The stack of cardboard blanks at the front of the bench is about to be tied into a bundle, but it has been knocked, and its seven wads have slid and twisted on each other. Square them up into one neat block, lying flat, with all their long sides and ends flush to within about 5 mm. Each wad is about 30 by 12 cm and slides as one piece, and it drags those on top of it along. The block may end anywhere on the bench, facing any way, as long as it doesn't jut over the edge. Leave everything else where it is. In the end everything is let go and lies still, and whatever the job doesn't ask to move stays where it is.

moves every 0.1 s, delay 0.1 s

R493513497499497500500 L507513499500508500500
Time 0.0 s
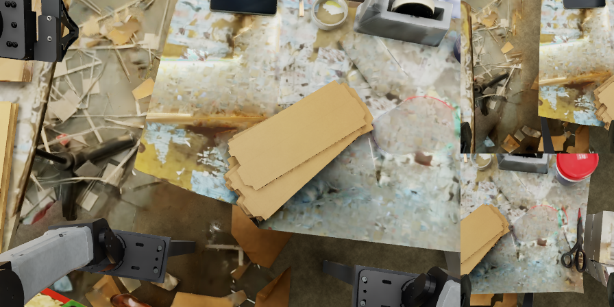C578 R588608290507588547599499486098 L435608314508589545599499484098

R486526495498495499500 L513526498499516501500
R480535493498493499500 L519535497499523501500
R478531495501492498500 L523532499502527501500
R481528498503493497500 L525529500504529500500
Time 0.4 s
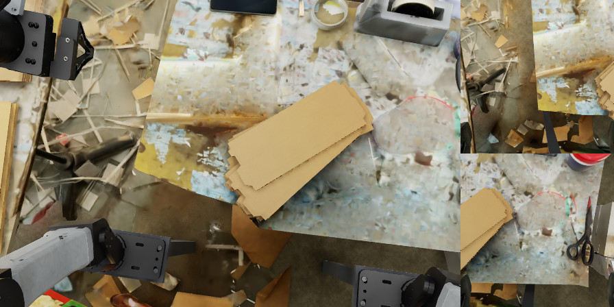C578 R583618286504591541600500492098 L437619312512592538596499473098

R482529499504493497500 L526529501505530500500
R482530500503493497500 L526529501505530499500
R482531500503494498500 L527530501505531499500
R481530501503494498500 L526530501505531499500
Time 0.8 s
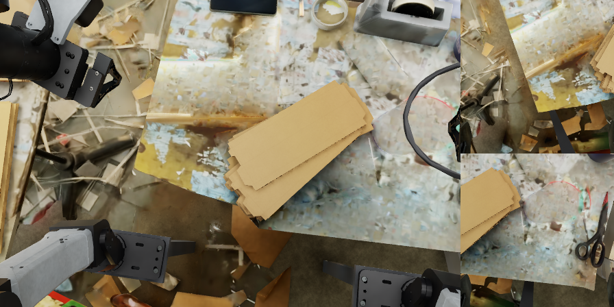C578 R576631283501592539600498502098 L443631310521592532585499448098

R481531501503494498500 L527530501504531499500
R481530501504494498500 L527531501504530499500
R481530501504495498500 L527533501503530499500
R481531501503495499500 L526536500502530499500
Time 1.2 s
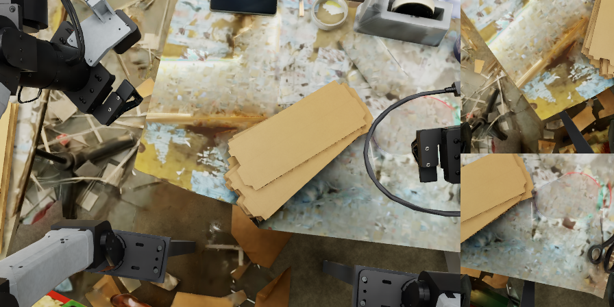C578 R569643281498593536599497512098 L450643309529592526567500426098

R481531501503495499500 L526536500501530498500
R481531501503495499500 L526535500501530498500
R480531501503495499500 L526535499501530498500
R480531502504495499500 L526536498501530498500
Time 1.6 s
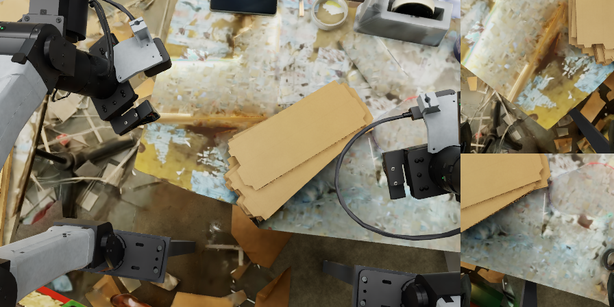C578 R562656278496594533598497521098 L456655308533593515544499410098

R480531502504495499500 L526536497501530497500
R480532502503495500500 L525537496501530497500
R479532503503495500500 L525537496500529497500
R479534503502495500500 L526536495500529497500
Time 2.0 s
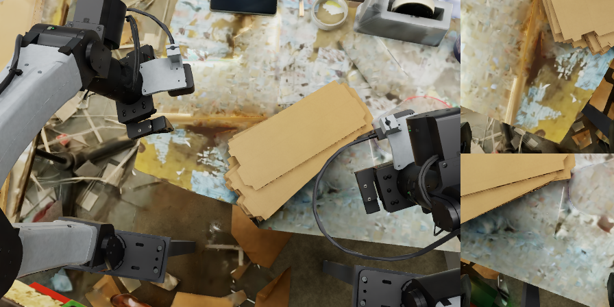C578 R555668275495595531595496529098 L463668308535594504517498402098

R478534503502495500500 L526537495500529498500
R478534504503495500500 L525537494499529498500
R477533504503495501500 L524537493498529498500
R476533504504496501500 L523537493498529498500
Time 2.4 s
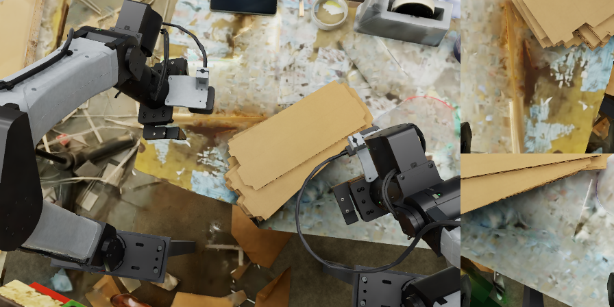C578 R549681272494596526592495538098 L469681307533594494489497401098

R475533505504496501500 L523535495499529497500
R482520507505498502500 L518521500501521496500
R483517509505498502500 L517518501501519497500
R483515509505498503500 L516516500500517497500
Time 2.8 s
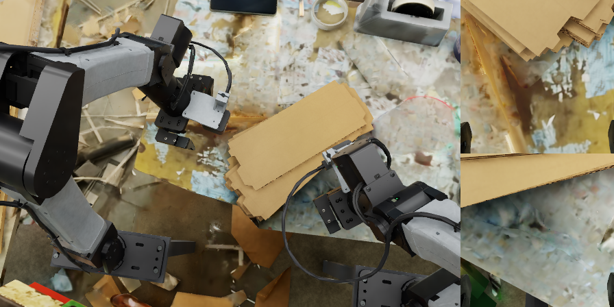C578 R543692270493597524589495544098 L474693305530594484465495407098

R483520504503497501500 L517519498498518498500
R489514502 L511515495498513499500
R490510504503499502500 L508512495498511499500
R491509505503500502500 L507509496498510499500
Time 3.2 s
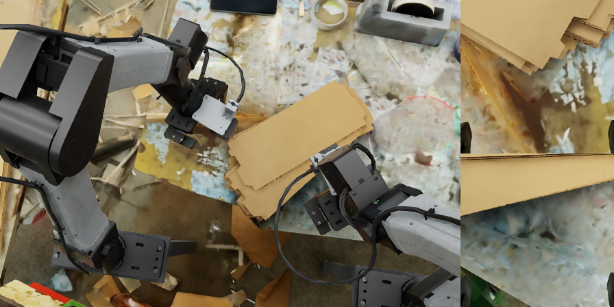C578 R539698270492597524588495548098 L478698305528594480451496413098

R492511502 L507511496497510500500
R493511500501499500500 L507511495497509500500
R493508501 L505509494497508500500
R494507502 L504508494497507500500
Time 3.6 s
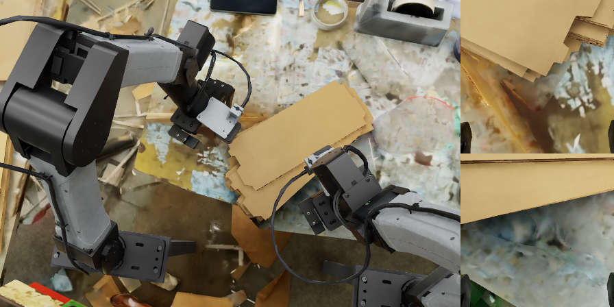C578 R537701270491597525587496549098 L480702305527594478445497417098

R495508501501499500500 L504508494497507500500
R495508501 L505508495497507501500
R497506500 L503506494497506501500
R497503501 L502503495496504501500
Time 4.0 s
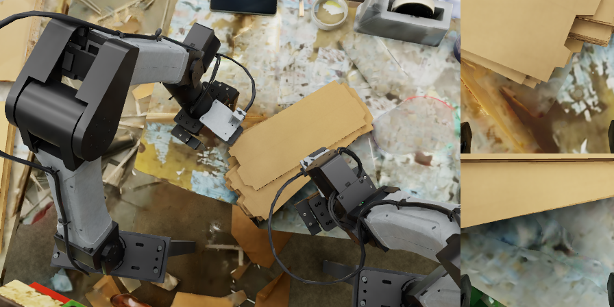C578 R536703269490597524586496551098 L481704305526594477440497420098

R498501502 L500501494496503501500
L500501494496502501500
L498501492495501501500
L498501491495501501500
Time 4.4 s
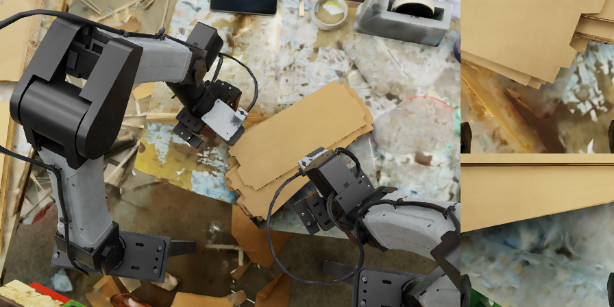C578 R535704270490596525586496551098 L482704306526594477438498421098

L498501491495501501500
L499500493496501500500
L500499495
L501499497
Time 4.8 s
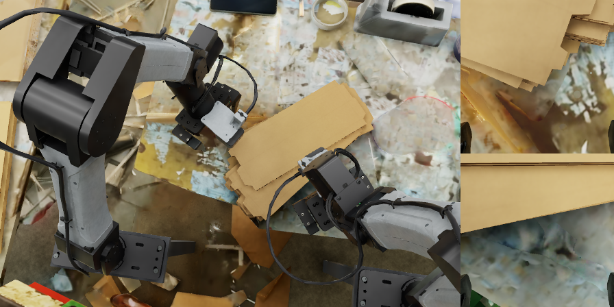C578 R535704270490596525586495550098 L481705304524594474438495422098

L502499498
L502499499
L502499500
hold
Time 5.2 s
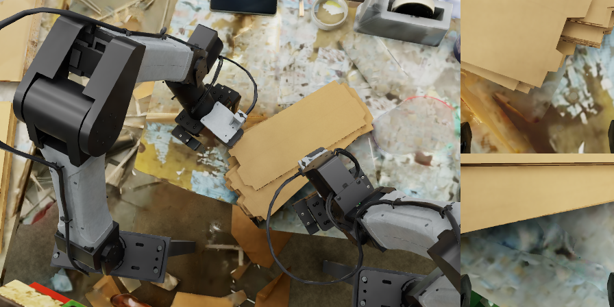C578 R535704270490596525586495550098 L481705304524593473437494422098

hold
hold
hold
R498511497501500500500 L496510498500502501500
R496522494502500500500 L492520495499504501500
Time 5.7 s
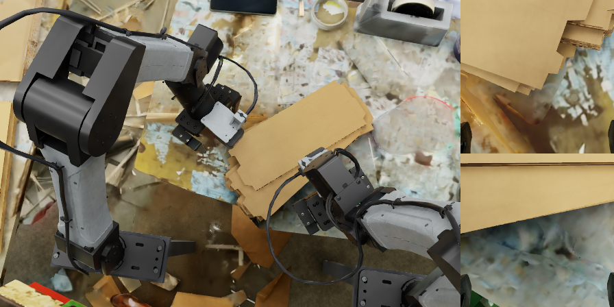C578 R535704270490596526586495550098 L482705303525593473437494422098

R496529495504500501500 L492525499500504501500
R495526502507501504500 L494525505502504500500
R487516518510501507500 L497521509504503500500
R480508528512501509500 L498518512505503499500
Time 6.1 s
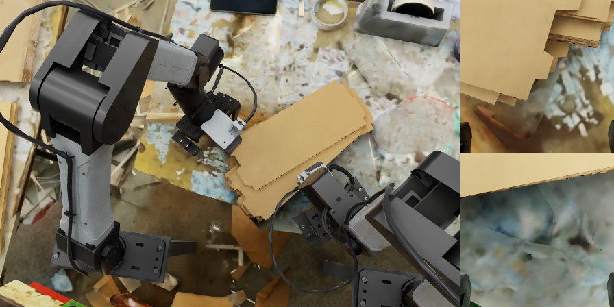C578 R537714265494597523585493552098 L480711301523592469434491425098

R477503532510500508500 L499514510505503500500
R479501531508500506500 L500512507504504500500
R480497531506500505500 L501509504504504500500
R483495530506501504500 L501508502503504501500
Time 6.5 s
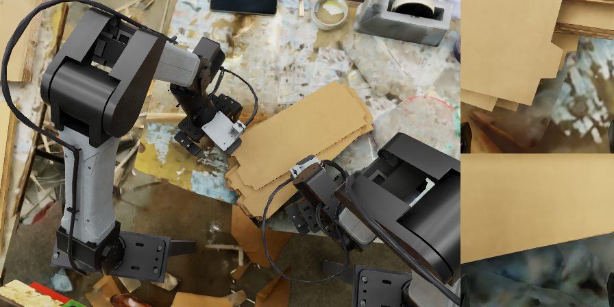C578 R531717272488594531586495551098 L481715302523592469432493427098

R482488532507501505500 L501505495502504501500
R479483535508501506500 L502504489501504501500
R482484530507501506500 L500503490501503501500
R479479534509502507500 L503497486500503500500
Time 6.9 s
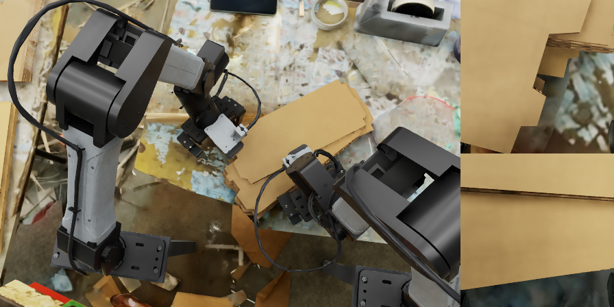C578 R528716277486593533586495551098 L482716301522592469429493430098

R477475538511502509500 L508491484499502499500
R474473542512503510500 L511488476497504498500
R472471545513503511500 L514486469496505497500
R471471545514503512500 L514487470494505496500
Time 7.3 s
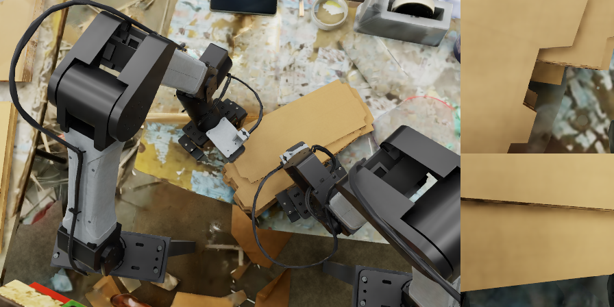C578 R527716277487594531585494552098 L483716299521593470428494431098

R471471546515503512500 L514487470494505496500
R470471547516504513500 L514488470493505495500
R469471547516504513500 L514487469493506495500
R469472548517504514500 L514488469492507494500
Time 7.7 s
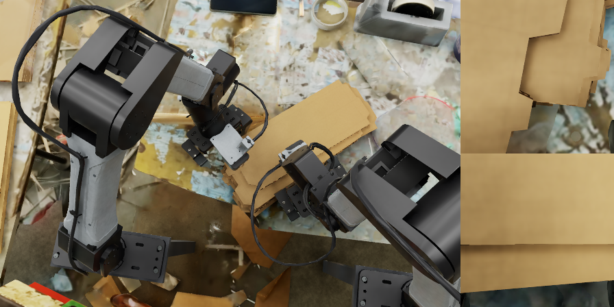C578 R527716278488595530585494552098 L485716296519593469426493433098

R470473548517504514500 L512489471492507494500
R470473548517504514500 L511489472492507494500
R469474548517504514500 L510492471491507494500
R469475548517504514500 L509494470490508494500
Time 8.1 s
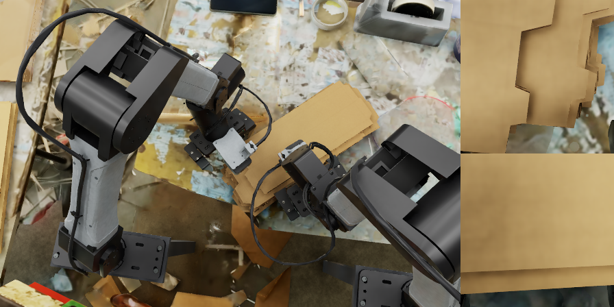C578 R527716278488595530585494552098 L486715294518593468424493435098

R469476548517504514500 L507497470489508495500
R469477548517504514500 L507498470489507495500
R469477548517504514500 L507497471489506495500
R469476548517504514500 L507497471489505495500
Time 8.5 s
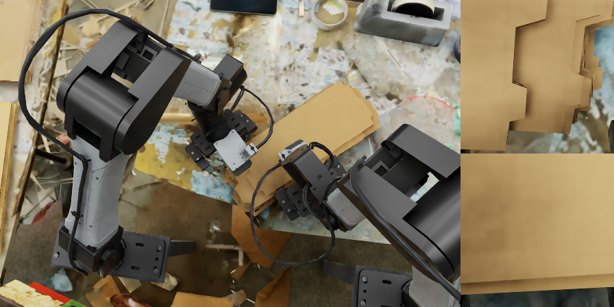C578 R527716278488595530585494552098 L486715293517593468422493438098

R469476548517504514500 L506497471489505495500
R469476548517504514500 L506497471489505495500
R469476548517504514500 L506497471489505495500
R469476548517504514500 L507497471489505495500
R469476548517504514500 L507497471489505495500
R469476548517504514500 L506497471489505495500
R467469550518505515500 L508490475491504495500
R466462552519505516500 L510484479493504494500
R466462552519505516500 L510484479493504494500
R466462551519505516500 L510484479493504494500
R469468547517505515500 L509486483494503494500
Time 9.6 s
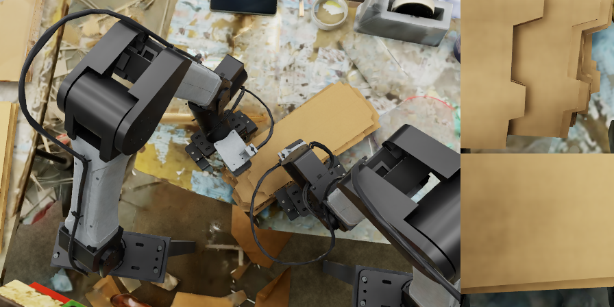C578 R527715278488595530585494552098 L486715293517593467421493439098

R472474543515504513500 L508487488496502495500
R479484533511503510500 L506492493498501496500
R486493524507503506500 L503496498500501497500
R496492513506502506500 L499495503502494497500
R506490502505501505500 L495494508503487497500
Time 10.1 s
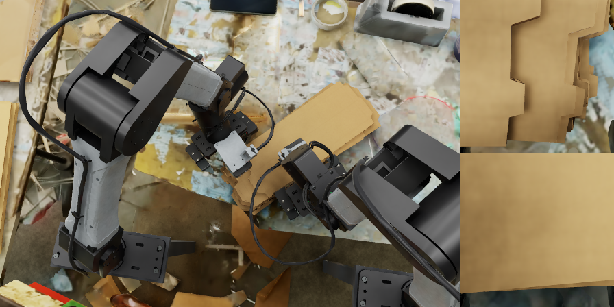C578 R527715278488595530585494552098 L486715292517593467421493439098

R509489499504500504500 L494493509504485498500
R520487501503499503500 L493492508504483498500
R526486507504498503500 L495492507505482497500
R530487509504497503500 L495492504505482497500
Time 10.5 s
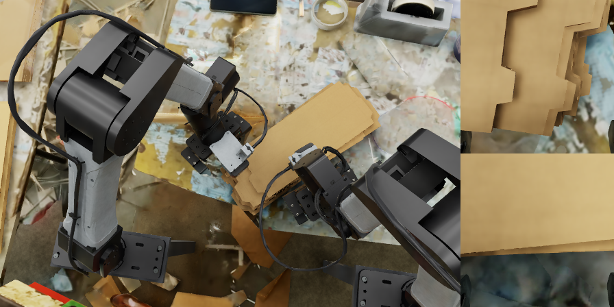C578 R533714276488594532587495550098 L484715292521593469428493431098

R530489513503493503500 L496493503505482497500
R528489519503488503500 L499493504505481497500
R530489524503486503500 L500493504505481497500
R519491516502486502500 L501494507505485497500
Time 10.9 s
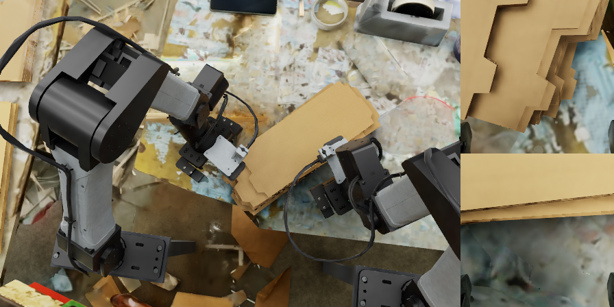C578 R546712280488594533587495548098 L481714289525593473440493420098

R518496514500482502500 L502494506506485497500
R521499515498479502500 L503495504506484497500
R529502518496479502500 L502494500506482498500
R530503518495476502500 L503494501506481498500
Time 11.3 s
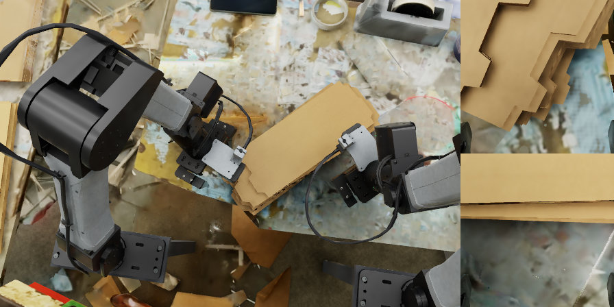C578 R556711287484593533582494556098 L480714287529593478451494413098

R525504515494473503500 L505495503507480498500
R520503512495474503500 L505495505508481498500
R518503514495473504500 L504496505508479498500
R517504515494472504500 L504497506508478499500
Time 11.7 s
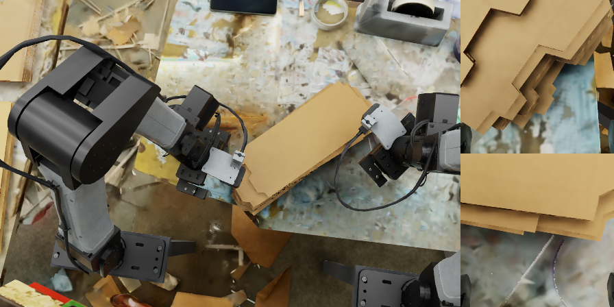C578 R567712296480594528571494570098 L480714283532593483465495406098

R514504514494475505500 L505497507508480499500
R511503516494473504500 L506497507509478499500
R507503515493471505500 L506497507509475499500
R502503511492473505500 L504499506509476499500
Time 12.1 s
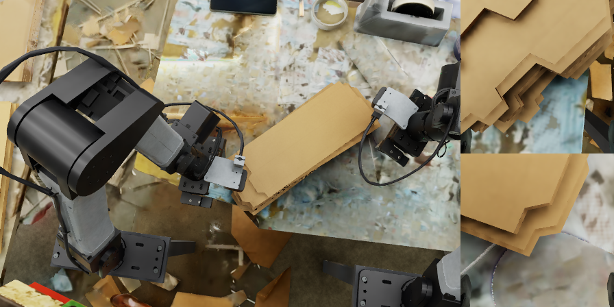C578 R575713307476595522553494584098 L480715279533594489481495402098

R498502504492476505500 L503501509508478500500
R493501496492479505500 L502502511508480500500
R492501494492481505500 L501503510507481500500
R491501496493482505500 L500504508506483501500
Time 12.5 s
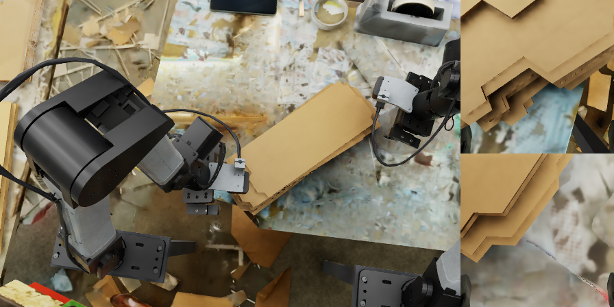C578 R577714314473595514534496594098 L481716277532595497498497400098

R491501497493483504500 L501504509505485501500
R490501497493483504500 L503502512506486500500
R489501496493483503500 L504501512507487500500
R490502497493480502500 L510499518507489499500
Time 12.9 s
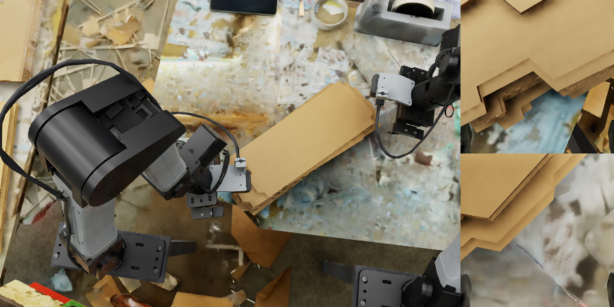C578 R577715318472596507519498598098 L481718277531595500509497400098

R490502498492477502500 L517497524508492498500
R489502497493478505500 L524493532509493495500
R487502492493481508500 L528489535510494494500
R488501484493487508500 L523490529508495495500
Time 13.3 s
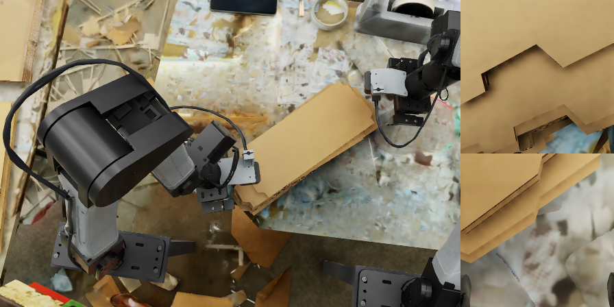C578 R575716323471596501500499600098 L486717281533594505514500401098

R487500481493493507500 L526489531509495494500
R486495483495496506500 L529487533510495493500
R485491486496498506500 L530485535512494492500
R477488479494498507500 L529482536513494490500
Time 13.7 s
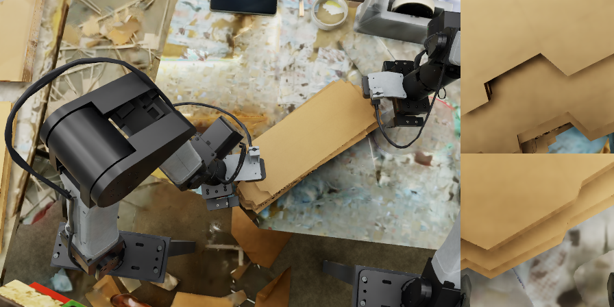C578 R573717321470595496493502600098 L489717282531595503514499401098

R471485475494498509500 L527479535513494489500
R467482471493498510500 L526477534514494489500
R467480472493498510500 L527474535514495488500
R469482475494499509500 L528473537515495488500
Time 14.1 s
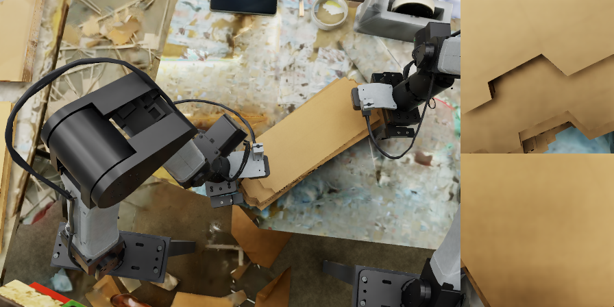C578 R567717314467594490490507599098 L490717283532595504514500401098

R469482475495500509500 L530472538515495487500
R469482476495500509500 L531472538515495487500
R467482474495499509500 L531472539516495486500
R463482472493497509500 L532472540516495486500
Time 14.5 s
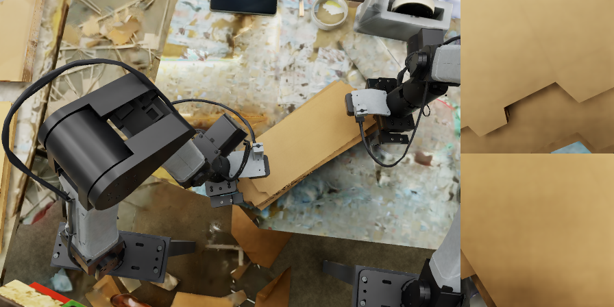C578 R564716311468594492492506600098 L490716283531595504515499401098

R462483469492497510500 L533472540516495486500
R466483471492497511500 L533472540516495486500
R468484469491497512500 L534472541517495485500
R468484468490496512500 L534472542517495485500
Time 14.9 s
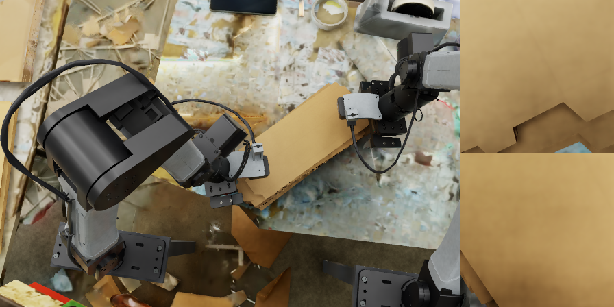C578 R560716309469595494493504600098 L490716283531595504515499401098

R467484467489495513500 L535472542517495485500
R466483467489495513500 L534474540516495485500
R469485467488496513500 L529480533514496487500
R469487463487495514500 L526484529512497488500
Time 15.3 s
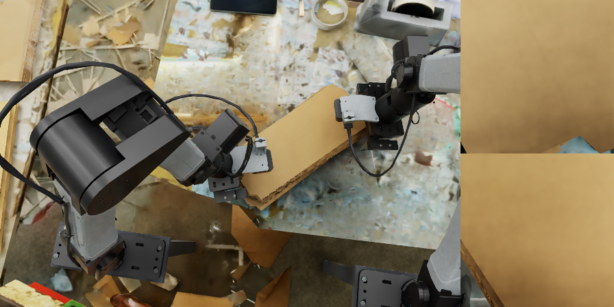C578 R559715308469595494493504600098 L492714286533594508516503401098

R469487463487495514500 L527484529512497487500
R469487463487495514500 L527484528512497487500
R469487464486495514500 L527484528512497487500
R469487463486495514500 L527484528512497487500
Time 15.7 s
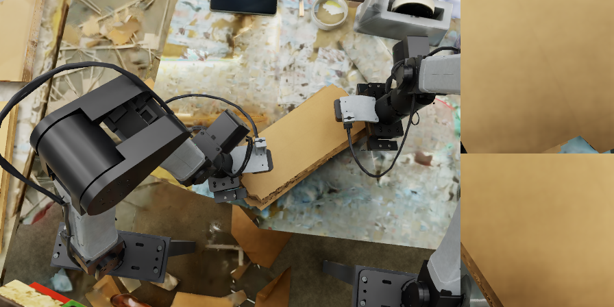C578 R559716308469595495494503600098 L492714286533594508516503401098

R469487463486494514500 L527484528512497487500
R470487463486494514500 L527484528512497487500
R470486463486494514500 L527484528512497487500
R469487463486494514500 L527484528512497487500
R469487463486494514500 L527484528512497487500
R479492473489496511500 L520489521509499492500
R489497483491497508500 L513494514505500496500
R496497491494499506500 L504497506503499498500
R502497497496500505500 L496499499502499499500
R506497499497501504500 L489501492501498501500
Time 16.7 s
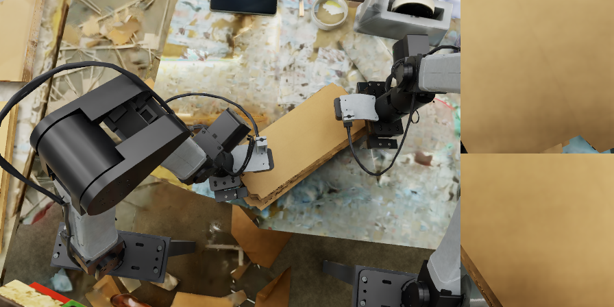C578 R559716309469595496494503600098 L492714287532594508517503401098

R504497498497501504500 L489502492
R507498496496503503500 L484504488500498501500
R508499494496504503500 L480507484499497501500
R509499494496504503500 L478508482499496502500
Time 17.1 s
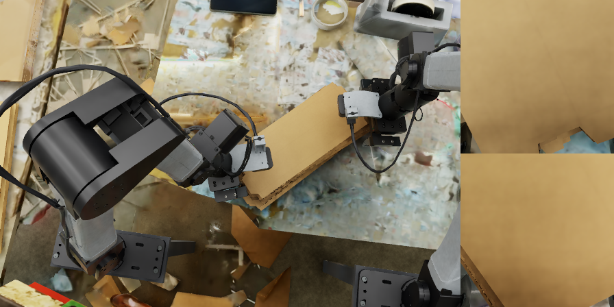C578 R561715311469595497495501600098 L492712287534593511520505402098

R509499494496504503500 L477510481498497503500
R507499494496504503500 L478510483498498504500
R505499494496503503500 L479510483498499504500
R505500494496503503500 L479512482498499504500
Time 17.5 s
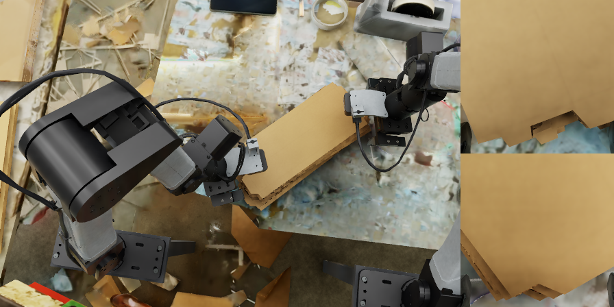C578 R564715311469595498498502600098 L490713286535593514524505403098

R506500495496503503500 L478513481497498505500
R506500495496503503500 L477514480497498505500
R504500495496502503500 L478514481496499506500
R502499494496501503500 L478514481496500506500
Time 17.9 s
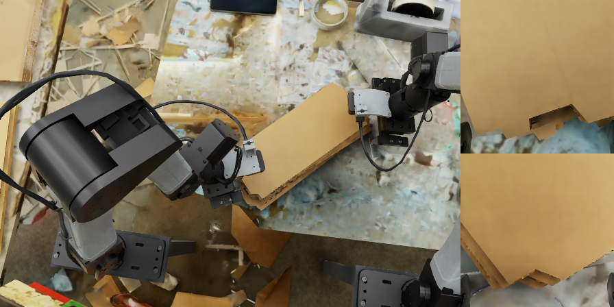C578 R565716311469595499500502600098 L489713285536592516527506404098

R500499494496501503500 L479514481496501507500
R500499493496501503500 L479515481495502507500
R500499493496501503500 L478515480495502507500
R500499493496501503500 L478515480495502507500
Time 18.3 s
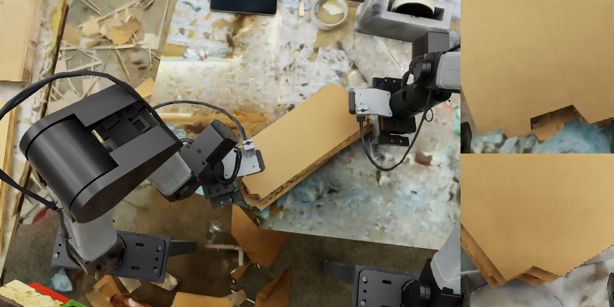C578 R566716311469595499501502600098 L489713285537592517528506404098

R499499494496501503500 L480513482495502507500
R498499495497500503500 L488508490497502504500
R497499496498500503500 L495503496
R498499498 L497502497
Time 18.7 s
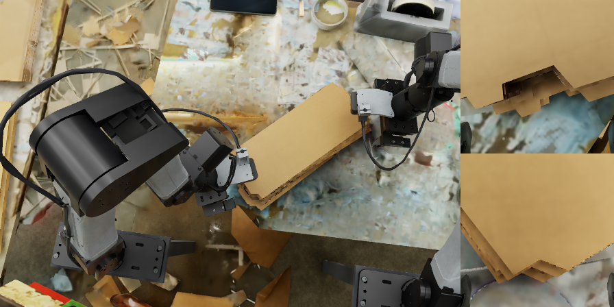C578 R566716310468595496502505600098 L484716281532594513527504404098

L498501498
L498501498
L498501499
L499501498
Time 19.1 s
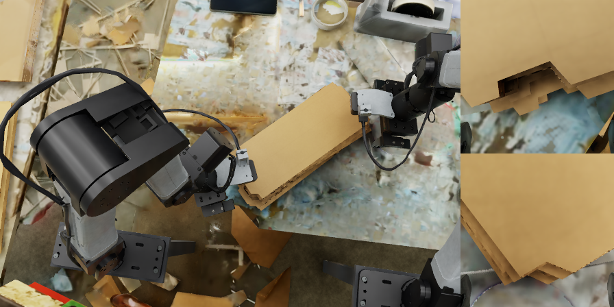C578 R566715310466594495502506600098 L484716281532594512526504403098

hold
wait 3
R498503498 L506500504
R495505495499500499500 L511501507
R494505495 L515501511
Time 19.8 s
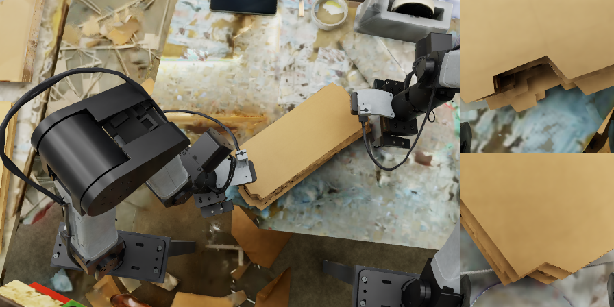C578 R566715310466594495501505600098 L484716280531594512525504403098

R493504495 L518500512
R493503495500500499500 L521496515503499498500
R492502496 L524493517504498496500
R492501497501500499500 L526486522506498493500
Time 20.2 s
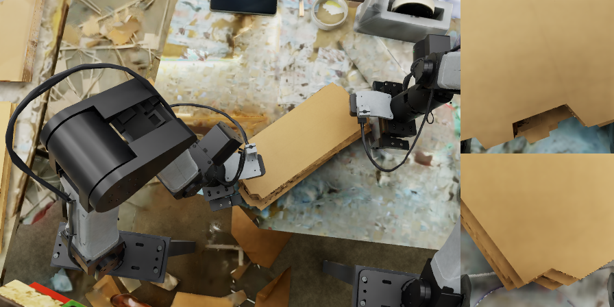C578 R565716309466594495501506600098 L488717284531594512525504403098

R493499499 L532478528509497490500
R493498500503501499500 L536474531510497488500
R493496501503501499500 L540470534511497486500
R490495498 L530478526509497490500
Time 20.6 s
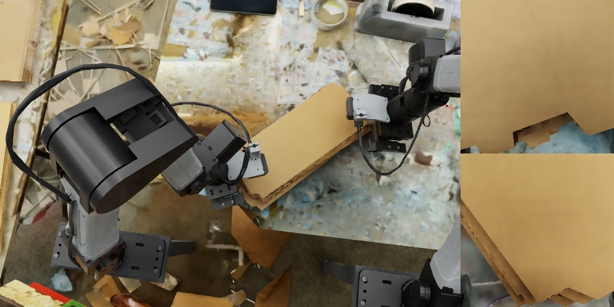C578 R564717307466594494501507600098 L489717284530595511524503403098

R486494498503500500500 L518486517506498493500
R481493492501500501500 L506492507504498496500
R476493487500499503500 L496495500502499498500
R474492482498498504500 L494496498502499498500
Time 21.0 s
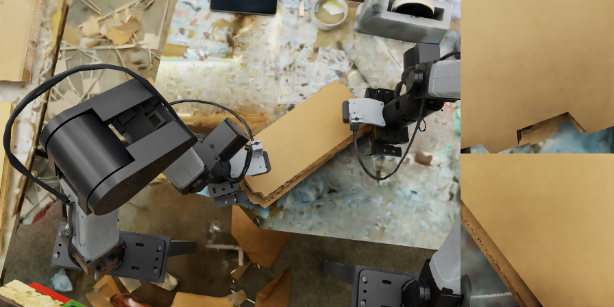C578 R562718306466594495502506600098 L490716284531594512525504403098

R472492478496497505500 L495497499
R473492477494497506500 L513494512505499495500
R475492476493498507500 L525492522506498493500
R476492476493498508500 L528493524506498493500
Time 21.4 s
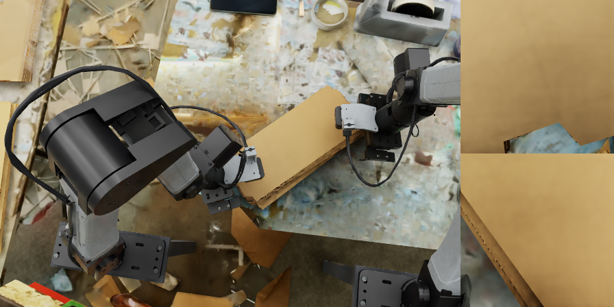C578 R558717303466594494501507600098 L488717282530595511525503403098

R476492475493497508500 L526491524507498492500
R475491473492496509500 L525488524508497491500
R474491472491496509500 L528484527509497489500
R474491471491496509500 L530483529510497488500
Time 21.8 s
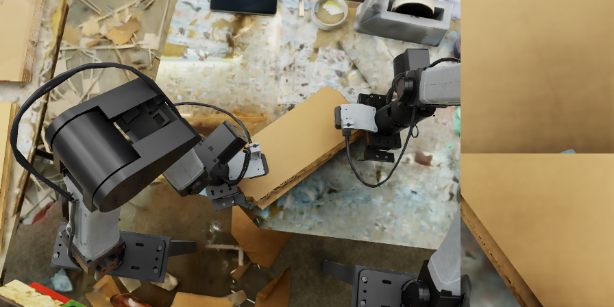C578 R558717303466594494501507600098 L489717284530595511525503403098

R473491470491496509500 L532482531511497487500
R473491469490496509500 L535480532512497486500
R472491469490496510500 L537479533512497486500
R472491468490495510500 L539477535513497485500
R472490467489495510500 L539477537513496484500
R472490467489495510500 L539477537513496484500
R472491467489495510500 L539477537513496484500
R472491467489495510500 L540477536513497484500
R472491467489495510500 L540477536513497484500
R472490467489495510500 L539477536513497484500
R472490467489495510500 L539477536513497484500
R472491467489495510500 L539477536513497484500
R472491467489495510500 L539477536513497484500
R477492476493496507500 L529483526510497488500
R482493484496497505500 L518489517508498491500
R482493485496497505500 L517489516507498492500
R488492493499499502500 L510489510506498494500
R494490501502500500500 L502490503503499497500
R503490507 L494488502502505497500
R513489514502499499500 L486485502501512497500
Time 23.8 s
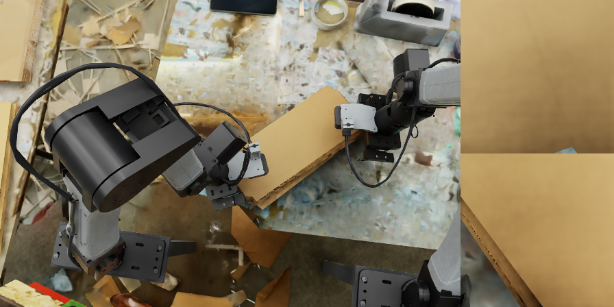C578 R558717303466594494502507600098 L489717284530595511525504403098

R515486513503507497500 L483485511501520497500
R516485508504515496500 L481487517501526498500
R512487496503521497500 L479494516497531500500
R510486497505524497500 L479499514495534501500
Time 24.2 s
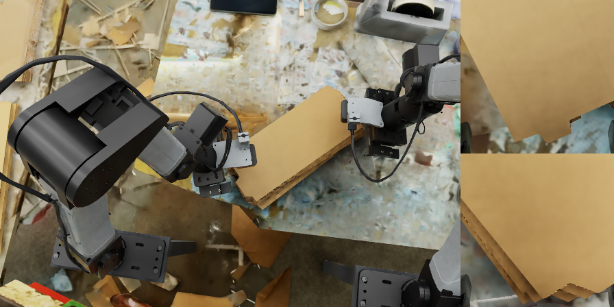C578 R561716304466594496509507599098 L484713291534593510514505401098

R510487504507526498500 L481500514494536502500
R511489506508527498500 L482503510492536502500
R511492506508528498500 L492503508491536502500
R511493506509529497500 L501502508490536501500
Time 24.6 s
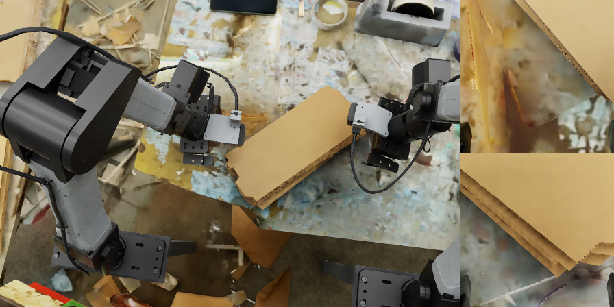C578 R563714299467594504531507595098 L480712305535594502487507401098

R509493509509525497500 L510501499490531501500
R509492512509521497500 L515501491490527501500
R509491515509519497500 L516501484489522502500
R509491513509517497500 L519502484489520502500
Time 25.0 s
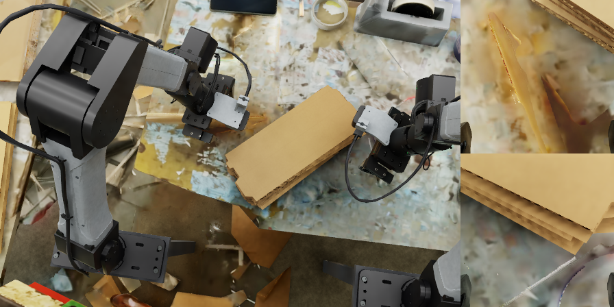C578 R564715296469594512551506586098 L484712314533594493461507408098

R507492510508518496500 L525502491490520502500
R506492509508518496500 L528501496490520502500
R505493509508519496500 L530501498491520502500
R505493511509519497500 L529502498490520503500
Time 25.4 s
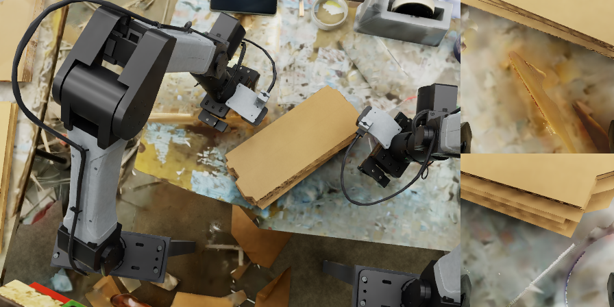C578 R565715294473595517564504577098 L495712319530594486444505417098

R504493512509520497500 L526504497490520504500
R503493513510519497500 L523506496490520505500
R503496512508519496500 L521507496489521506500
R503500510507520496500 L520508497489523507500
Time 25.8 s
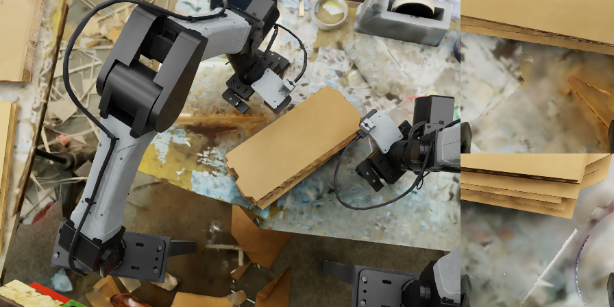C578 R565716292477595522576503565098 L508712327527594481430505429098

R503500511507517496500 L511507492490519507500
R501500518507513497500 L503509487489517508500
R499501524507510497500 L497510483488516509500
R496500526506507497500 L498507484491512507500
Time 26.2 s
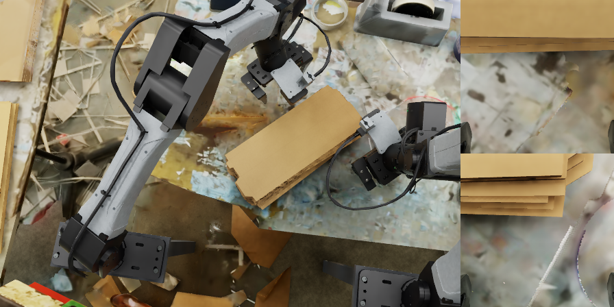C578 R564717293482595526584501555098 L518714332522595476419504442098

R495499525506505497500 L495503477492507506500
R493496526506504498500 L493498471492504506500
R491495527506503498500 L497495474493502504500
R491493530507503499500 L500491479495502502500
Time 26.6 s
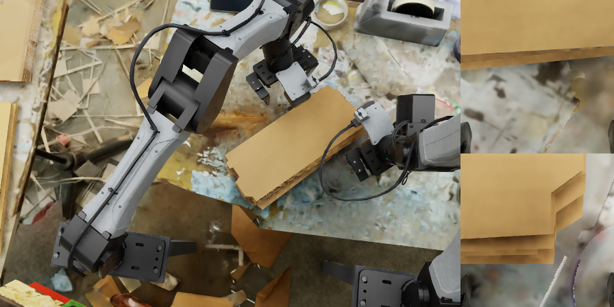C578 R562718298483594528585499553098 L519717330517594472415500447098

R491492529507503499500 L502489482496501501500
R494492523507503500500 L506486481497501500500
R494491524508503500500 L511484480
R493488528511503501500 L514484476496501498500
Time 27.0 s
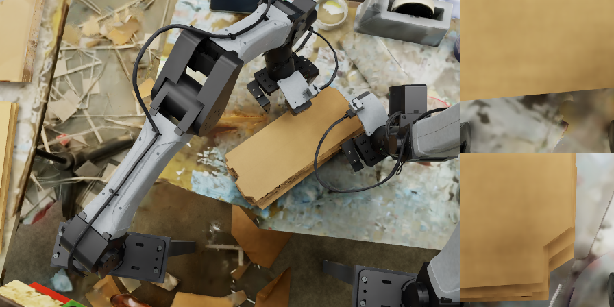C578 R560718302484594529585499552098 L519719326515594469414497449098

R492486532513502502500 L516483474495501497500
R493486530512502502500 L511484480495501497500
R493484532514502502500 L511483478493502496500
R492483535515502502500 L513482474492503496500
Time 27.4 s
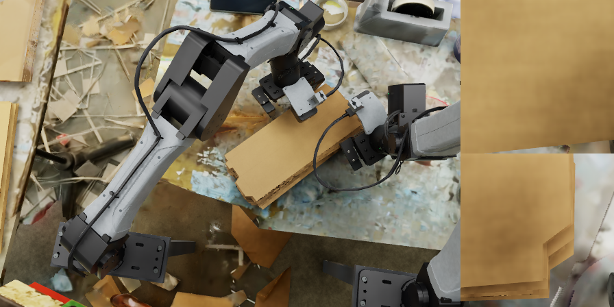C578 R560718303484594529586499552098 L522718322515594470414497448098

R491482536515502503500 L515481470491503495500
R491482537516502503500 L515481469491504495500
R490480539517502503500 L516480467490505495500
R490479541517502503500 L517479465489505494500
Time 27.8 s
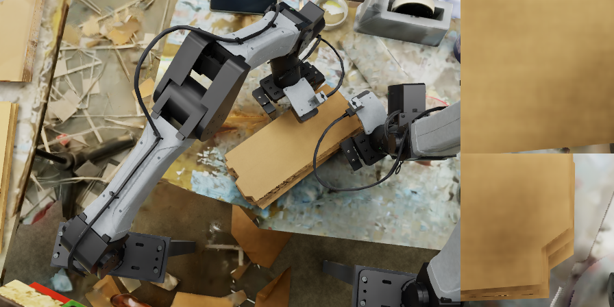C578 R560718303484594529586499551098 L522718322515594470415497448098

R489478544518501504500 L517479464488505494500
R489476546519501504500 L516478462487505494500
R488475548520501504500 L516478462487506494500
R488475548520501504500 L515478462487506494500
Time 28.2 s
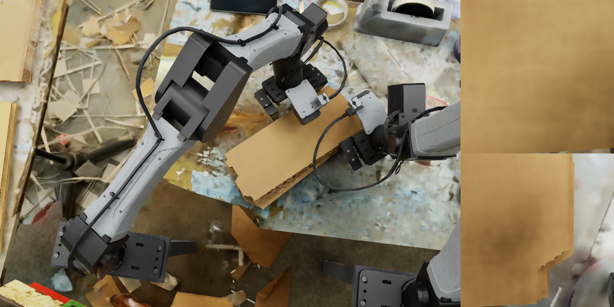C578 R560718303484594529586499551098 L523718321515594469414497449098

R488475548520501504500 L515478462487506494500
R488475547520501504500 L515478462487506494500
R488475548520501504500 L515478462487506494500
R488475547520501504500 L515478462487506494500
R489475546520501504500 L515479463487505494500
R489475546520502504500 L515479463487505494500
R489475547520502504500 L515480463487505494500
R489475546520501505500 L515480463487506494500
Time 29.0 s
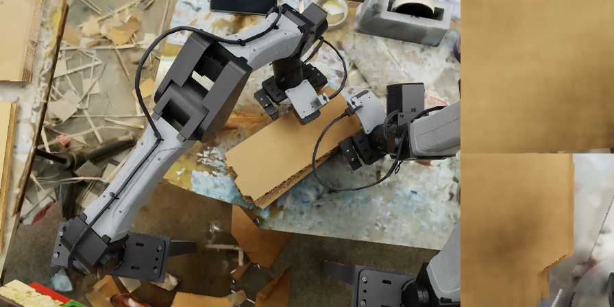C578 R560718303484594530586498551098 L523718321515594469414497448098

R489475547520501505500 L515480464487506494500
R493479538517502503500 L510482471490504496500
R496482530514502501500 L505483479492502498500
R502485516510501500500 L498485492494501499500
R508488503506501498500 L491486504497500500500
R510488499505501498500 L489487507
R511485490505500498500 L483480513498499500500
R513483482504500499500 L477475518499498500500
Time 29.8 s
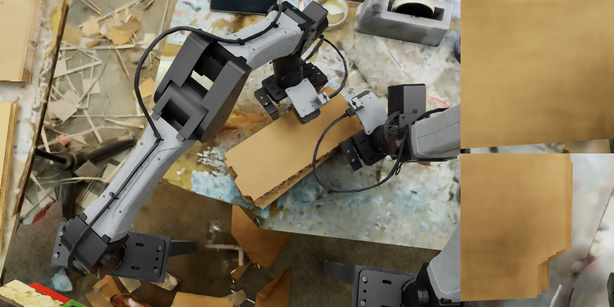C578 R560716302484594531586498551098 L523716321515594469414497449098

R501484473504500498500 L465476510499493500500
R489485471504500498500 L458477501499488500500
R482488474504500498500 L460480493499487499500
R477490477504501498500 L466487493502488498500
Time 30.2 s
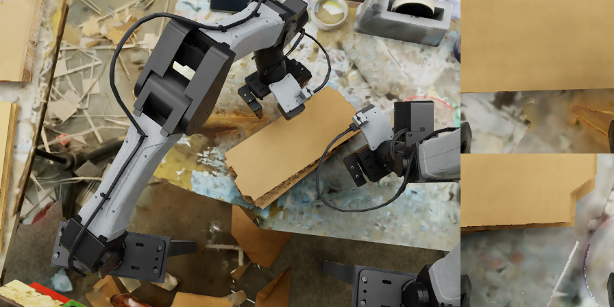C578 R559713292483594530586499552098 L512712320515593467417494445098

R477491480505503497500 L468493491503489497500
R475492478506504497500 L464496487502489498500
R485493487506505498500 L476495496502491497500
R486497488505507498500 L477496498503493497500
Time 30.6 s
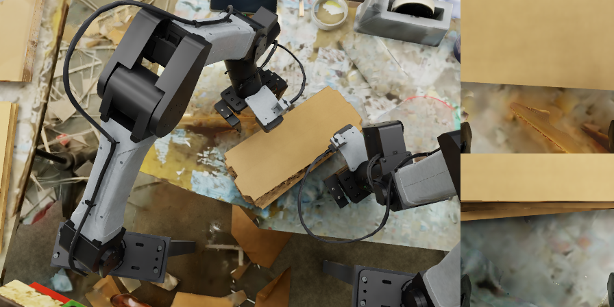C578 R548712282482594528583499556098 L501710313517593468421493438098

R484499489505507498500 L475498494503495497500
R476501481504505497500 L466499483502495498500
R484502484503505497500 L473498489502496498500
R485503488504507498500 L474500491503498498500
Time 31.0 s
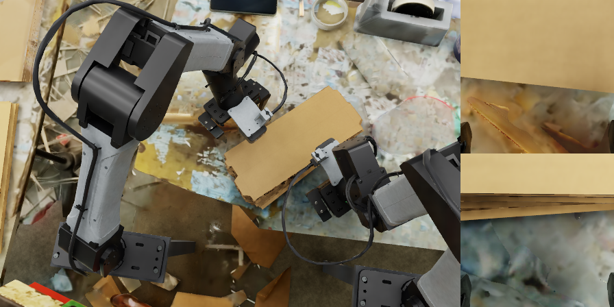C578 R539712276482594528582499557098 L492711308519593469424494435098

R482505490505508498500 L473503491504499498500
R473506487505507498500 L465505483
R472507489505507498500 L465508482502503500500
R474506496506508499500 L469509485503507500500
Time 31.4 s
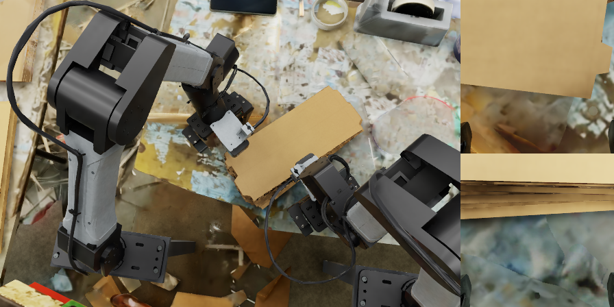C578 R530715270483595527582498557098 L484713301520593470425495435098

R486505506505509499500 L483509489503506500500
R497504512505508498500 L493507491502504501500
R503502517504507497500 L499504495
R505501517504505497500 L500503495
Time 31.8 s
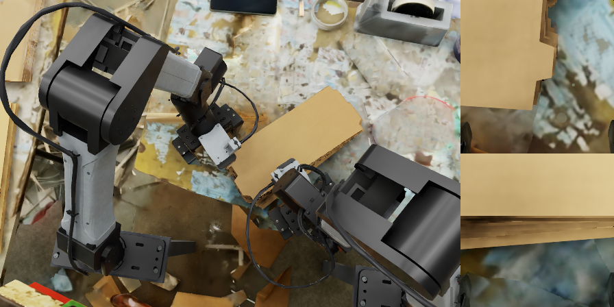C578 R522717269483595528584499555098 L480715297520593470421497439098

R502499519504504497500 L499502493
R499498520505503498500 L498500493
R497497521506503499500 L498499493499497501500
R496495523507503500500 L498499492499497501500
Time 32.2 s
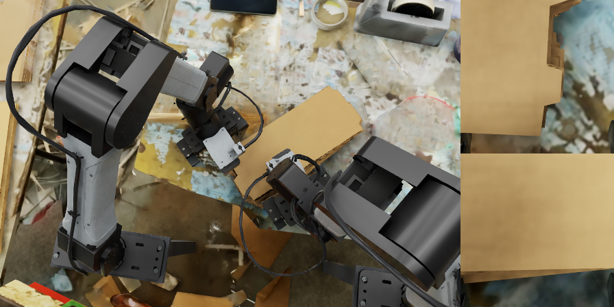C578 R520717274484594529585499553098 L482716296520593471420498441098

R492491526509503503500 L500498489498497501500
R490488528511504504500 L503497488498497500500
R489486529513504505500 L504496485497498500500
R487485532514505506500 L503496481495499499500
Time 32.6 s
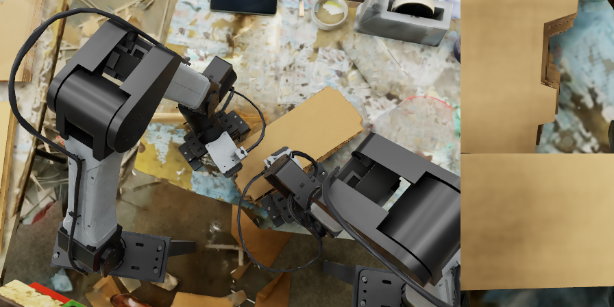C578 R519718275484595528585499553098 L483717293520594471420498440098

R485483534515505507500 L502495480493499499500
R484482535515505508500 L501494479492500498500
R483481536516505508500 L502493477491500498500
R483481537516505509500 L502493477491500497500
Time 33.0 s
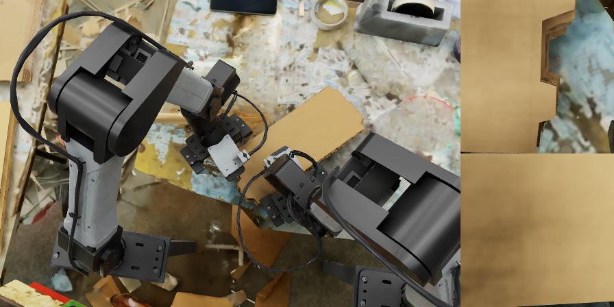C578 R519718275484595528585499553098 L484716292519594471420498440098

R482480539517506509500 L502492474490501497500
R480478541517506510500 L502492472489502497500
R479477542518506511500 L502491469487502496500
R478476543518506511500 L502490468487502496500
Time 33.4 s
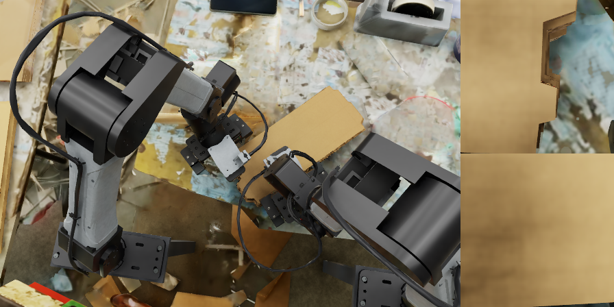C578 R519718275484595528585499553098 L484716292520594472421498439098

R478476543518506511500 L502490468487502496500
R478476543518506511500 L502490468487502496500
R478476543518506511500 L502490468487502496500
R478476543518506511500 L502490468487502496500
R478476543518506511500 L502490468486502496500
R478476543518507511500 L502491468486503496500
R478476543518507511500 L502490468486503496500
R478476543518507511500 L502490468486502496500
R479474544519507511500 L497495472487501499500
R479472545521507512500 L492500476488499501500
R477471548521507512500 L490501483491498502500
R475471551522508513500 L490501490494498503500
R479475545519507510500 L489500494494499502500
R485480538516506508500 L489500496495500502500
R497484524512505503500 L487499498495500502500
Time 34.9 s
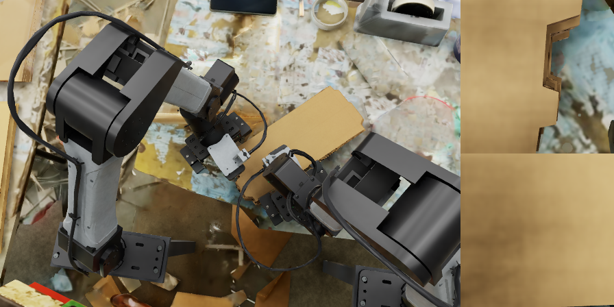C578 R518717276483594529585499553098 L484716293520594473422499438098

R508489510508503499500 L486498498494500503500
R510490508507503498500 L486498497494500503500
R520486501508503498500 L484495503494497503500
R530483494508503497500 L481492507494495504500
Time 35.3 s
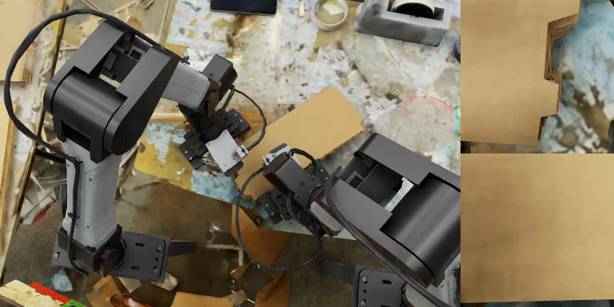C578 R518716276483594530585498553098 L483715295520594472421499439098

R542483498507502497500 L493492514493493504500
R545483510507502499500 L506494518493493504500
R539485517507501500500 L512497514492494504500
R536488519507498500500 L514501509491495505500
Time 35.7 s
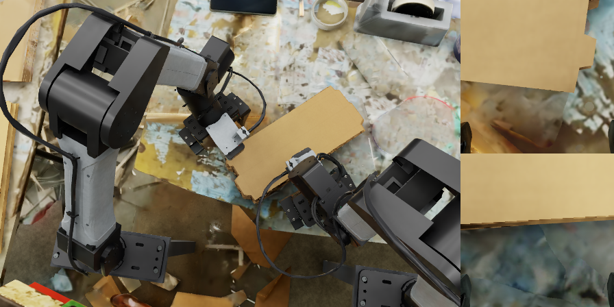C578 R531713274487594532588496548098 L485712304522594474423500436098

R534490520506496499500 L515503506490496505500
R538492523506495499500 L519503511490497505500
R528492518506495498500 L512503506491497504500
R526497517504494498500 L512504505491498504500
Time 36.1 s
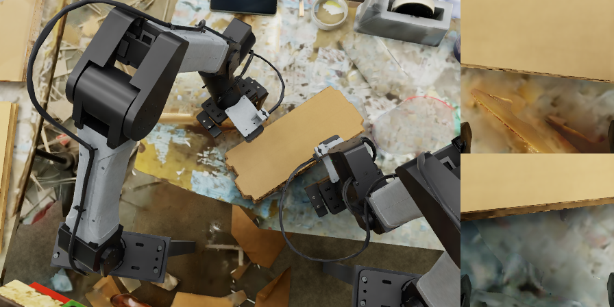C578 R543712280488594533589496545098 L495711312521594473423499436098

R527501519503493497500 L512506504491500505500
R535505525501495497500 L520508511491502505500
R527505517501495496500 L512507505492501504500
R523506513500494497500 L510508503492502505500
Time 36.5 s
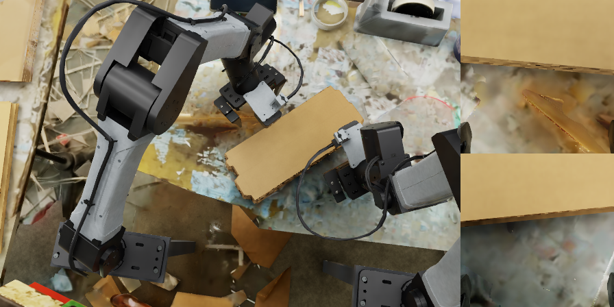C578 R552712288487593535589495545098 L504712319521594473422499438098

R520506511499494498500 L507509501492504505500
R522507515499496498500 L511511507493505504500
R521506515499497498500 L508511503494505504500
R514505507499496498500 L500509497493504505500
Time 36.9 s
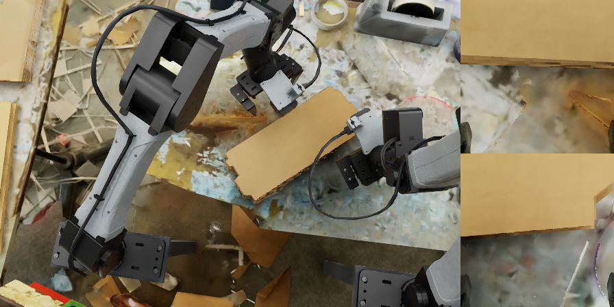C578 R558714294487593534588495547098 L512713324520594472419500442098

R511505502498496498500 L496509495493503505500
R509504500498497499500 L496509496494503505500
R509504501 L496510496494502505500
R508503501 L495510495495502505500
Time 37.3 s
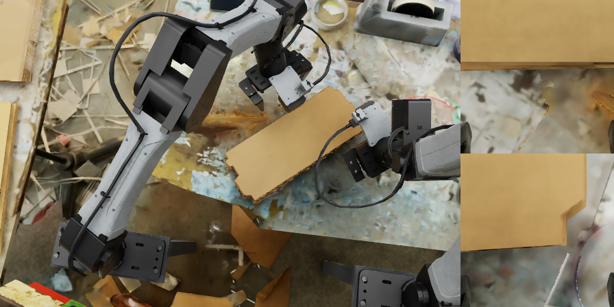C578 R561714297485593533587496549098 L516713326519594471416500445098

R508503500 L494510495495502505500
R507503500 L493511495495502505500
R508504501 L493511497495502505500
R507504500 L491511496495501505500
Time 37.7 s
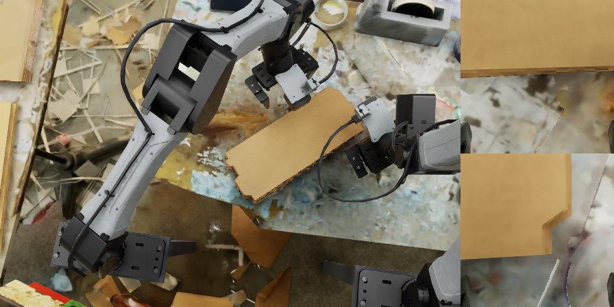C578 R562715299485593533587496550098 L519713327518594470415500447098

R506503497 L489511495495500505500
R505502496 L487510493495500505500
R505502496 L487510493495500505500
R505502496 L487510494496500505500
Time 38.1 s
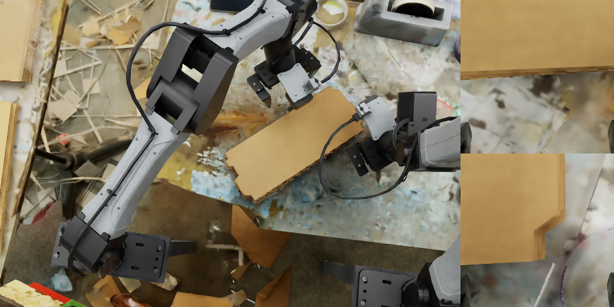C578 R563715300485593533586497550098 L520713328518594470414500448098

R505502496 L487510494496499505500
R504502496 L487510495496499505500
R503502496 L488510495496499504500
R502501496 L490507497497499504500
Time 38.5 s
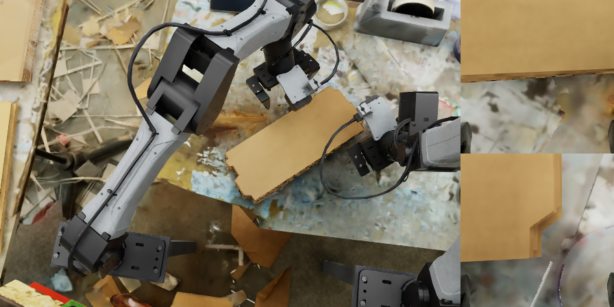C578 R563715300485593532586496551098 L519715326516593468414497449098

R502501498 L495502499
R502500500 L498498502
R502500502 L499497503
R501499501 L499499503
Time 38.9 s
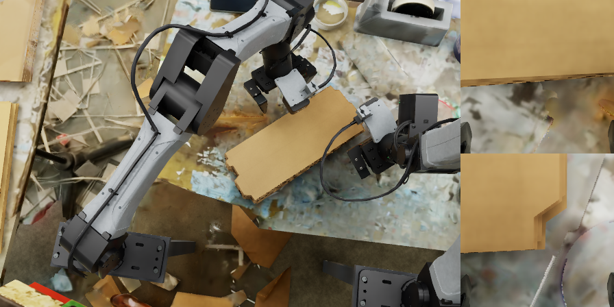C578 R563716299486594532586496551098 L517716325513593466414493449098

L499499502
L500499502
hold
hold
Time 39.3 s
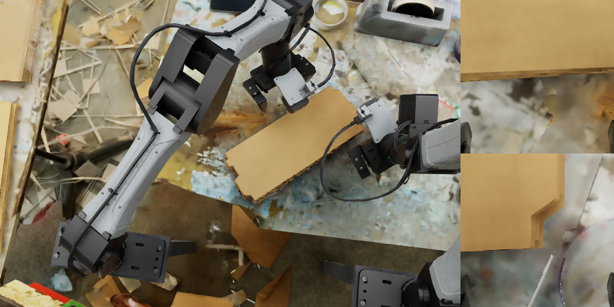C578 R564716299486594532586496551098 L517716326513593466415493448098

hold
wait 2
R496500504498492501500
R492500508497484501500
R487501511495476501500
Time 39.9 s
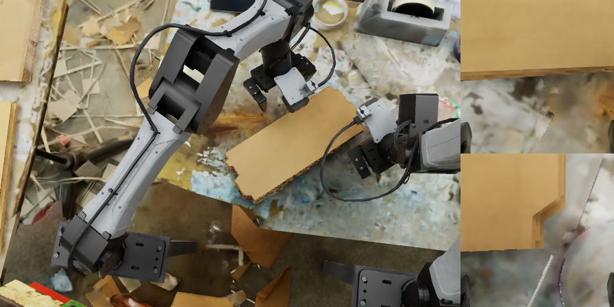C578 R564716300486594532585495553098 L517716326513593466415494448098

R483503509493472501500
R480505501491470501500
R479506496489470502500
R478506494489469502500
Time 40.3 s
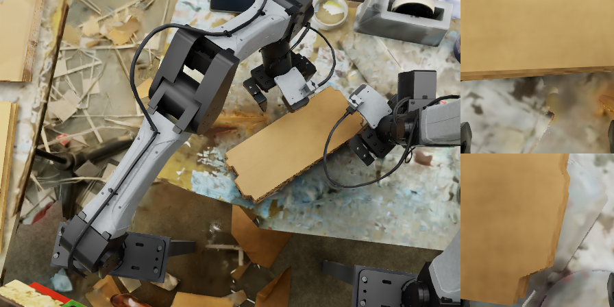C578 R562715307480594527570495571098 L517716326513593466415494448098

R478505495489469502500
R478505490491477502500
R477505486492486503500
R477502483495492504500
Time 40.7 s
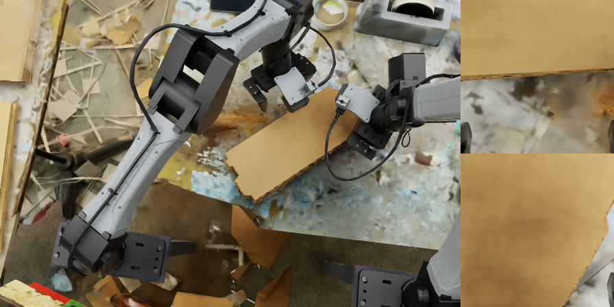C578 R558716309477596515551498586098 L517716326513593466415494448098

R479499485497496504500
R481497484497497504500
R482494487497497505500
R482492491497498505500
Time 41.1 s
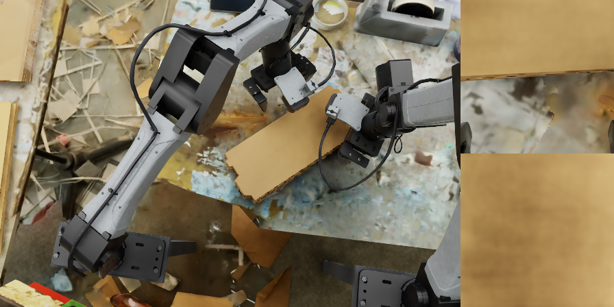C578 R553717304475596511546502589098 L517716326513593466415494448098

R483491492497498506500
R483491491497498506500
R483492490497498506500
R487491497499498505500
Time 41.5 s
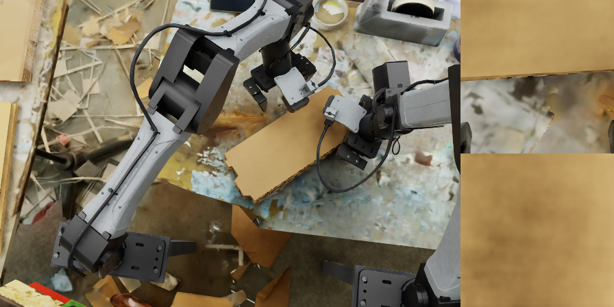C578 R552717303475596510546503589098 L517716326513593466415494448098

R492490503501499504500
R503490506502503502500
R513489508502507501500
R517489503506513500500
R519491498510518499500
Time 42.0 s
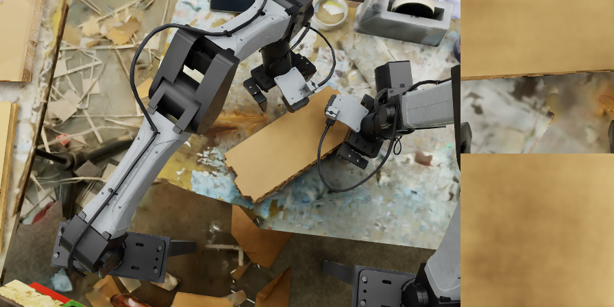C578 R554717304475596512548502587098 L517716326513593466415494448098

R516493497510522500500 L504496499501500499500
R514494507509524502500 L507492499502499498500
R512494518510526503500 L508493497502499498500
R510494520509527504500 L509494495502499498500
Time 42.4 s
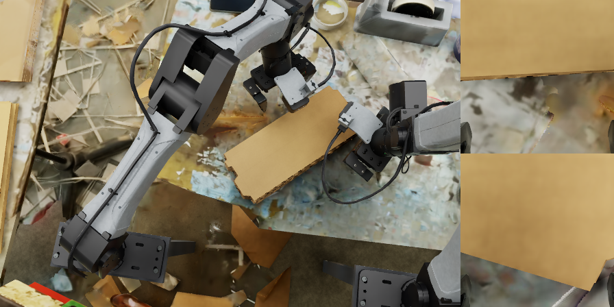C578 R559717299479595521565497576098 L517716325513593466415493448098

R500497519507519503500 L513491495503499497500
R493500521505512503500 L516489496504499496500
R491499523505507502500 L517488496504499495500
R490498521504504503500 L517488496503500495500
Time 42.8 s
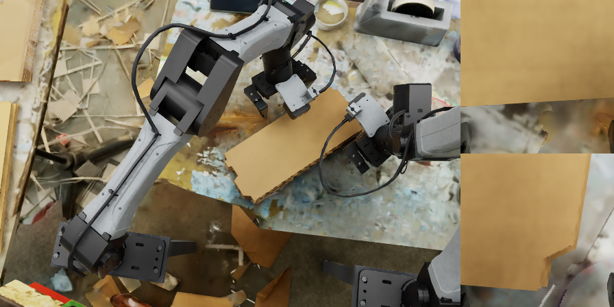C578 R560717304482593531577494563098 L517718322512593465415491448098

R492496518504502503500 L517488495502500495500
R493495517504502503500 L518487493502500495500
R492493520506501503500 L517487490500500495500
R491491523508501504500 L517486488499501495500
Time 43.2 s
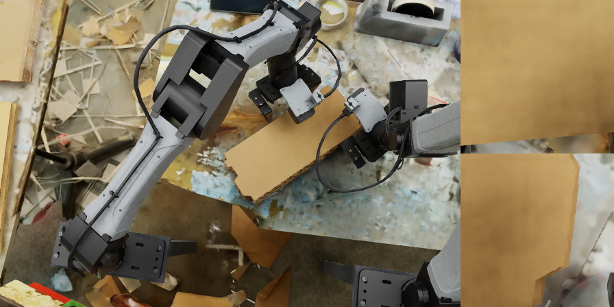C578 R560717306482593532578494562098 L520718320513593465415492448098

R490489527509501504500 L517485487498501494500
R489486530510501504500 L517484485497502493500
R489485532511501505500 L519484482496503493500
R489485532511501505500 L519483482496503493500
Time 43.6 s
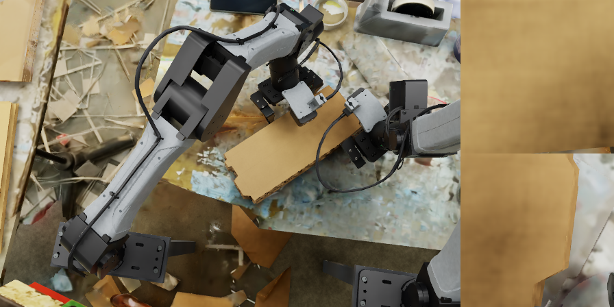C578 R560717306482593532578494562098 L520718319513593465415492448098

R488483534512501505500 L520483480495503493500
R487482536513501505500 L521482477495504492500
R487480539514501506500 L522481474494504492500
R486478541515501506500 L523481472493505491500
R485477543516500506500 L524480469492505491500
R485477543516501506500 L524480470492506491500
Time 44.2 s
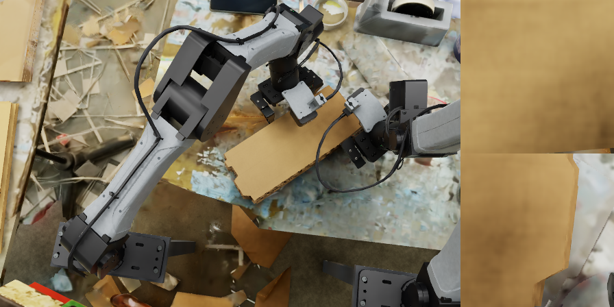C578 R560717306482593532578494562098 L521718319513593465415492447098

R485477543516501506500 L524480470492505491500
R485477543516500506500 L524480470492506491500
R485477543516500506500 L524480470492506491500
R485477543516500506500 L524480470492506491500
R486477543516500506500 L524480470492506491500
R485477543516500506500 L524480470492506491500
R485477543516500506500 L524480470492506491500
R489484530510500505500 L520483478495505492500
R492492517505500503500 L515485486498504494500
R492492516505500503500 L515485486498504494500
R500491503503500502500 L510485494500503495500
R507491490501500501500 L505485502502502496500
R507491489 L504485503502502496500
R509488486500499501500 L496480514503500497500
R509485488 L489474525504498497500
R505486490 L490474524504499497500
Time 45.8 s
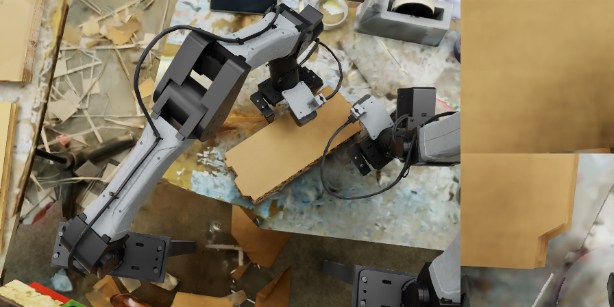C578 R563716301483593531579494561098 L520718319513593465415492447098

R507481486 L484466523504495497500
R509475483499497502500 L481461516503493498500
R513463479499498502500 L479448507503491498500
R514455479499498502500 L479439505504488497500
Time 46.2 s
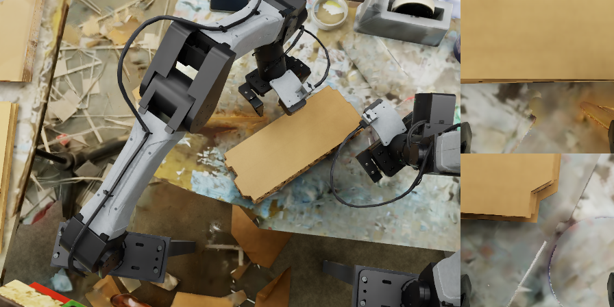C578 R567709297484593533580493560098 L513713323515593465419492443098

R511452481498497502500 L477437498504486497500
R509454481496496503500 L478440494504485497500
R506461479493496503500 L478448489504485497500
R504465480493496504500 L479455486504484497500
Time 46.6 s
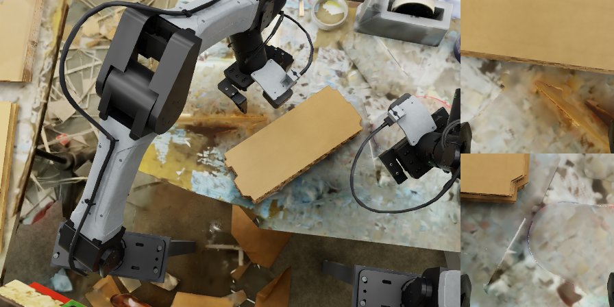C578 R573694295485592537580489559098 L504697320518593467427491433098

R499476483493496504500 L486467490503487497500
R496486485494497504500 L494476497504490496500
R494492489495497504500 L500484502504493496500
R495492493497498503500 L499488499503494496500
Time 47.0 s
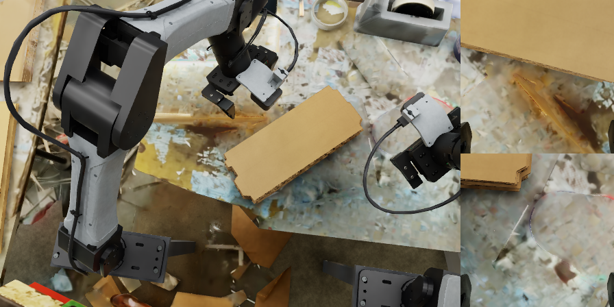C578 R575688291484593532579493561098 L498688316520593470434490425098

R496489498499499503500 L498486499503495496500
R497488501 L500485501504496496500
R497489502 L502485504504497495500
R497491503 L504487505504497495500
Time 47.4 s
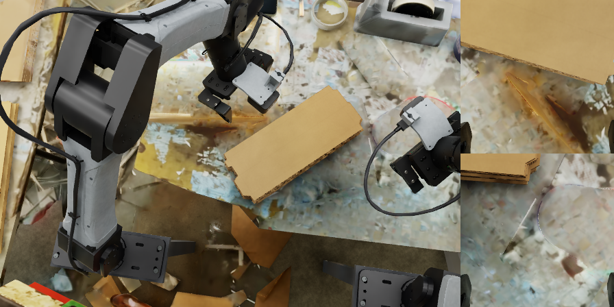C578 R575687289483594529579495561098 L496688314520593470437489423098

R497491503 L503489504504498496500
R497492503 L503489504504498496500
R497492504 L503489503504498496500
R498493504 L504489504503499496500
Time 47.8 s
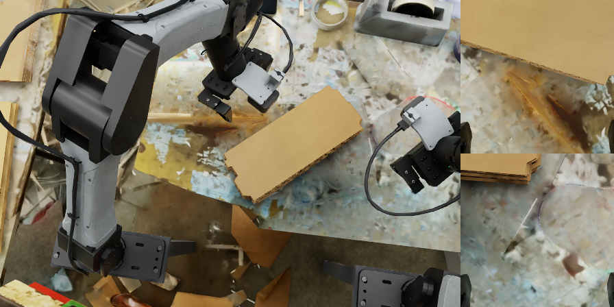C578 R575686289482594529579496561098 L496687315521593471438490422098

R498495502 L503493504502499497500
R499498500 L502498502
hold
hold
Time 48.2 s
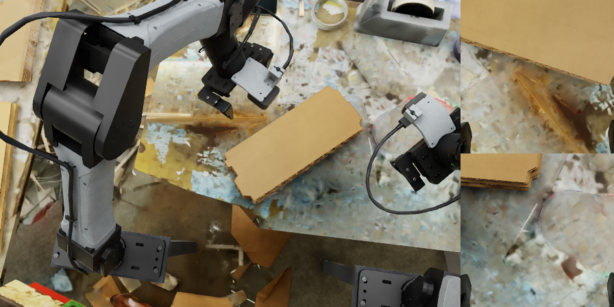C578 R574685289481593530579496562098 L497685316525593474439494421098

hold
hold
hold
hold
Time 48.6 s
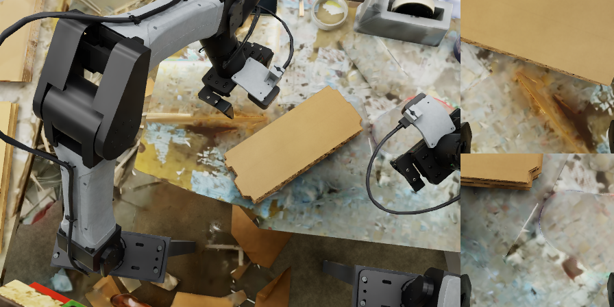C578 R574685289480593530578496562098 L497685316525593474439494421098

hold
hold
hold
hold
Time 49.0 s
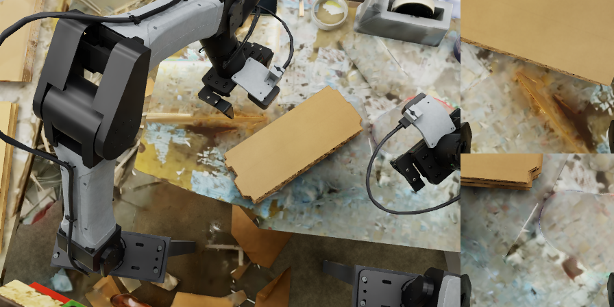C578 R574685289480593530578496562098 L497685316525593474439494421098

hold
hold
hold
hold
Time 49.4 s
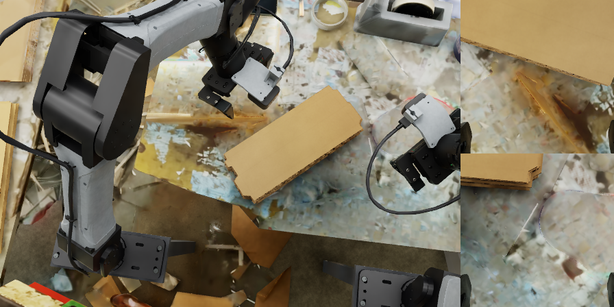C578 R574685289480593530578496562098 L497685316525593474439494421098

done
